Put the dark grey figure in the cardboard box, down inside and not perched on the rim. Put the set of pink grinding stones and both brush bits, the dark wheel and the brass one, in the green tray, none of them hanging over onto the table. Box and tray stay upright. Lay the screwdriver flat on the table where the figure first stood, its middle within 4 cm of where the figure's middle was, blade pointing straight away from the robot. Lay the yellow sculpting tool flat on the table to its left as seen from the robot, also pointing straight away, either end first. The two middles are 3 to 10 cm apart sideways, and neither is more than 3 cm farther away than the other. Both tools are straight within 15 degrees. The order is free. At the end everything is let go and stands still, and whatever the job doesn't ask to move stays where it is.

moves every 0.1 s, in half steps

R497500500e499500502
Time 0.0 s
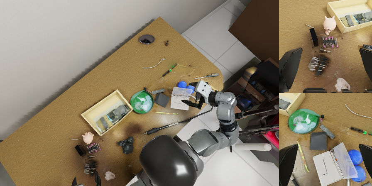C574 R553688307429560536548504588082e594684258 L446691222478557579595495531082e486690175

R492502501499496502500e498504503
R482504501499492504500e494506508
R470508502499486507500e489510511
R460510502499482507500e485514516
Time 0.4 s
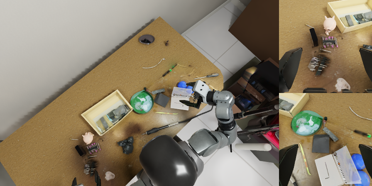C574 R550689307425558532543506590082e593685260 L446691222478557579595495531082e486690175

R449512500500476510500e481516521
R440514499499472512500e477518525
R430514496499468512500e472518529
R419514492500464513500e468518534
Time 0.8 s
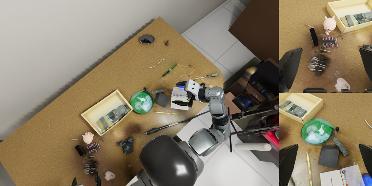C574 R539691307417552518527509596082e588688264 L446691222478557579595495531082e486690175

R412512486500460513500e463518534
R403512477502456514500e459518536
R397510470504452514500e455516538
R391508460506448512500e451512540
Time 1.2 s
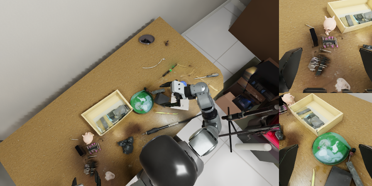C574 R522692303410544496500509600082e581691271 L446691222478557579595495531082e486690175

R389504451510444510500e447508542
R390504439511442509500e444506542
R393504429514438508500e441502540
R398504420517438508500e439498539
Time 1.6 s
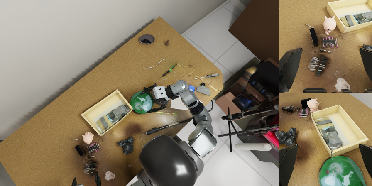C574 R504692293414540469466502594082e571692278 L446691222478557579595495531082e486690175

R405506410518436506500e437492537
R416508403522436505500e436488536
R426510401525434504500e436484533
R438516398526436503500e435480530
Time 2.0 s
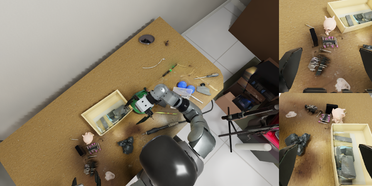C574 R489694278429543444434490575082e560690284 L446691222478557579595495531082e486690175

R450522399528436499500e438476527
R464528403531438499500e440472524
R475532409532440498500e441470523
R488536419532444498500e445468518
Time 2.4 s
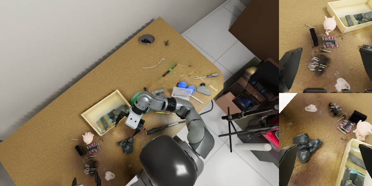C574 R483699262453555431412480544082e550685289 L446691222478557579595495531082e486690175

R494540429532446498500e448468515
R503542444534448496500e452466513
R509542453534452496500e454466510
R512542466531456496500e458466508
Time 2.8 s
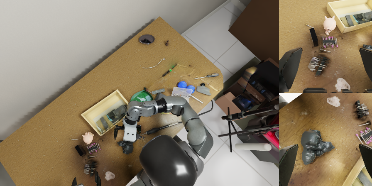C574 R484706254473569432404478516082e542680291 L446691222478557579595495531082e486690175

R514540476529460495500e463468504
R513534487528464497500e466470504
R513530493525470497500e472472503
R511524499521474499500e478476503
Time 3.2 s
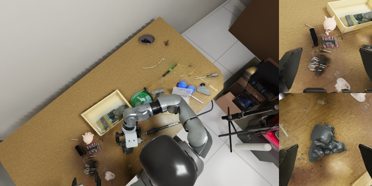C574 R487714251491581442402482490082e537675292 L446691222478557579595495531082e486690175

R507516501518480499500e482480501
R503508502513484500500e484484500
R499502502509490502500e487488500
R494496501505494504500e492490501
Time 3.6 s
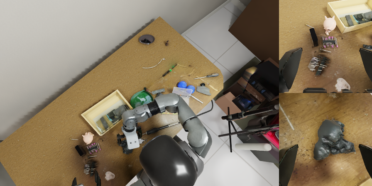C574 R489717252497585447403485481082e535674292 L446691222478557579595495531082e486690175

R493490499502496504500
R490488500
R490488500
R490488500
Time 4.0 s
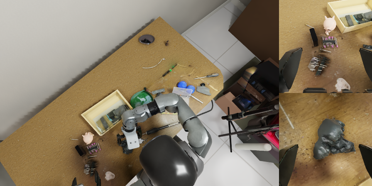C574 R489718252498585448403485480082e535673292 L446691222478557579595495531082e486690175

R494490498
R494492498
R497494498
R498496499
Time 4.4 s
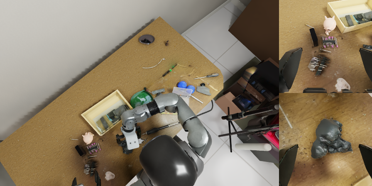C574 R488717252497586448404484479082e534673292 L446691222478557579595495531082e486690175

hold
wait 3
R497510498
R495522493
R493532492
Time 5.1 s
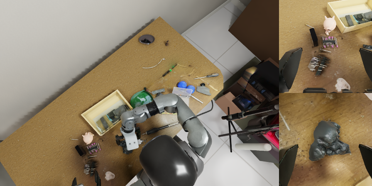C574 R487718251496585447404483480082e533673291 L446691222478557579595495531082e486690175

R498528496
R499528494
R500530490
R502536484
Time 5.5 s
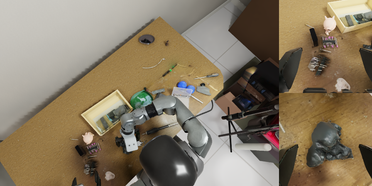C574 R487722249496585447404483480082e532675289 L446691222478557579595495531082e486690175

R502536484
R503528492e494502495
R502524494
R503524492
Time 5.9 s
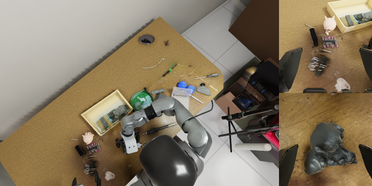C574 R486726248496585448404483480082e532676288 L446691222478557579595495531082e486690175

R504522488
R505520491
R504518495
R504514495
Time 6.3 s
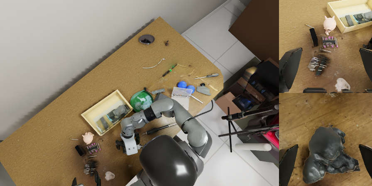C574 R486728246496585447403483480082e531677287 L446691222478557579595495531082e486690175

R504512498503498500460
R504508498501498498460
R504508498501498498460
R506506499501498498460
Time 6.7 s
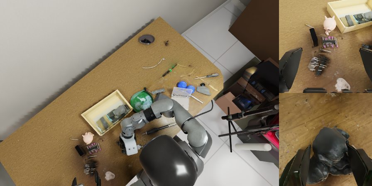C574 R486728246496585447404483480047e531677287 L446691222478557579595495531082e486690175

R504508501501500498460
R506506499501500498460
R504506501501500498460
R504494501
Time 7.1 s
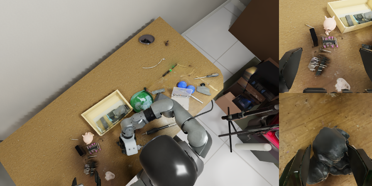C574 R486728246496585448404483480047e531677287 L446691222478557579595495531082e486690175

R504482501
R504470498
R500464500
R494456495
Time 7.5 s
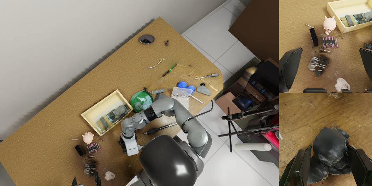C574 R488726246498586449403485479046e531676288 L446691222478557579595495531082e486690175

R494454495
R494452495
R492454497
R492454497
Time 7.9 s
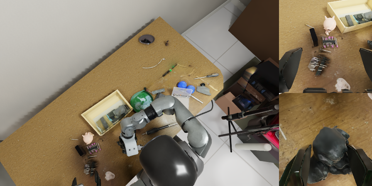C574 R488720246498586449403485479046e531673289 L446691222478557579595495531082e486690175

R494454498
R494452498
R495456496
R495468496
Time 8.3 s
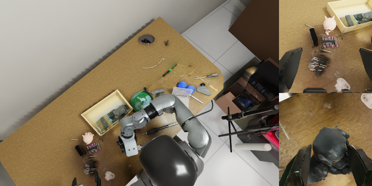C574 R488714246498586449403485479046e531671290 L446691222478557579595495531082e486690175

R494478498
R494484498
R493486499
R493486499
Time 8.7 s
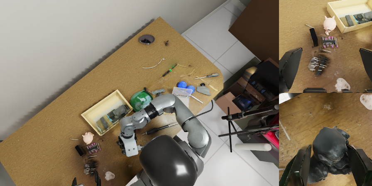C574 R488714246498586449403485479046e531671290 L446691222478557579595495531082e486690175

R494486498
R496490499
R498494499
hold
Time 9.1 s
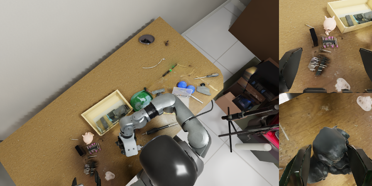C574 R487712246497585448403484479046e530670291 L446691222478557579595495531082e486690175

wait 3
R488500506500508500490e498500499
R455498525499532502490e494498498
R411496558496564505490e491494495
R380496597495596506490e487492494
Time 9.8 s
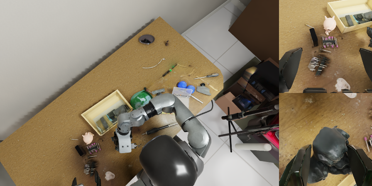C574 R478712251483585449402482502046e529670290 L446691222478557579595495531082e486690175

R372496633495616503490e483492492
R388500664497626500490e482492491
R419506678500626497490e482490491
R455512673501614493490e485490493
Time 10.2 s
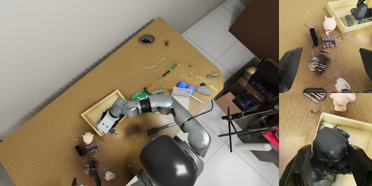C574 R461711273455584468422481559046e527668289 L446691222478557579595495531082e486690175

R484516643502592491490e488492493
R502514598502562491490e491494495
R506508551502532494490e497496498
R502502520502512497490
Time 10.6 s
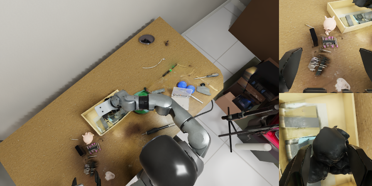C574 R459714292450586488453485587045e525667288 L446691222478557579595495531082e486690175

R499500507
R499500507
R499500507
R498498506
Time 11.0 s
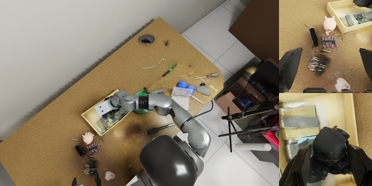C574 R459714292450586488454485587045e525667288 L446691222478557579595495531082e486690175

R499498504
hold
hold
hold
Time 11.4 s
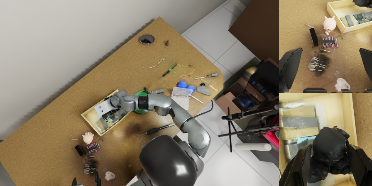C574 R459714292450586489454484587045e525667288 L446691222478557579595495531082e486690175

hold
hold
R499512502
R497524500
R496534502
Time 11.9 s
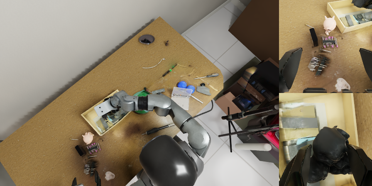C574 R459716292450586489453484587045e524668287 L446691222478557579595495531082e486690175

R499526504
R498526503
R499530502
R498538499
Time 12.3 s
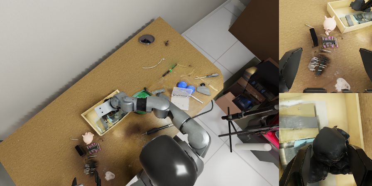C574 R458719292450586489453484587045e523669285 L446691222478557579595495531082e486690175

R500528503
R500524503
R503524502
R503524500
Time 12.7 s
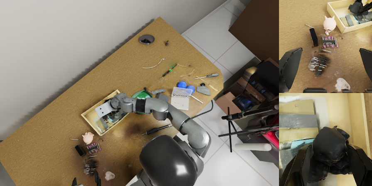C574 R458723292449586489454484587045e522671284 L446691222478557579595495531082e486690175

R503520500
R504516501501500498518
R507512501501500498518
R507512501500500497516
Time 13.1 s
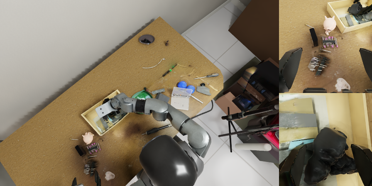C574 R457724293449585489454483587061e522672283 L446691222478557579595495531082e486690175

R506508499
R504508498
R504504498
R503504500
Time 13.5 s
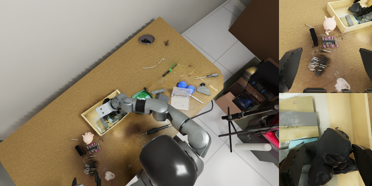C574 R458725293450586489453483587062e522672283 L446691222478557579595495531082e486690175

R501490498
R501478498
R500474497
R498468496
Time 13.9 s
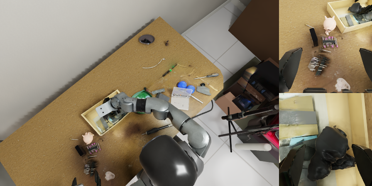C574 R458723293451586490453483587062e523671284 L446691222478557579595495531082e486690175

R497464498
R497466498
R495466493499500502473
R497464495499502502473
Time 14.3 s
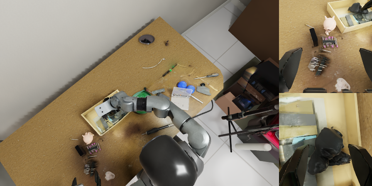C574 R459718293451587491453483586045e524669286 L446691222478557579595495531082e486690175

R495460496498502503483
R497462498
R497474498
R495484496
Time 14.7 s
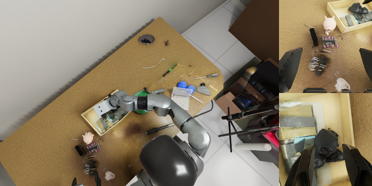C574 R459713293450586491454482587036e524667287 L446691222478557579595495531082e486690175

R495490496
R496492499
R496492499
R496492499
R496494499
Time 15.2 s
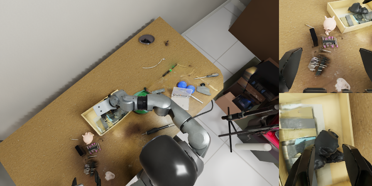C574 R458713293450586490454483587036e524666287 L446691222478557579595495531082e486690175

hold
hold
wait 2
R499498502499502502500e500500500
R499498512495508503500e505502504
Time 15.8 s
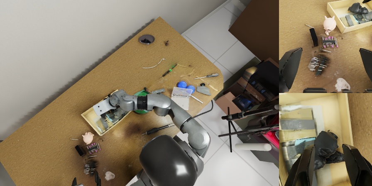C574 R458712293450586490454483587036e524666287 L446691222478557579595495531082e486690175

R499496527490520510500e512506507
R501494547486534514500e520512513
R508494565481546521500e528516517
R514492580479558524500e534520519
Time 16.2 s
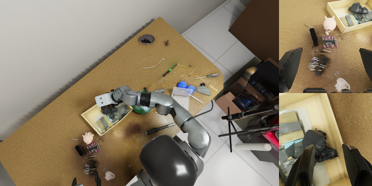C574 R458712301440580495475488596036e527668289 L446691222478557579595495531082e486690175

R526492597477568525500e541522519
R540494611476576524500e544522519
R562498625476582524500e549522518
R586502634475588521500e556522516
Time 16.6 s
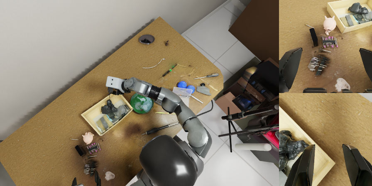C574 R465712318432572512516499599036e534672292 L446691222478557579595495531082e486690175

R613508638476594517500e562522515
R634510631477596513500e563520511
R654512621477594510500e565518508
R672514605477592507500e568516505
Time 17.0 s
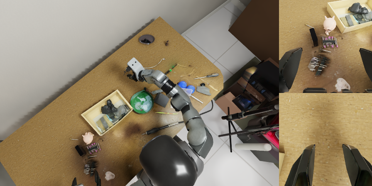C574 R492715344445572543572515568036e547676294 L446691222478557579595495531082e486690175

R686512590479590504500e570512502
R692510570482586501500e570510499
R690504550483578499500e568506495
R680496533484572498500e563502494
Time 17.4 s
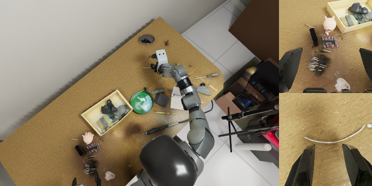C574 R526718356473578556596519520036e559678294 L446691222478557579595495531082e486690175

R670488520487564497500e557498492
R656486506488556499500e553498491
R641484496490548497500e549496490
R617480493492540497500e541494489
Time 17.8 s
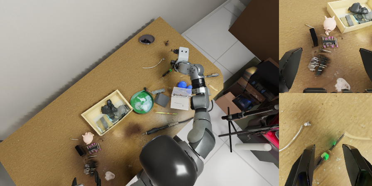C574 R552717357494583556597517485036e567678292 L446691222478557579595495531082e486690175

R595478493495532496500e535492492
R573484491497524495500e526496493
R549490493498514496500e518496494
R527494495500506497500e511498496
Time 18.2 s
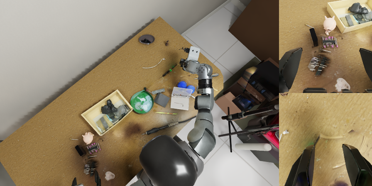C574 R562715356502584554595516472036e571677292 L446691222478557579595495531082e486690175

R514494498
R511496499
R511496499
R511498499
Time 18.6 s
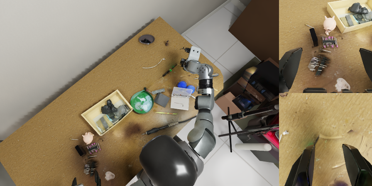C574 R563714356502584554594517471036e571677291 L446691222478557579595495531082e486690175

R510496500
R506498499
hold
hold
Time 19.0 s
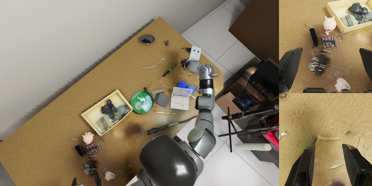C574 R564714356502584554595516472036e572677291 L446691222478557579595495531082e486690175

R509500502501506498500e500502500
R534500509506526499500e498510496
R568500510512556501500e496524489
R605508499512584504500e494534482
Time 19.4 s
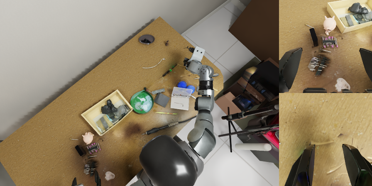C574 R570715357513582555588517455036e571679290 L446691222478557579595495531082e486690175

R635516474508604506500e493540477
R645528441499616507500e493540474
R638538412493614509500e493538474
R611538404488598509500e494530475
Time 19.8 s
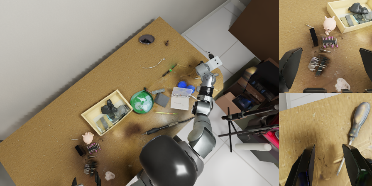C574 R592721347539585536543518411036e570686286 L446691222478557579595495531082e486690175

R574526426491568505500e496520482
R539512460494536501500e499510492
R517504485497514498500
R508502493
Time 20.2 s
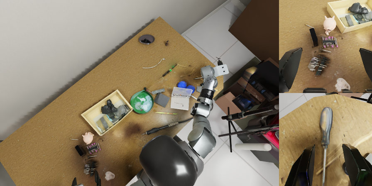C574 R599723340544586525521517404036e570688284 L446691222478557579595495531082e486690175

R504502495
R502500497
R502500497
hold
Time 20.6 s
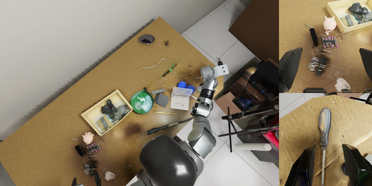C574 R599723340545586524521516403036e570688284 L446691222478557579595495531082e486690175

hold
hold
hold
R499504507500506500500
R502508514500512500500
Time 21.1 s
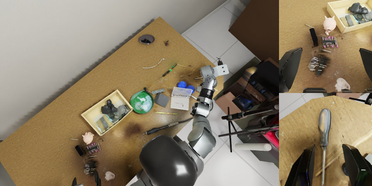C574 R599723340546586523519516403036e569687285 L446691222478557579595495531082e486690175

R507520513500510500500
R515528510
R518532506
R517526508
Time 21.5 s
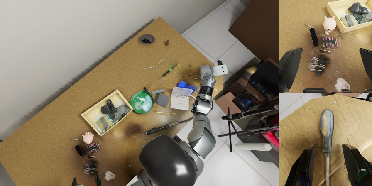C574 R601727342546586521516516403036e569684287 L446691222478557579595495531082e486690175

R513524506
R513522506
R511520506500500500490
R511516506500500500490
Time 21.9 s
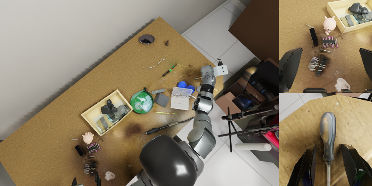C574 R603731343546586522516516403029e570681289 L446691222478557579595495531082e486690175

R507514501498500499494
R506510499
R503506500500500500474
R500506497497498500474
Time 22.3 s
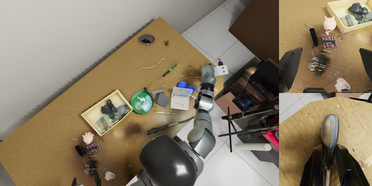C574 R604732344547586522515516403015e571679290 L446691222478557579595495531082e486690175

R498504499499498502486
R498504499499498502487
R498504499499498502487
R498492499
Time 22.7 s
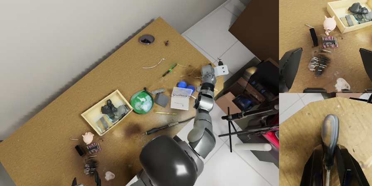C574 R604732344547586522516516403014e571679290 L446691222478557579595495531082e486690175

R497480498
R498468499
R501460506
R501458506
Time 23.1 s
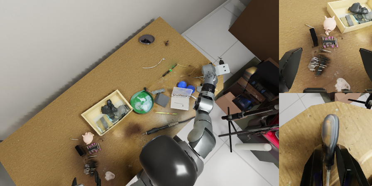C574 R604728343547586521517514403014e571681289 L446691222478557579595495531082e486690175

R499460504
R499460504
R500460503
R502458504
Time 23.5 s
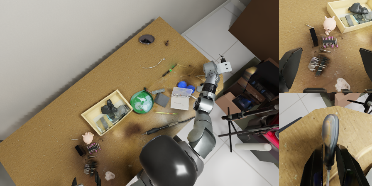C574 R604722343547586520517514402014e571681289 L446691222478557579595495531082e486690175

R502470504
R503480505
R502488504
R502492504
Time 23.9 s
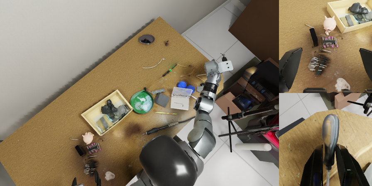C574 R604720343547586521517514402014e571681289 L446691222478557579595495531082e486690175

R500492503
R500494503
R500494503
hold
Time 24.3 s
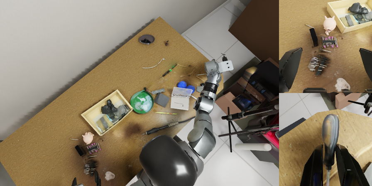C574 R604719343547586521517515403014e571681289 L446691222478557579595495531082e486690175

hold
R499498504501500498490e499498502
R489496517504492498490e498498503
R475494531505480497490e493496505
R457492548509468495490e491494508
R440490560511456493490e487492510
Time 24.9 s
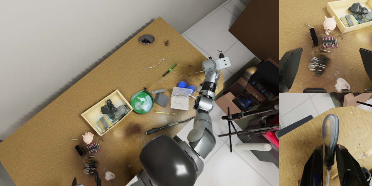C574 R599718349545584531528520406014e570680290 L446691222478557579595495531082e486690175

R423488569513446493490e486488512
R402486573513438493490e483486515
R385486572515432494490e482484516
R367488566512424497490e479482517
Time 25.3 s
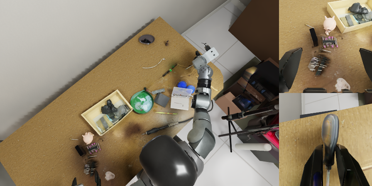C574 R582715362531579553560527425014e567677293 L446691222478557579595495531082e486690175

R353490555511420499490e479480517
R346494537508418499490e478478515
R343500519506418502490e476478514
R340504499501416506490e475476516
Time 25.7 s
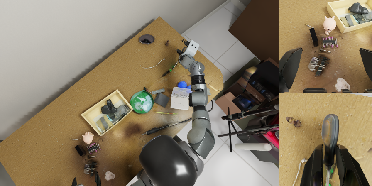C574 R556713369501575566588531464014e564674295 L446691222478557579595495531082e486690175

R348508480495418506490e475474516
R362512462491422505490e476472514
R377516446485428506490e476474511
R394516434481434508490e477474510
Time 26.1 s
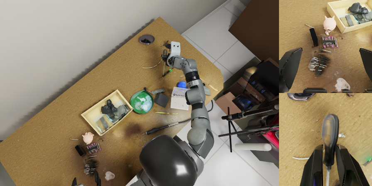C574 R533714363470578556594533504014e559669298 L446691222478557579595495531082e486690175

R412514428477440510490e478474508
R430510424475446509490e479474507
R447508425471456508490e479474507
R463504427471462508490e482476506
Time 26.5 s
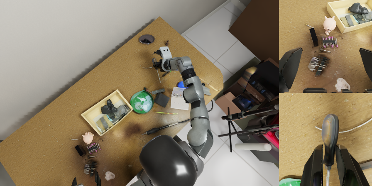C574 R521715351452582532587540528014e556665299 L446691222478557579595495531082e486690175

R475500435472470506490e483478505
R486500440473476505490e490484503
R491494450476484504490e490484503
R494492459479488504490e493486502
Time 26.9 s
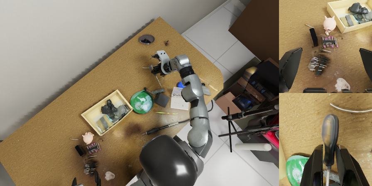C574 R520715342447584514582546534014e554662300 L446691222478557579595495531082e486690175

R494492465483492505490e494488501
R491490475488494506490e494490501
R491490483491496505490e494494501
R487492490493498505490e489494501
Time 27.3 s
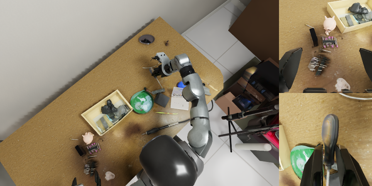C574 R520714338446584507580549534014e554660300 L446691222478557579595495531082e486690175

R492496497
R496498499
R493496499
R493496499
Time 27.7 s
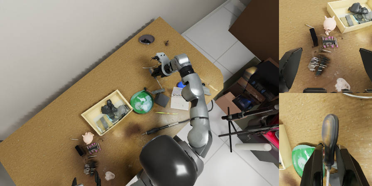C574 R519714338445584505580550533014e553660300 L446691222478557579595495531082e486690175

R494496501
R494496501
R496498499
hold
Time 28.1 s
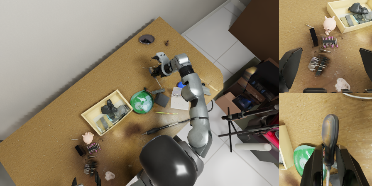C574 R519713338445583505580551533014e553660300 L446691222478557579595495531082e486690175

hold
hold
R496500502503498500490e498500499
R485500503507492501490e494502501
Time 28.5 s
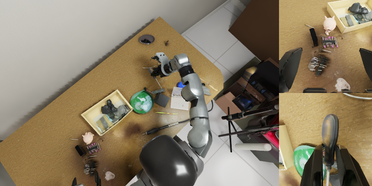C574 R519713338445583505580551533014e553660300 L446691222478557579595495531082e486690175

R468500505516482500490e486502499
R445498505524468501490e478504498
R423494503534456502490e471506498
R404490493542444505490e465506496
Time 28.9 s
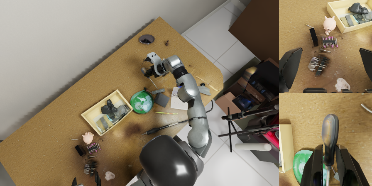C574 R508713338442581506570546555014e549661299 L446691222478557579595495531082e486690175

R385484478547430509490e464506494
R366476453549416513490e456506491
R356474425550404514490e450504489
R356474392550392517490e451504484
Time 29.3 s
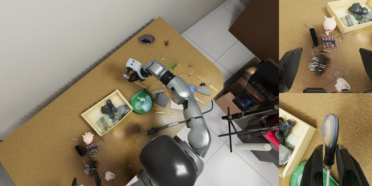C574 R488710330435576498536533587014e542662298 L446691222478557579595495531082e486690175

R362474355549380518490e448504482
R381480322546370519490e448504479
R412486298543362516490e450502476
R447496283540358514490e450500473
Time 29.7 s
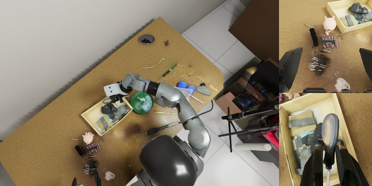C574 R466707302440573468462509592014e533663294 L446691222478557579595495531082e486690175

R487506281537356511490e454500471
R525516293535356507490e457498471
R558524317533360503490e458498469
R580528344530366501490e462498467
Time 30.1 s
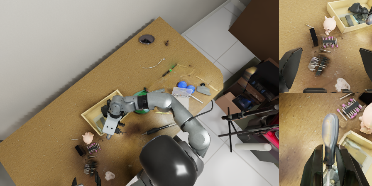C574 R470709262481581444403493522014e524663289 L446691222478557579595495531082e486690175

R591530378528376497490e468500470
R592528409525388497490e471500472
R585526440524404496490e476498476
R574522461520420498490e482498481
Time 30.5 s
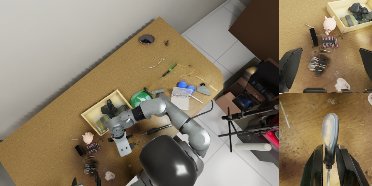C574 R485714247517589457409497458014e520663284 L446691222478557579595495531082e486690175

R555516475514440498490e487500484
R534508486508462499490e492500491
R515502491504482501490e495500493
R502498494502492501490
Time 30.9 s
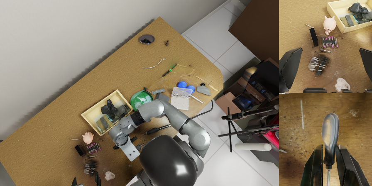C574 R491716245527591467421501439014e518662282 L446691222478557579595495531082e486690175

R497498495
R495498496
R495498496
R495498496
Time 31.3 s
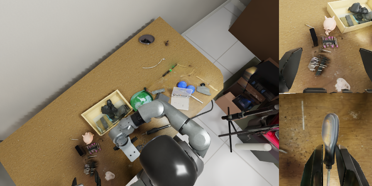C574 R491716244527591468422501438014e518663282 L446691222478557579595495531082e486690175

R497498498
R497498498
R498498496
hold
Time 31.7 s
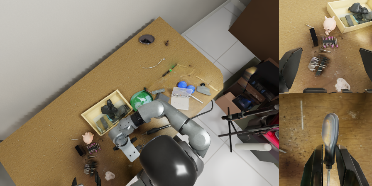C574 R491716244527591468422501438014e518663282 L446691222478557579595495531082e486690175

hold
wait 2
R500512500
R500524500
R500532500
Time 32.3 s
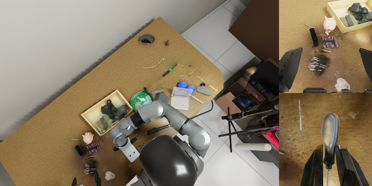C574 R491718244527591467422500438014e518664281 L446691222478557579595495531082e486690175

R500536503
R500536503e491502488
R500538503e491500488
R503538502
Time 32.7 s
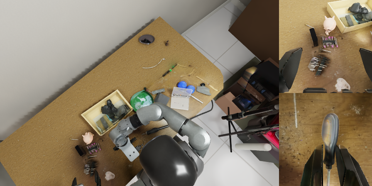C574 R490724244526591468422500438014e517665279 L446691222478557579595495531082e486690175

R503538500
R503536502
R502532504
R502530507
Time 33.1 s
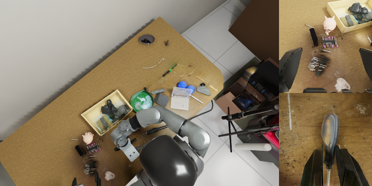C574 R490729243526590467422500438014e516668277 L446691222478557579595495531082e486690175

R503522505
R503518505
R505510504501500498514
R503506502501500498510
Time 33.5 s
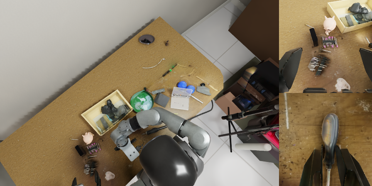C574 R490731243526591467421500438019e516670276 L446691222478557579595495531082e486690175

R505504504501500498508
R503504502
R503504502
R503504502
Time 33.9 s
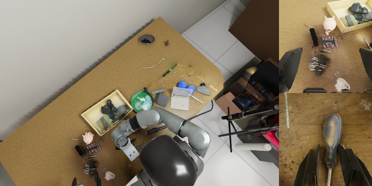C574 R490732244526591467421501438024e516670276 L446691222478557579595495531082e486690175

R503490500
R503476500
R501466498
R499462494
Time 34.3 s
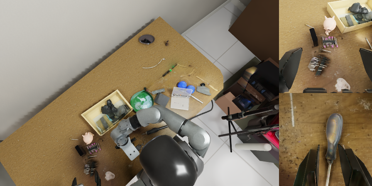C574 R490729245526591468421501439024e516667278 L446691222478557579595495531082e486690175

R499462494497500500507
R499462494497500500507e495464509
R499462494e495462506
R502466494
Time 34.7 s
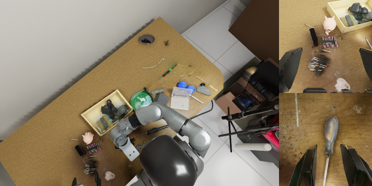C574 R490723245526591468422501438030e516662279 L446691222478557579595495531082e486690175

R501480496
R500490497
R497494498
R497494498
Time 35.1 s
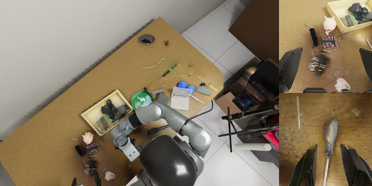C574 R491721244527591467421501438030e516661280 L446691222478557579595495531082e486690175

R497494498
R497496498
R498496499
hold
hold
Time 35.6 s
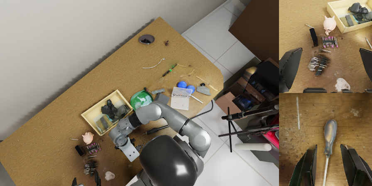C574 R490720244526591467421501438030e516660280 L446691222478557579595495531082e486690175

R498500503500498503500e502500501
R499500514499494507500e507498511
R501500531500488516500e515494522
R504500547501480524500e527492534
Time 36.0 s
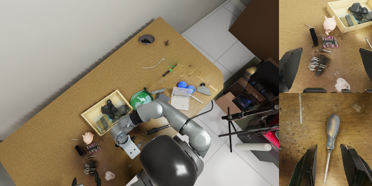C574 R490720247524592468422498437030e517660281 L446691222478557579595495531082e486690175

R514500557502470527500e535492540
R525500563502462530500e544490545
R538498571503456528500e551488548
R554498573506452525500e561486548
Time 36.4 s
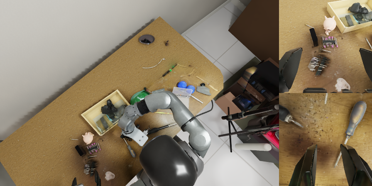C574 R494719260513595473438486423030e526657291 L446691222478557579595495531082e486690175

R570498576507448521500e567484545
R587500576509444515500e573484540
R602500578512444507500e575482534
R611500575513448500500e576482527
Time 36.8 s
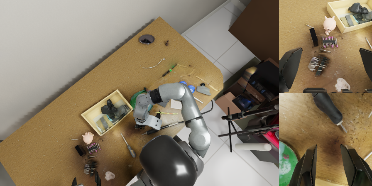C574 R509719275511598482464487408030e539654297 L446691222478557579595495531082e486690175

R617498572513452493500e574482520
R618498567514458486500e569484513
R611496559514464483500e561486507
R597494551514470483500e552488502
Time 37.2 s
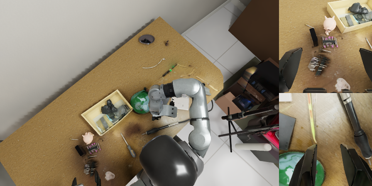C574 R528717286520598493484496401030e550651300 L446691222478557579595495531082e486690175

R579494539510478485500e540492501
R553498524506486489500e524496499
R529502512503492492500e510500500
R515504504501496496500
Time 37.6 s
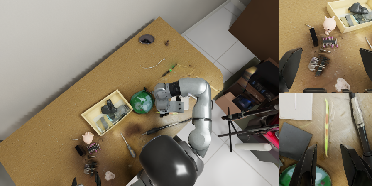C574 R535716290525597498492500400030e555650300 L446691222478557579595495531082e486690175

R509504502
R507504501
R507502501
R507504501
R506504502
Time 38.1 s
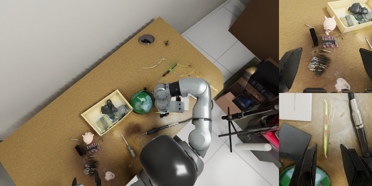C574 R535716290525597497492499400030e555650300 L446691222478557579595495531082e486690175

R506502502
R504500501
hold
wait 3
R500512500500500500492
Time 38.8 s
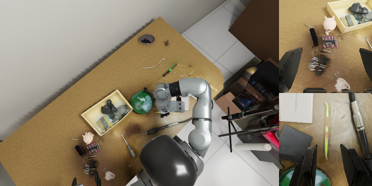C574 R536717290526596497493499400029e555651300 L446691222478557579595495531082e486690175

R498524499500500500492
R496532502502500501495
R490532503
R491532505
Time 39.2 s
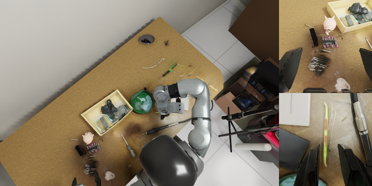C574 R537722289527596497493499400023e554654300 L446691222478557579595495531082e486690175

R490530503e487508500
R495530503e490504500
R503532502
R507536501
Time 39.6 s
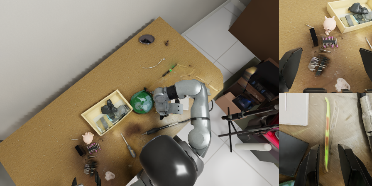C574 R536727290526597498493499400023e553656300 L446691222478557579595495531082e486690175

R506530499
R504524501
R502520501
R502518501
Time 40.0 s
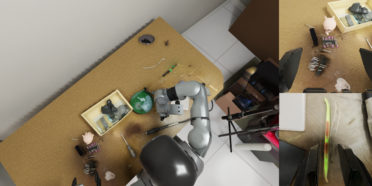C574 R538732290526597497493499400023e554659300 L446691222478557579595495531082e486690175

R502516501
R502512501
R500510500
R503510500500502500478
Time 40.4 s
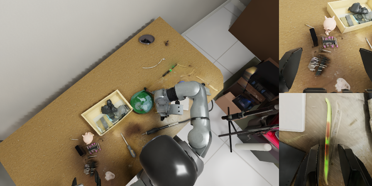C574 R538732290526596498494500400017e554659300 L446691222478557579595495531082e486690175

R503510500500502500478
R502506494498502499489
R501506493498502499494
R501506493498502499494
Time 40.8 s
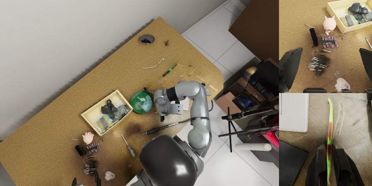C574 R538732290527596498494500400007e554659300 L446691222478557579595495531082e486690175

R502506494498502499494
R502494494
R502482494
R501472493
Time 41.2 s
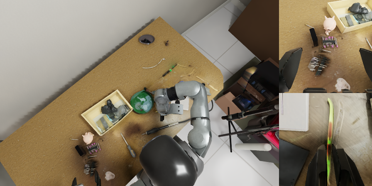C574 R538731291526597499492501400007e554658300 L446691222478557579595495531082e486690175

R502468494
R501468493
R501466496
R499466494
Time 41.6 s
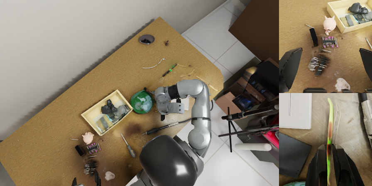C574 R538725291526597499491501400007e555654300 L446691222478557579595495531082e486690175

R501468493e501466498
R501468493e500464497
R503468492
R505470491
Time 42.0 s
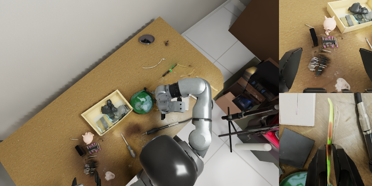C574 R538719291526597499492501400007e555649300 L446691222478557579595495531082e486690175

R505470491
R503480492
R502492494
R501498496
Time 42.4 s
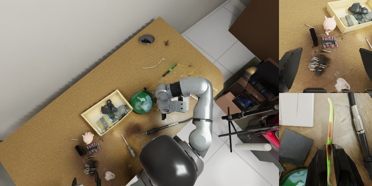C574 R538716290526596498491500400007e555646299 L446691222478557579595495531082e486690175

hold
hold
R492500494498500503494e497500500
R469504481494504508494e486504502
R437508460488510516494e469506501
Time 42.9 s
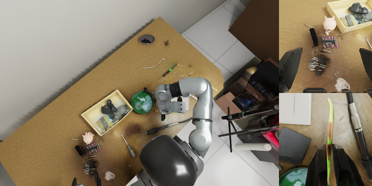C574 R536717288524597495491498400007e553647299 L446691222478557579595495531082e486690175

R403508436481520521494e449510500
R378508422476530524494e435512495
R362504407471538523494e425516489
R353500399473546522494e418518481
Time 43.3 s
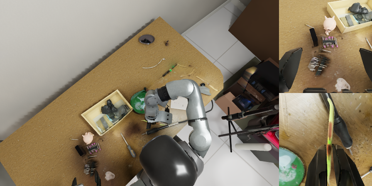C574 R519718276513597482481484403007e544649299 L446691222478557579595495531082e486690175

R349496394474552517494e414518473
R354494395474556513494e416518464
R364494398477560507494e419518457
R381496406480560500494e427516450
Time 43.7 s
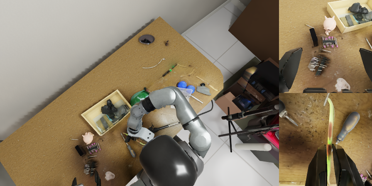C574 R492719254497593464454467418007e527653292 L446691222478557579595495531082e486690175

R399498415484556495494e437516448
R418502430487552490494e447514451
R438502443490544490494e459512455
R455502460495536491494e472506465
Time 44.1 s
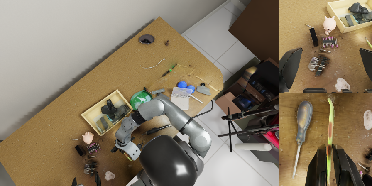C574 R480720241493591460432466435007e518656283 L446691222478557579595495531082e486690175

R471500475497524495494e482504478
R483498489498514499494e493502489
R490496497500506500494
R494496498
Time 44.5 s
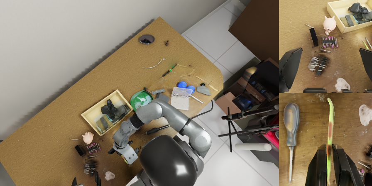C574 R478721239492591460426467441007e516656281 L446691222478557579595495531082e486690175

R495494496
R494494498
R494494498
R494494498
R495496496
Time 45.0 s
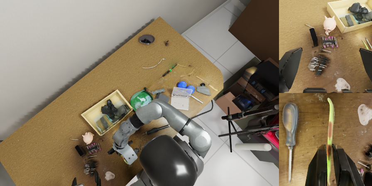C574 R478720239491591460426467441007e516656281 L446691222478557579595495531082e486690175

R497498498
hold
hold
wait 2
R500512500
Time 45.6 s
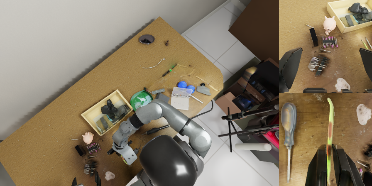C574 R477720239491591460426467441007e516656280 L446691222478557579595495531082e486690175

R500524500
R499534502
R499528504
R498528506
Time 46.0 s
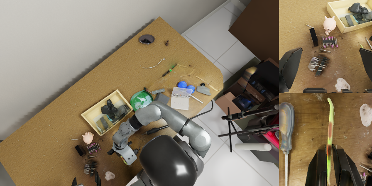C574 R477724238491591459426466442007e515659279 L446691222478557579595495531082e486690175

R499532504
R499538504
R501528506
R502524507
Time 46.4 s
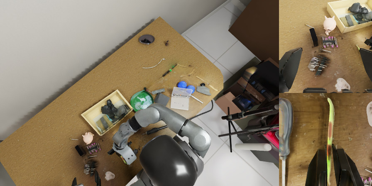C574 R477728238491591459426466442007e515663278 L446691222478557579595495531082e486690175

R503524505
R502522504
R502518504
R503512505500500500514
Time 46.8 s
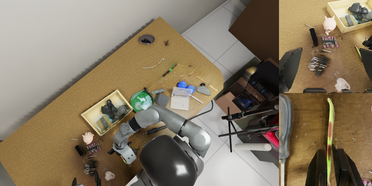C574 R476731238490591459426466442008e515664277 L446691222478557579595495531082e486690175

R505510504500500500508
R505506504501498498505
R505506504
R505506504
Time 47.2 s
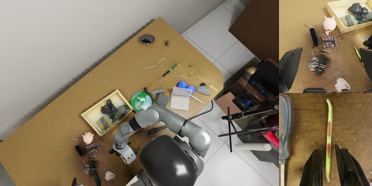C574 R476731238491591459426466442015e515664277 L446691222478557579595495531082e486690175

R505506504
R503494502
R502480501
R501468498
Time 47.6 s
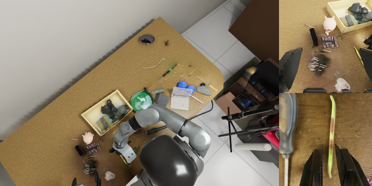C574 R477731240491592461426467441015e515664277 L446691222478557579595495531082e486690175

R501462493497502500535
R499462494497502500535
R499462494497502500524
R499464494497500500506
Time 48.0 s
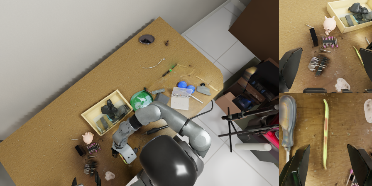C574 R477724240490591461426467441049e515659279 L446691222478557579595495531082e486690175

R499476494
R499488494
R499494494
R498494496
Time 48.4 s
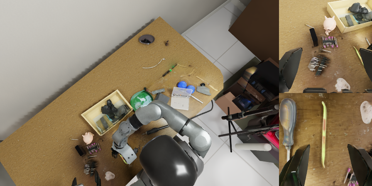C574 R477723239491591460426467441050e515658280 L446691222478557579595495531082e486690175

R498494496
R497494498
R497496498
hold
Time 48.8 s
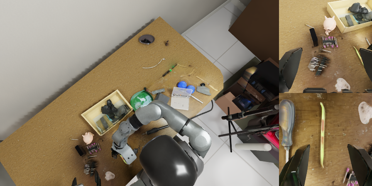C574 R477722239490591460426466442050e516658280 L446691222478557579595495531082e486690175

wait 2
R498498503e502500504
R493492515498504503500e507498511
R486482530493510505500e515498520
R480474551492516507500e525498533
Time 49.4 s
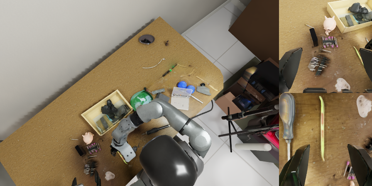C574 R475720242487590458424464445050e517657282 L446691222478557579595495531082e486690175

R478466564488520509500e533500539
R476460585487524513500e542500543
R480452604488528516500e553498549
R489448621491530518500e563498550
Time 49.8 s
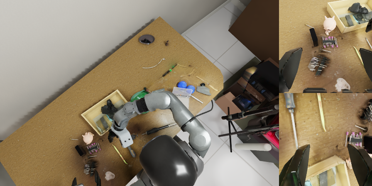C574 R472714256476586455420456460050e524657289 L446691222478557579595495531082e486690175

R502444636495532519500e571496546
R516442650497534520500e579494542
R534440657501534521500e586492537
R555440660505534519500e590490528
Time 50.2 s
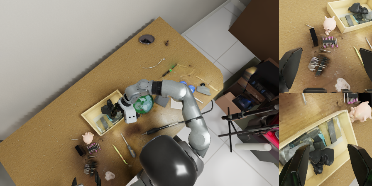C574 R476703286455581462418446482050e540656298 L446691222478557579595495531082e486690175

R575438661511534519500e594486520
R592438651515534517500e595484511
R609438642520534513500e596480501
R619438627523532510500e590478492
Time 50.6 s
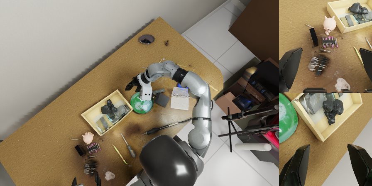C574 R494693314442579482420440495050e558653300 L446691222478557579595495531082e486690175

R625438609525528507500e584476484
R626440592526526503500e576476478
R623442574526524500500e568474475
R613446556524522499500e558476472
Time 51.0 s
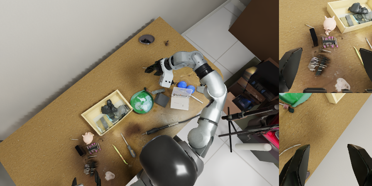C574 R516683330439579504421439499050e571648296 L446691222478557579595495531082e486690175

R602454542521518496500e548478474
R583462530517516495500e536482477
R564472520514512496500e525486481
R543484513508508496500e517490488
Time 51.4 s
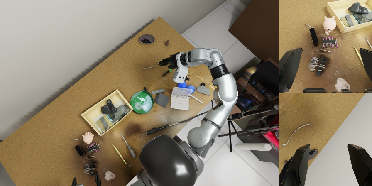C574 R529676335441579517420441500050e577645292 L446691222478557579595495531082e486690175

R521494506e507496495
R509502502
R509510502
R507506501
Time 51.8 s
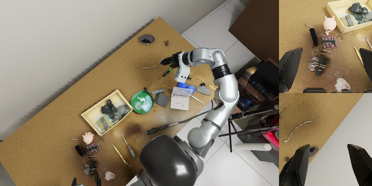C574 R530675335442579518420441499050e578645292 L446691222478557579595495531082e486690175

R507506501
R507506501
R504504501
R504502501
R502502501
L499500502e500500500
L498502506e496500502
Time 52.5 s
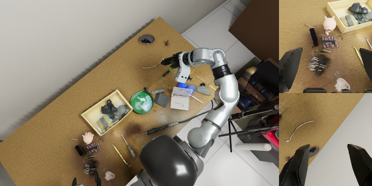C574 R531675335442579518419441500050e578645292 L446691222477557579595495531082e486690175

L496504515501504498500e490498503
L496508525502506497500e486498504
L494510533501508496500e481496505
L493512541501508496500e477496507
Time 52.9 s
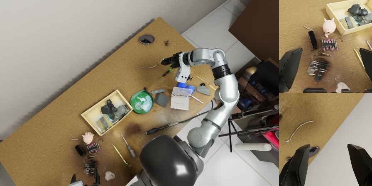C574 R531675335442580518419441500050e578645292 L445692226480557580596494529082e483689176

L493516545501508493500e473494509
L494520549502508491500e473494512
L498522552499510492500e470492512
L501526554496510492500e469490514
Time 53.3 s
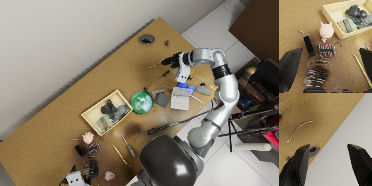C574 R531675335442580518419441500050e578645292 L443695234485558580596491525082e479688178

L502528555493508492500e466488514
L506532553490506490500e466488517
L510534549489506489500e466486517
L512540543486504489500e469484516
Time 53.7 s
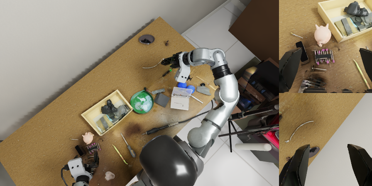C574 R531676335442580518419441500050e578645292 L443700242490564576597488522082e473686181

L513542536482502491500e470482515
L514540531481502492500e469482516
L513540523479500494500e472480516
L512542514477498494500e475480516
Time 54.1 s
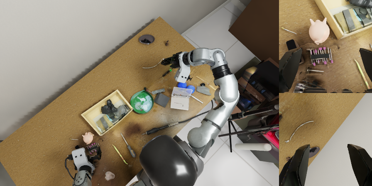C574 R531676335442580518419441500050e578645292 L445708247492574567596488524082e468682183

L509540507475496496500e476480514
L507536501476496499500e478480515
L505534494476494499500e480480512
L501528488477494500500e483480512
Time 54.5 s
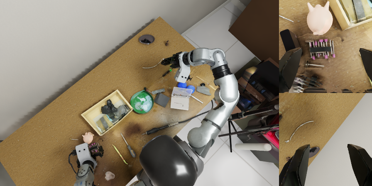C574 R531675335442580518419441500050e578645292 L445714246491582556596491528082e464679185

L500524487477494500500e483482512
L498520486479494501500e486484512
L498516486480494502500e488486509
L498512486485496503500e491488505
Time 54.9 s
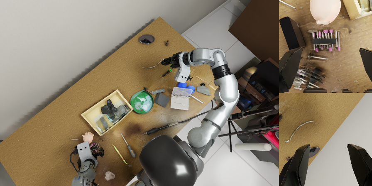C574 R531675335442580518419441500050e578645292 L445719243488590542595497533082e462676187

L497506490490498503500e493490505
L495500496e495494503
L496496502e498496503
L496492505
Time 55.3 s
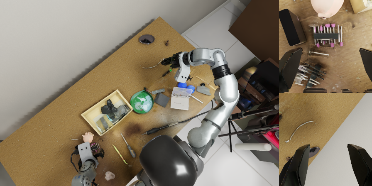C574 R531675335442580518419441500050e578645292 L445720242487591539594499533082e461675187

L496492505
L498492506
L498494506
L496494505
L496496505
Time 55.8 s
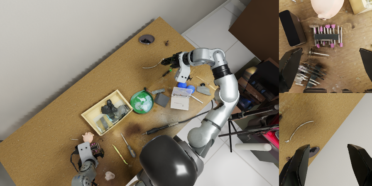C574 R531675335442580518419441500050e578645292 L445719242487591539594499533082e461675187

L498496503
L496498502
L498500499
L498500499
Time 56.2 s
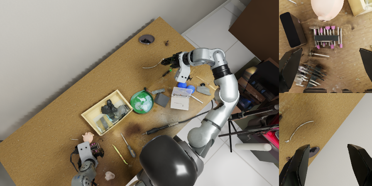C574 R531675335442580518419441500050e578645292 L445719242487591540594499533082e461675187

L496510502500498500479
L496524505498496499479
L495534506498496499487
L499532504e498498503
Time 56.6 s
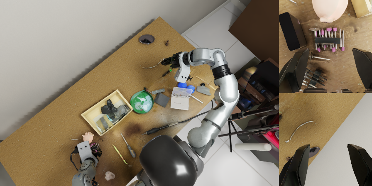C574 R531675335442580518419441500050e578645292 L444721243486591540594499535062e461677188

L498530506e498496503
L497532510
L500538513
L499536512
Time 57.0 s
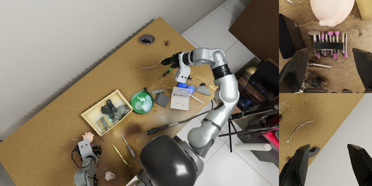C574 R531675335442580518419441500050e578645292 L443727245486591539594499535062e461677189

L498532509
L498526509
L499522507
L501520506
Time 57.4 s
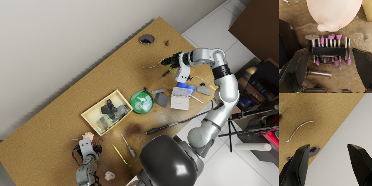C574 R531675335442580518419441500050e578645292 L442731247486591539594499535062e461680191

L500514503
L500510503
L503506502500500500460
L503504502500500500460
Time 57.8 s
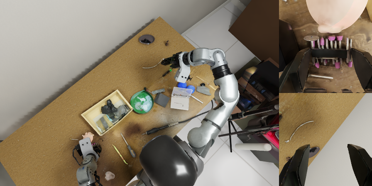C574 R531675335442580518419441500050e578645292 L442732247486591539594500535057e461680191

L505502504500500500460
L506502502498502499460
L506502502498502499460
L505492497
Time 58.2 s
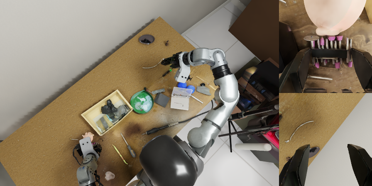C574 R531675335442580518419441500050e578645292 L442732247486591539594500535056e461680192

L506480492
L509468492
L504462495
L505462497
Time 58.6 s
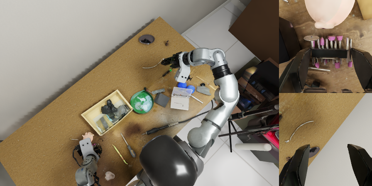C574 R531675335442580518419441500050e578645292 L443729246486592538594500535056e461679191

L505462494
L507462495
L507462495
L507462495e494466488
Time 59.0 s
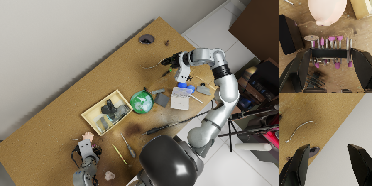C574 R531675335442580518419441500050e578645292 L444722244486592538594500535056e460675189

L505462494e496462486
L505462497
L507464501
L504474501
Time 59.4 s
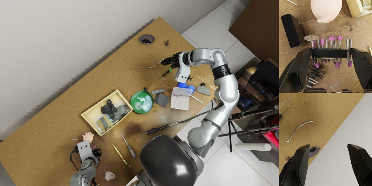C574 R531675335442580518419441500050e578645292 L445717243486592538594500535056e459670187

L502484501
L500492500
L498496499
L497496500
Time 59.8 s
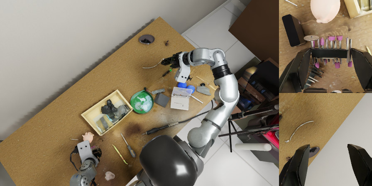C574 R531675335442580518419441500050e578645292 L446716243486591538594499535056e459670187

L497496500
hold
hold
hold
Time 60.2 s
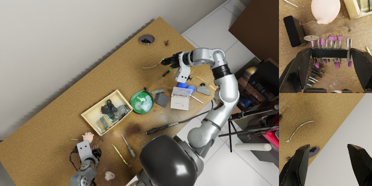C574 R531675335442580518419441500050e578645292 L445715243486591539594500535056e459669187

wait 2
L503490505501506506490e498496503
L512466520501526518490e491486511
L523438536500550538490e484470520
L527420537497566556490e482458526
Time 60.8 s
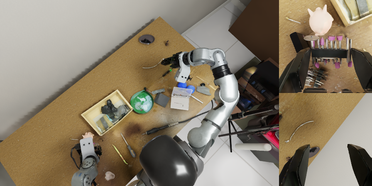C574 R531675335442580518419441500050e578645292 L446709247482589543597509523056e458667189

L530426521490566564490e485454522
L522440505489556563490e490458515
L514464496490538545490e497470508
L508488493493518522490e499488504
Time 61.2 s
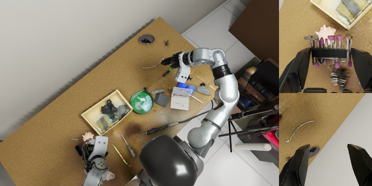C574 R531675335442580518419441500050e578645292 L451696250466581548588545486056e456659192

L501500498497506508490
hold
hold
hold
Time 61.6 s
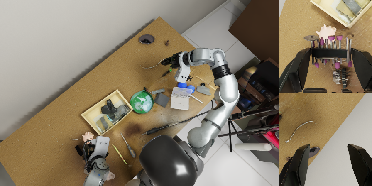C574 R531675335442580518419441500050e578645292 L451696250466581548587546485056e456659192

L501502506502500497490e498502503
L503506515506498489490e497510508
L507510533510496480490e493522515
L515516552513498467490e489532527
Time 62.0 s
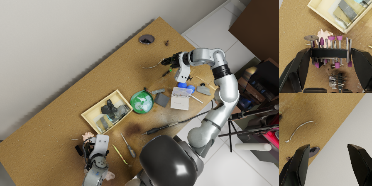C574 R531675335442580518419441500050e578645292 L452697254472581551591540486056e455662194

L524522567515500458490e487540539
L532528579513504451490e489546550
L545528594512508449490e491548567
L559528603510514449490e494542579
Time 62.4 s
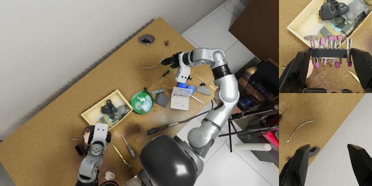C574 R531675335442580518419441500050e578645292 L460701269499580559598512484056e453669204

L574528607504522452490e499536591
L588528605501532460490e506526602
L599526601496538469490e516514609
L605526590492544481490e526500612
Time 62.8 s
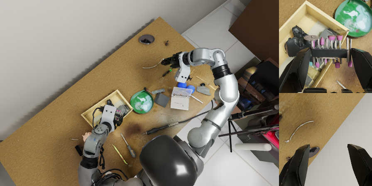C574 R531675335442580518419441500050e578645292 L477705287531576557593488465056e455674222

L606526579489548494490e536486612
L600528564488548506490e544476606
L588528549488548516490e550468595
L576524537489546524490e554464583
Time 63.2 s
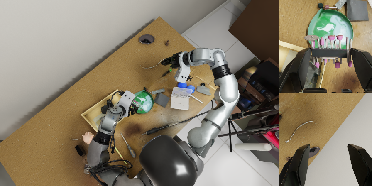C574 R531675335442580518419441500050e578645292 L496709298544580540579486440056e463670241

L556522529491542531490e557464570
L540516521494536533490e552466556
L524512519495530532490e546470542
L513506513497522526490e535474530
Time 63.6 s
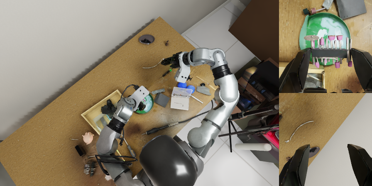C574 R531675335442580518419441500050e578645292 L503712302537589527566495425056e471665250

L504502511501514518490e524482519
L502496507503508510490e511490509
L502494507503506505490
L502490507503504502490
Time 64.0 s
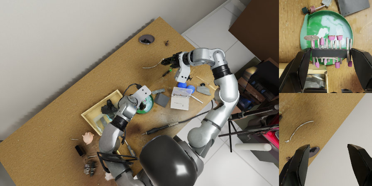C574 R531676335442580518419441500050e578645292 L503713302533591525564497423056e474664252

L502490507
L505490507
L503494505
L503496502
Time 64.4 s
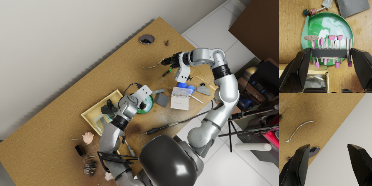C574 R531676335442580518419441500050e578645292 L504712303533591525563499422056e474663252

hold
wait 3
L500512500
L500524500
L500534500
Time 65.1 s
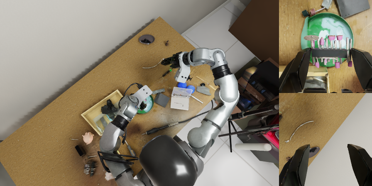C574 R531676335442580518419441500050e578645292 L504714303533591525562499422056e474664252

L498536499
L499536502
L499536502
L500538500
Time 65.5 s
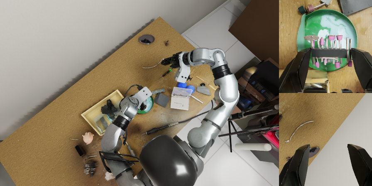C574 R531676335442580518419441500050e578645292 L504719303533591525562499422056e475667252

L498536499
L498536499
L497536500
L498538499
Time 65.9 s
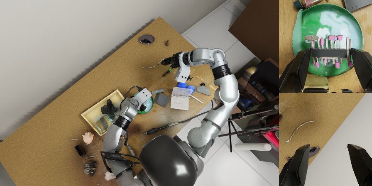C574 R531676335442580518419441500050e578645292 L504725303533591525562499422056e476671252

L500536500
L498532499
L498530499
L498524499
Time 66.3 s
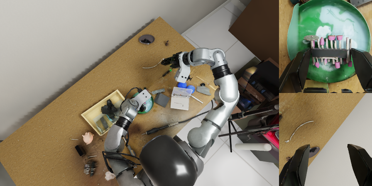C574 R531676335442580518419441500050e578645292 L504730303533591525563499422056e477673251

L498518499
L500510497500500500514
L500508497500500500512
L501506496500500500510
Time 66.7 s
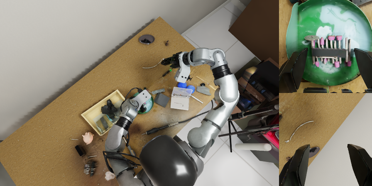C574 R531676335442580518419441500050e578645292 L504731303533591526563500422066e478674251

L501506496
L501506496
L500506497
L500492497
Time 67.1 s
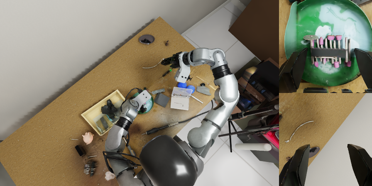C574 R531676335442580518419441500050e578645292 L504731303533591526563500422067e477674251

L500478497
L501466498
L503464502
L506466502500500497463
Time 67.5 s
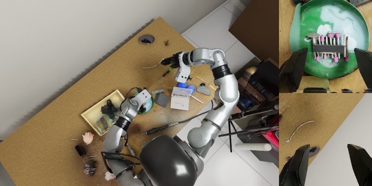C574 R531676335442580518419441500050e578645292 L503727303532591526562500422061e476672251

L504464501500500497463
L504462501500500497475
L504460501500500497493
L506460502
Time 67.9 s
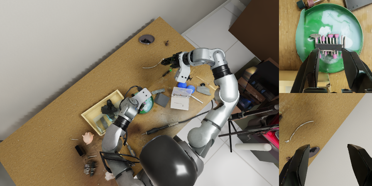C574 R531676335442580518419441500050e578645292 L503722303532591525562500422030e475669252

L504460501
L504460501
L504460501
L504460501
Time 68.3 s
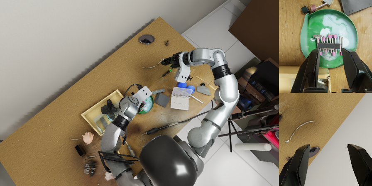C574 R531676335442580518419441500050e578645292 L503716303532591525562500422030e475665252

L503472500
L503484500
L504492501
L503492502
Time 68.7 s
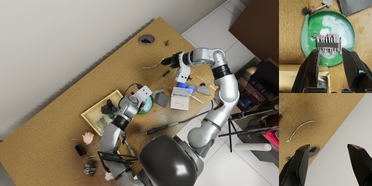C574 R531676335442580518419441500050e578645292 L503714303532591525563500422030e474664252

L503492502
L503494502
L502496501
hold
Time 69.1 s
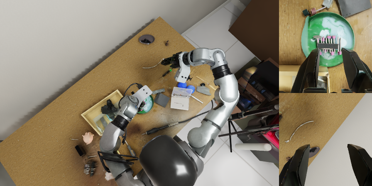C574 R531676335442580518419441500050e578645292 L504713303533591525563499422030e474664252

hold
L496498502e498500499
L483498505503500502500e491498495
L463494509509500505500e481496488
L440492511514502508500e468494480
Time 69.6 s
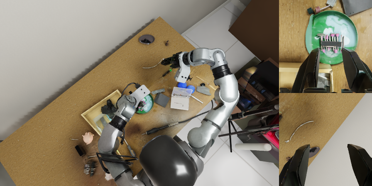C574 R531676335442580518419441500050e578645292 L502712304533591527563500423030e473663252

L428490507517506511500e461492472
L418490501517508514500e456492465
L405490494516510515500e452490457
L398492481514514518500e451488449
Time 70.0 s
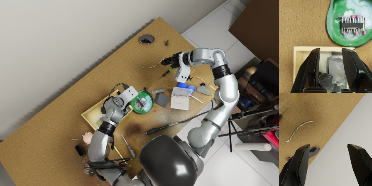C574 R531676335442580518419441500050e578645292 L487709304527589536561512422030e465661245

L393492464511518521500e451486439
L393496449507520523500e452486429
L398498432502524527500e458484424
L403502416496526528500e465484419
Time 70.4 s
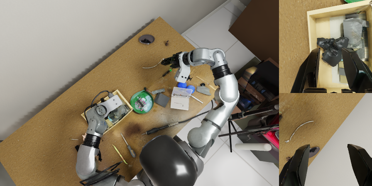C574 R531676335442580518419441500050e578645292 L464706295518591538551525417030e455658231

L410506398489526527500e471482414
L421512384485526526500e478482411
L431514374480526522500e488482412
L442516367474526520500e495484412
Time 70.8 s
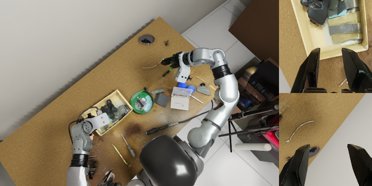C574 R531676335442580518419441500050e578645292 L448706275508595529536525410030e452654215

L457518364472526516500e503484418
L466518366470522515500e509486423
L477518370469520511500e514486430
L486516382471518508500e517490440
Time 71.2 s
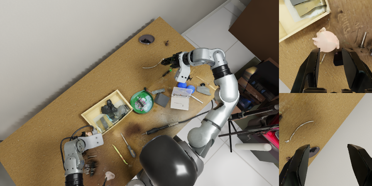C574 R531676335442580518419441500050e578645292 L442707253502599514524513404030e453651202

L493516393472516506500e518490448
L498512409476512504500e518492458
L502512430479510501500e514494470
L502510453486506499500e508498483
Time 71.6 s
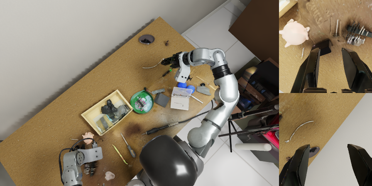C574 R531676335442580518419441500050e578645292 L441708239500600503517503401030e456649195

L501508473491502498500e503500492
L502508484
L501508488
L500508490
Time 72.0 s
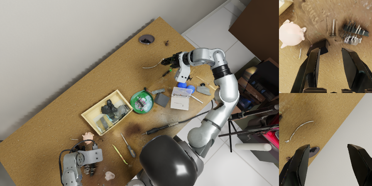C574 R531676335442580518419441500050e578645292 L441708238500600502516502401030e456649194

L500508490
L500508490
L499508492
L499506494
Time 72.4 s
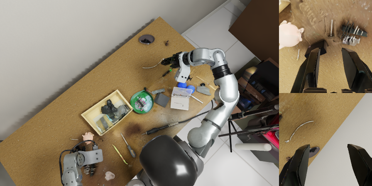C574 R531676335442580518419441500050e578645292 L441708237500600500516500401030e456649194

L500504497
hold
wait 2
L500512500500502500490
L500524497500502500490
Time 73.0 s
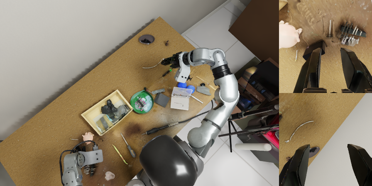C574 R531676335442580518419441500050e578645292 L441710236501600499516499401024e456649194

L498532499500502500493
L500528500
L500528500
L498530499
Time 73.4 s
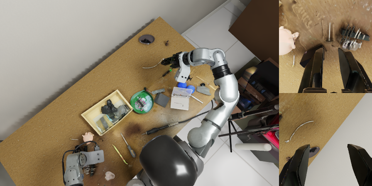C574 R531676335442580518419441500050e578645292 L442715236501600499515499401020e455650195

L498534499
L497528500
L497528500500502503500
L498530499
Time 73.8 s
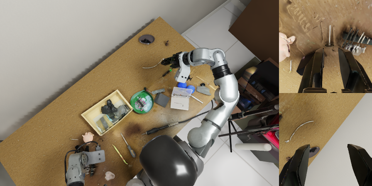C574 R531676335442580518419441500050e578645292 L442721236501600499514499401020e455652197

L498534499
L498528499
L497528500
L496530499
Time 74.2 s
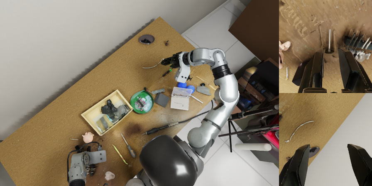C574 R531676335442580518419441500050e578645292 L442726236500600499514499401020e454654198

L497534500
L497528498
L498522499
L496518499
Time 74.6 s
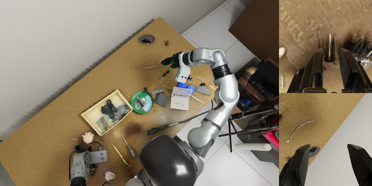C574 R531676335442580518419441500050e578645292 L442731236500600499514499401020e453656200

L497516500500500500495
L496514499500500500495
L498510499
L498506499
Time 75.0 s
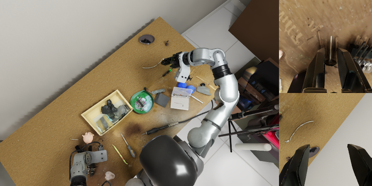C574 R531676335442580518419441500050e578645292 L442733236501600499513499401015e453657201

L501506498500500500484
L501506498500500500485
L502504497500500500494
L501502496
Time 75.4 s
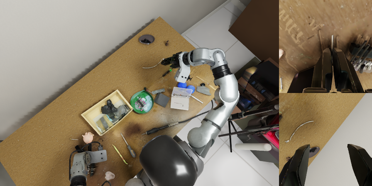C574 R531676335442580518419441500050e578645292 L441733236500600500514500401003e453657201

L501502496
L501502496
L504490498
L506478499
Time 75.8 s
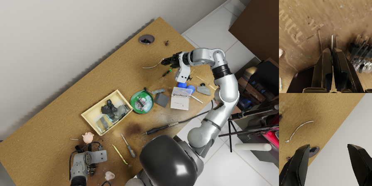C574 R531676335442580518419441500050e578645292 L441732235500600499514499401003e453656201

L506468502
L507464508
L507464511
L509462512
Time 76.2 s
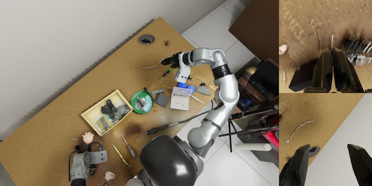C574 R531676335442580518419441500050e578645292 L442727235499600498514499401003e454654199

L509462512
L507462511
L507462511
L507462511
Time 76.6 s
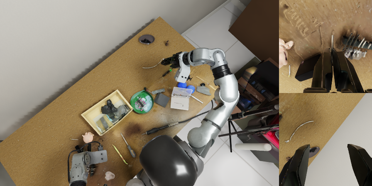C574 R531676335442580518419441500050e578645292 L443722236499600498514499401003e455652197

L509460512
L509462512
L509462512
L507462511
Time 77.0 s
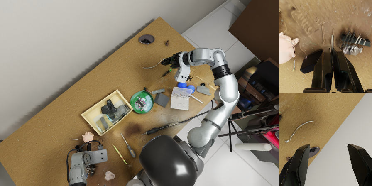C574 R531676335442580518419441500050e578645292 L444716237499600498514499401003e455650195

L507460511
L507462511
L510462510
L508460509
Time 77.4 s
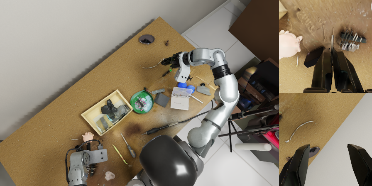C574 R531676335442580518419441500050e578645292 L445710237500600499514499401003e456649194

L508460509
L508462509
L507474508
L504484508
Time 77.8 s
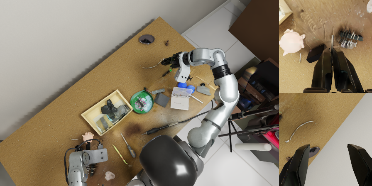C574 R531676335442580518419441500050e578645292 L446706238500600499514499401003e457648193

L502490507
L502492507
L502492507
L499492507
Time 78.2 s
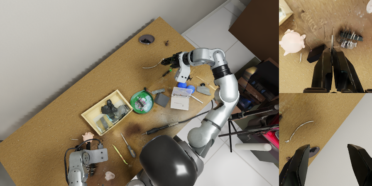C574 R531676335442580518419441500050e578645292 L447705238500600499514499401003e457648193

L499494504
L500496503
hold
hold
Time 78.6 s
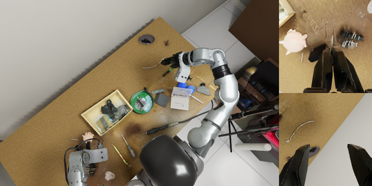C574 R531676335442580518419441500050e578645292 L447705239500600500514500401003e457648193

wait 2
L500502503e498500503
L499502512500502500498e495502509
L497504523502504501498e490504520
L496506538503508502498e486506530
L496508550505510504498e483508540
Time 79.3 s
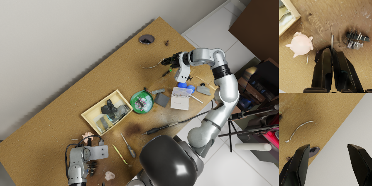C574 R531676335442580518419441500050e578645292 L447705242500600500510500401003e456649196

L496510563505512504498e480510551
L499512573506514505498e481512559
L503512584509516505498e485512567
L511512593512516504498e489514573
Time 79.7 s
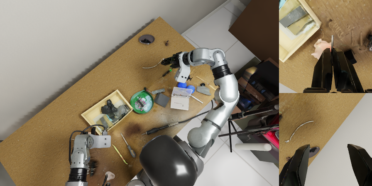C574 R531676335442580518419441500050e578645292 L449708257500600505499505400003e452651208

L519512602512518504498e494516579
L531512606512518504498e502518585
L540510611515520504498e510520587
L551510609516520502498e518520588
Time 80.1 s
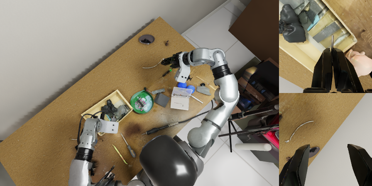C574 R531676335442580518419441500050e578645292 L458711275501599511485511402003e453655224

L561510609517520501498e526520587
L574510604516520500498e536520584
L583508601516520500498e542520582
L592506593516518500498e550520575
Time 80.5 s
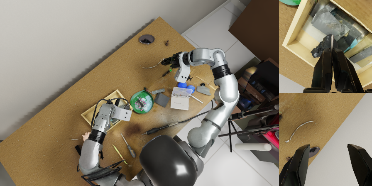C574 R531676335442580518419441500050e578645292 L474714293505598518471519406003e459659239

L594504584517518498498e554518568
L594502574515516497498e557516560
L594502564512516497498e559514551
L593500553512514497498e559512544
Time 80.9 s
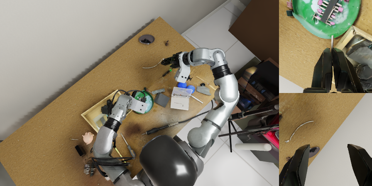C574 R531676335442580518419441500050e578645292 L493716304512597523461526412003e470663249

L586498542512512497498e556508536
L580496535511512499498e551506530
L569496529510510500498e547504524
L555496523508508499498e539504518
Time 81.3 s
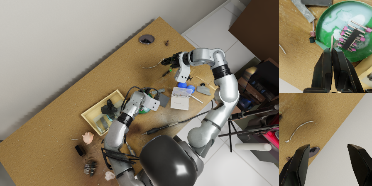C574 R531676335442580518419441500050e578645292 L508716308516595526455531416003e479665255

L539494518507506501498e529502512
L524494514507504501498e518500506
L510494510e508498503
L502494507
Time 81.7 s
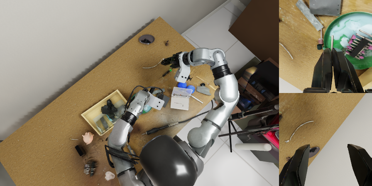C574 R531676335442580518419441500050e578645292 L512716310518594528454533417003e482665256

L499494504
L499496504
L498496506
L499496504
L499496504
hold
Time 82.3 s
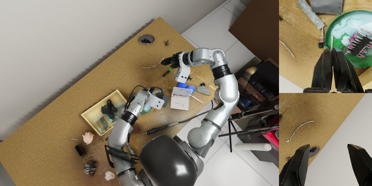C574 R531676335442580518419441500050e578645292 L512716311517594529454534418003e482665256

hold
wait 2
L498512499
L498524499
L498534499
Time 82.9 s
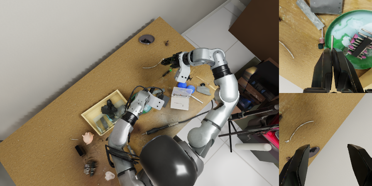C574 R531676335442580518419441500050e578645292 L512718311517594530453534418003e482666256

L498538499
L497538498
L497538498
L497538498
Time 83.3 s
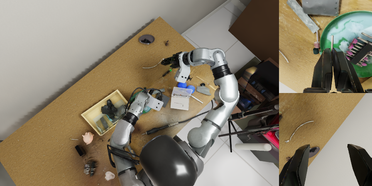C574 R531676335442580518419441500050e578645292 L512724311517594530454534418003e484669256

L497538498
L497536498
L497526498
L498522496
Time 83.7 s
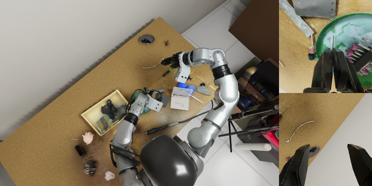C574 R531676335442580518419441500050e578645292 L512728311517594530454535418003e486671255

L498524496
L501522496
L500518497
L501512496497500500514
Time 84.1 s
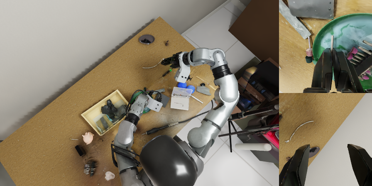C574 R531676335442580518419441500050e578645292 L512731311517594530454535418004e487673255

L499510494497500500509
L499508494497500500505
L499506494
L499506494
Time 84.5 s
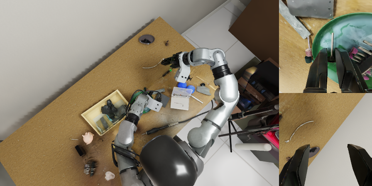C574 R531676335442580518419441500050e578645292 L512731311516594530454534418011e487673255

L502506494
L501494496
L500480497
L501468498
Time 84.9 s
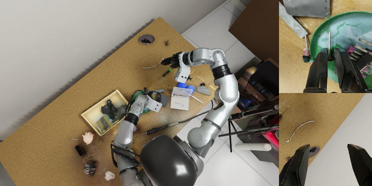C574 R531676335442580518419441500050e578645292 L511730310515595529453533418011e486672255

L504462501
L506462502501500496519
L506462502501500496519
L506470502501500496512
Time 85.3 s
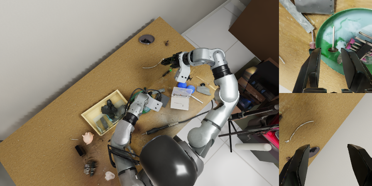C574 R531676335442580518419441500050e578645292 L511725310515594529453533418028e484669255

L506480502
L504488501
L502490504
L502492504
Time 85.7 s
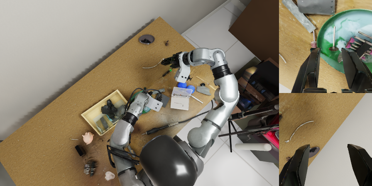C574 R531676335442580518419441500050e578645292 L511724310516594529453533418029e483669255

L502492504
L505492504
L503494502
L500496503
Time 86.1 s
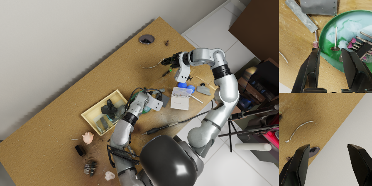C574 R531676335442580518419441500050e578645292 L512723310517594529453534418029e483668255

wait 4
L498498503500494497500e498500499
L489490517506480487500e491500498
L472478536509458472500e481500492
L445466554518434458500e467500487
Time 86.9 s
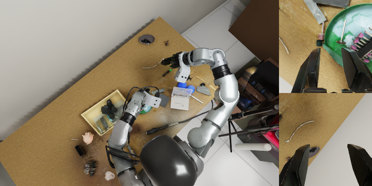C574 R531676335442580518419441500050e578645292 L508720315521591536470541414029e481668255

L413458562521412448500e461502482
L375454559521394445500e453502476
L346456547521384445500e451502472
L317466522518376448500e449500468
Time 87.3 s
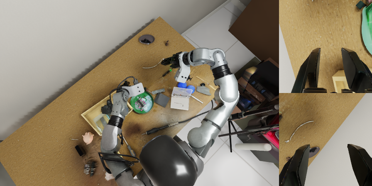C574 R531676335442580518419441500050e578645292 L489713324519579558530551419029e474668251

L299480490512372453500e448498462
L302494454503378457500e453498460
L323508424494388462500e457496461
L348516406488400467500e461496459
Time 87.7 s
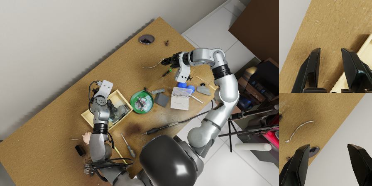C574 R531676335442580518419441500050e578645292 L450711316487576564589537474029e464668244

L384520398484414472500e467496464
L413520404485432478500e473496466
L442516419486450482500e478496473
L470510448490472487500e486498482
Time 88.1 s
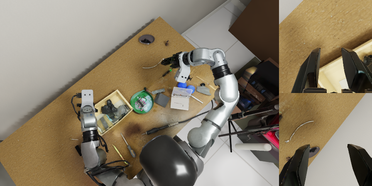C574 R531676335442580518419441500050e578645292 L436714301475583550597524509029e460667238

L488506473495488493500e493500492
L494504488
L496504492
L498502496
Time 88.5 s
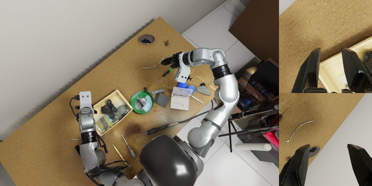C574 R531676335442580518419441500050e578645292 L435714299475584548597522512029e459667238

L497504495
L495504496
L497502498
hold
L498500499499498502500e502500501
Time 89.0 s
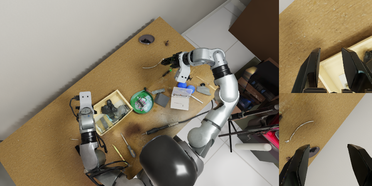C574 R531676335442580518419441500050e578645292 L435714299475584548597522512029e459667237

L496498502502494501500e502502501
L493494505507488498500e501506498
L491490508514480496500e501512498
L487488507518474494500e501516496
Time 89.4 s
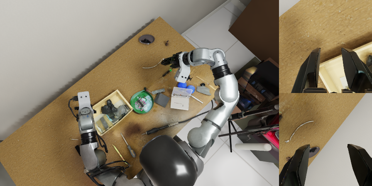C574 R531676335442580518419441500050e578645292 L433714299471582549595521521029e459668237

L482484504521468493500e502518494
L477480500522462492500e502518494
L472482493520456490500e502520494
L468486482518450486500e503522492
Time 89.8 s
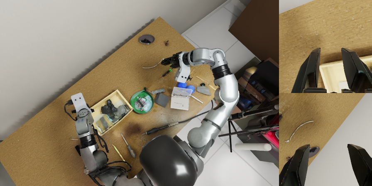C574 R531676335442580518419441500050e578645292 L428712297462578549588515545029e460672235

L462494467515446484500e505524491
L460502451512442481500e503526487
L461508439509440479500e504528485
L464512429506438477500e504528485
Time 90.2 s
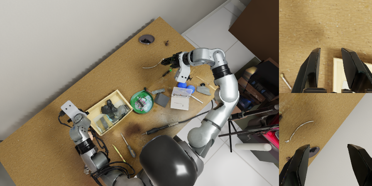C574 R531676335442580518419441500050e578645292 L421714287454581537567504574029e460677233

L471518424501440476500e504526485
L476524415499442476500e504524482
L485530412495446473500e504524482
L491530414495452473500e505524484
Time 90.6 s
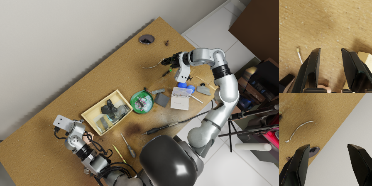C574 R531676335442580518419441500050e578645292 L417719274455587520541500591029e461681230

L498528422494458475500e506520487
L503528426492464478500e506520487
L507524439492470481500e506516487
L509518453496478486500e505514491
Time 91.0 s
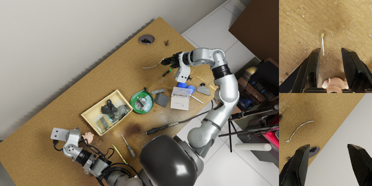C574 R531676335442580518419441500050e578645292 L417724260464593506518501598029e462684228

L507510472497488490500e503508492
L503504490500496497500e502504497
hold
hold
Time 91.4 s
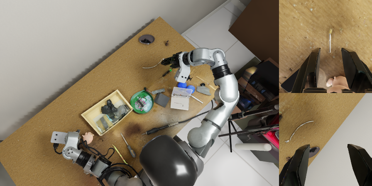C574 R531676335442580518419441500050e578645292 L418725257468595503512501599029e462685227

hold
hold
L493504502500498500490
L485508503500494500490
L482518501497494500494
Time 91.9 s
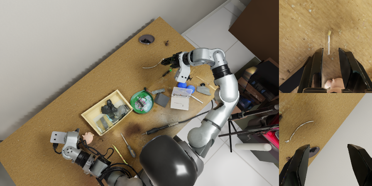C574 R531676335442580518419441500050e578645292 L417726257468595504511500599021e462684227

L481526498
L485532496
L490524497
L490518500
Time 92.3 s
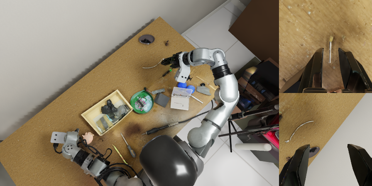C574 R531676335442580518419441500050e578645292 L415731257469595502510501600021e460682228

L489514501
L488514499499500502494
L491514495499500502494
L492508497
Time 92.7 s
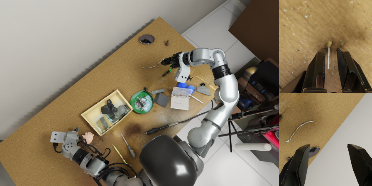C574 R531676335442580518419441500050e578645292 L414733258468595503509500600015e460680229

L497510495
L499510494496500499485
L501510493496500499485
L505510494497502498494
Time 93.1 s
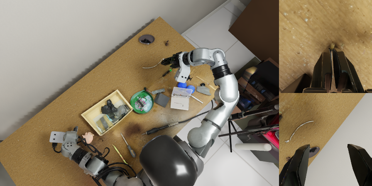C574 R531676335442580518419441500050e578645292 L413733258467594503509500600004e459679229

L505508494
L505508494
L505508494
L505496494
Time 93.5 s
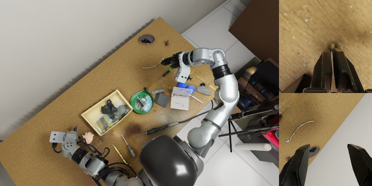C574 R531676335442580518419441500050e578645292 L413733258467594504509499600004e459679229

L505484494
L504472495
L499468504
L494460511
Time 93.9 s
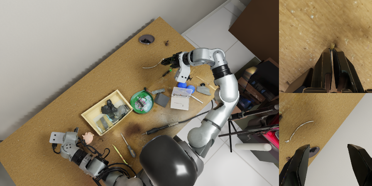C574 R531676335442580518419441500050e578645292 L414731256469595500511503599004e459680228

L495458509
L494452511505498504497
L491454511506498505497
L493456512508498503497
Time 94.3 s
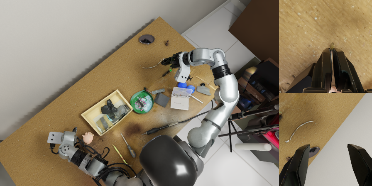C574 R531676335442580518419441500050e578645292 L414726256468595499510504599004e459680228

L496454512506500502497
L494450511506500502497
L494456511506500502497
L494456508506498502497
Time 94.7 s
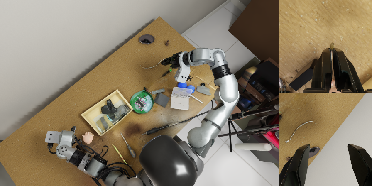C574 R531676335442580518419441500050e578645292 L414721256469595500511504599004e459678229

L494454508506498502497
L494450508506498502497
L494458508505500504497
L494470508505500504497
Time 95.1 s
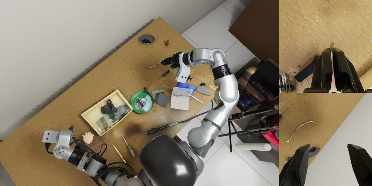C574 R531676335442580518419441500050e578645292 L414716257469595500510504599004e458677230

L492478507505500504497
L494482508506498502497
L494484508506498502497
L495486506506498502497
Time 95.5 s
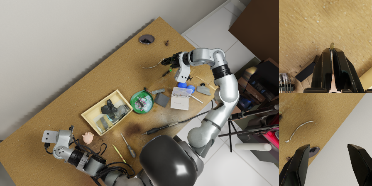C574 R531676335442580518419441500050e578645292 L414715257468595500510504599004e458676230

L494486508506498502497
L495488506
L498492503
hold
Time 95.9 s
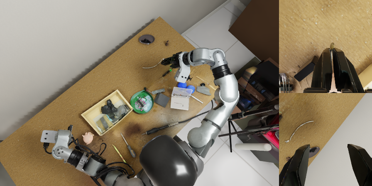C574 R531676335442580518419441500050e578645292 L413713257468595502510501600004e458676230

hold
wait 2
L503502505500504500497e502502501
L510502523502510501497e504502508
L521500547503522502497e508500516
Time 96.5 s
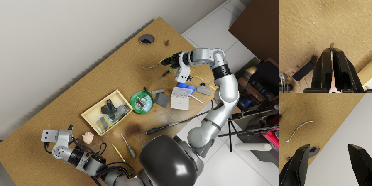C574 R531676335442580518419441500050e578645292 L414713260468595504512500599004e458676231

L535498576505534507497e511500524
L550494598505544509497e516498531
L569494616507554511497e520496536
L593492631509562507497e525494543
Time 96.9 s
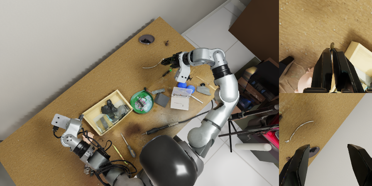C574 R531676335442580518419441500050e578645292 L422713274467593514534497594004e461676235

L614492636509570507497e530492546
L637492633509576507497e534490547
L657496621508582506497e538490545
L674496609506586505497e543488546
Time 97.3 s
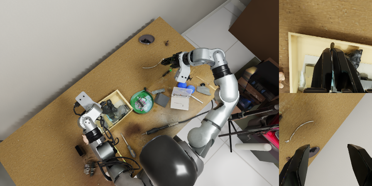C574 R531676335442580518419441500050e578645292 L448712299477590536575494566003e468675244

L686500588503586505497e547486544
L690506563499584504497e547486540
L690512540496584505497e548486536
L680518517493580505497e548486533
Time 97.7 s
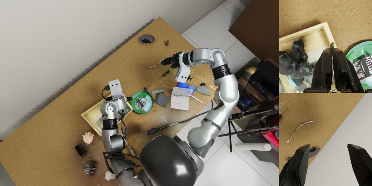C574 R531676335442580518419441500050e578645292 L480713310495590543598495521003e476673251

L665524495489574507497e547490527
L647526478489568507497e544490522
L624526468489560507497e539490518
L600526464488552506497e533492513
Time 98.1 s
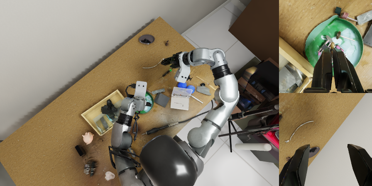C574 R531676335442580518419441500050e578645292 L503717308507592538599499485003e483671255

L580522466488542506497e531492512
L555518472491530505497e525494510
L529512482493518505497e515496504
L513506493498508503497e506498502
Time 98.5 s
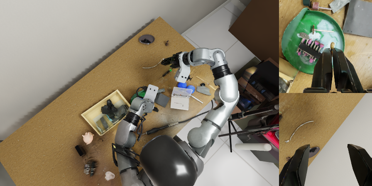C574 R531676335442580518419441500050e578645292 L514720303512594531593500464003e487670256

L508500499
L504498501
L503496502
L504496501
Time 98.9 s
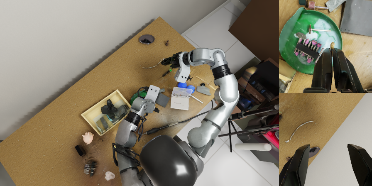C574 R531676335442580518419441500050e578645292 L514720302511595530593501463003e488670256

L503496502
L503496502
hold
hold
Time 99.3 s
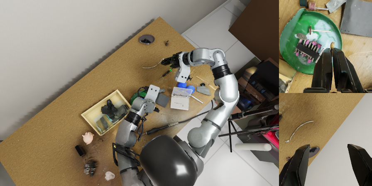C574 R531676335442580518419441500050e578645292 L514720303512595531593500463003e488670256

hold
L502512501
L502524501
L499536502
L496530499
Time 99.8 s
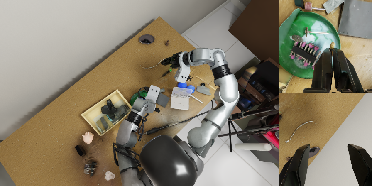C574 R531676335442580518419441500050e578645292 L515723303513594531593499463003e488671256

L494530501
L498532499
L498536499
L497530500
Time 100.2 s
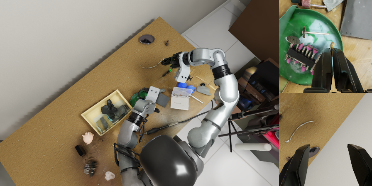C574 R531676335442580518419441500050e578645292 L516727303513594531593499464003e489673256

L496526499
L494526498
L495520496
L496516499
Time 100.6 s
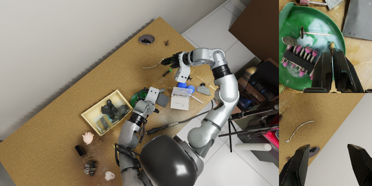C574 R531676335442580518419441500050e578645292 L515730303512594531593500464003e490674256

L497514498
L497512498499500502514
L497510498499500502509
L497508498499500502505
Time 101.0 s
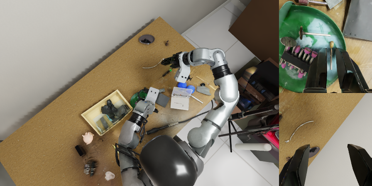C574 R531676335442580518419441500050e578645292 L515731303513594531593499464012e490674256

L497506498
L497506498
L495506496
L497492498
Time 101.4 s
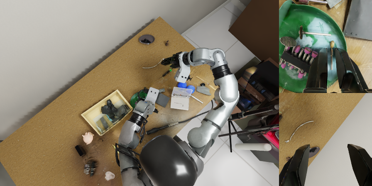C574 R531676335442580518419441500050e578645292 L515732303512594531593500464011e490674255

L498478499
L500468497
L503474500
L506474499500500497539
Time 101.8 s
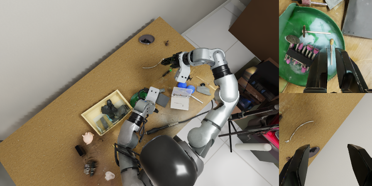C574 R531676335442580518419441500050e578645292 L515728303512595530593500463017e489673256

L502470501501500498539
L503472500501500498526
L503482500500500497508
L504492501
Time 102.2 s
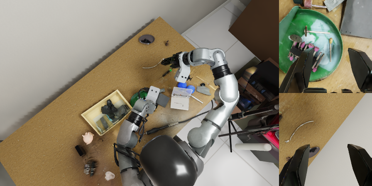C574 R531676335442580518419441500050e578645292 L515725303512594531593501463049e489672256

L502494501
L502496501
L502496501
L502496501
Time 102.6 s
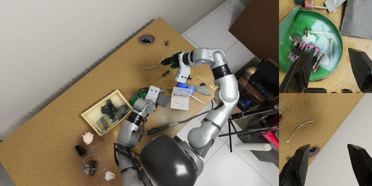C574 R531676335442580518419441500050e578645292 L515725303512594531593500464049e489672256

hold
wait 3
L498498503501498498500e498500499
L489490514504490495500e493500499
L474480530510478490500e485500496
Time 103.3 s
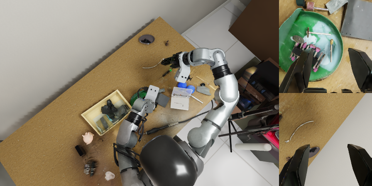C574 R531676335442580518419441500050e578645292 L514723304513594532594498466049e488671256

L454468545514464486500e477500494
L433456559519452479500e468500492
L416448564523442475500e463498489
L386440568525430471500e456500485
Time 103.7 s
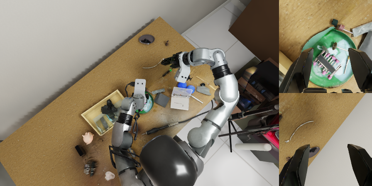C574 R531676335442580518419441500050e578645292 L501716314512588546599490494049e482671254

L361432561528420468500e452500480
L338428548529414467500e450498476
L313426531529408467500e447498471
L302428509527404465500e449496470
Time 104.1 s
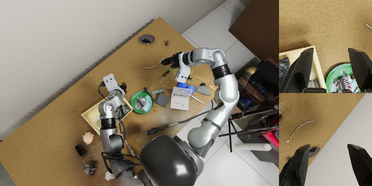C574 R531676335442580518419441500050e578645292 L472705321498578562586470541049e473671250

L293432482527402463500e450494466
L288440455527402463500e451496462
L295446430524406463500e454494458
L310454414524410463500e460492461
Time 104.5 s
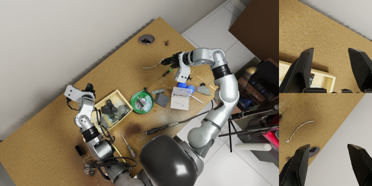C574 R531676335442580518419441500050e578645292 L440696315478572566548449572049e465670244

L330462399523416462500e464492459
L352470394523424465500e468494460
L376476395520434468500e473494463
L400484404518444471500e479494468
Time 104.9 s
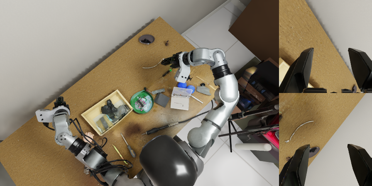C574 R531676335442580518419441500050e578645292 L413690297463570561499434575049e459669237

L423490417514454476500e483496474
L444496433508464483500e489498479
L465498454505478491500e493500487
L481498475500488497500e496502492
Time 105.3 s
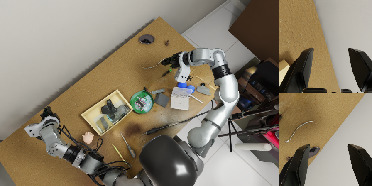C574 R531676335442580518419441500050e578645292 L403689286460571558473430566049e457668233

L490496487
L492498491496498505500
L497498495
L497498495
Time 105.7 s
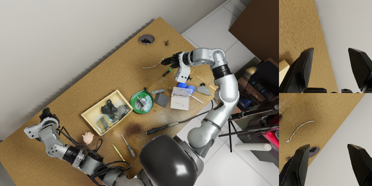C574 R531676335442580518419441500050e578645292 L402689285459571558472430566049e457668233

L495498496
hold
hold
hold
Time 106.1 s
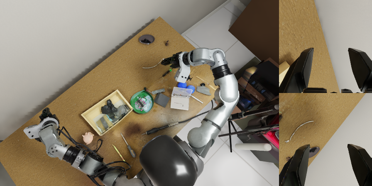C574 R531676335442580518419441500050e578645292 L402689284458571557473431567049e457668233

hold
hold
hold
hold
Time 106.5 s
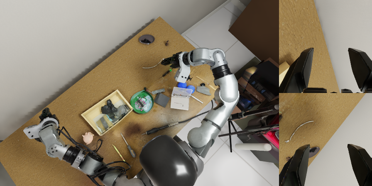C574 R531676335442580518419441500050e578645292 L402689284458571557473431567049e457668233

hold
hold
hold
hold
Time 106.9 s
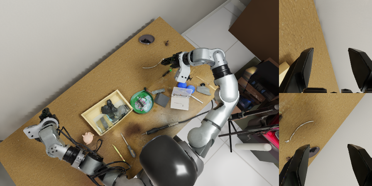C574 R531676335442580518419441500050e578645292 L402689284458571557473430567049e457668233

hold
hold
hold
hold
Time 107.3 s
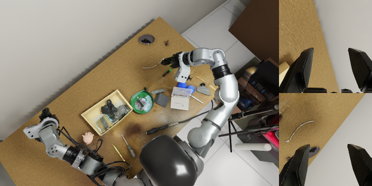C574 R531676335442580518419441500050e578645292 L402689284458571557473430567049e457668233

done
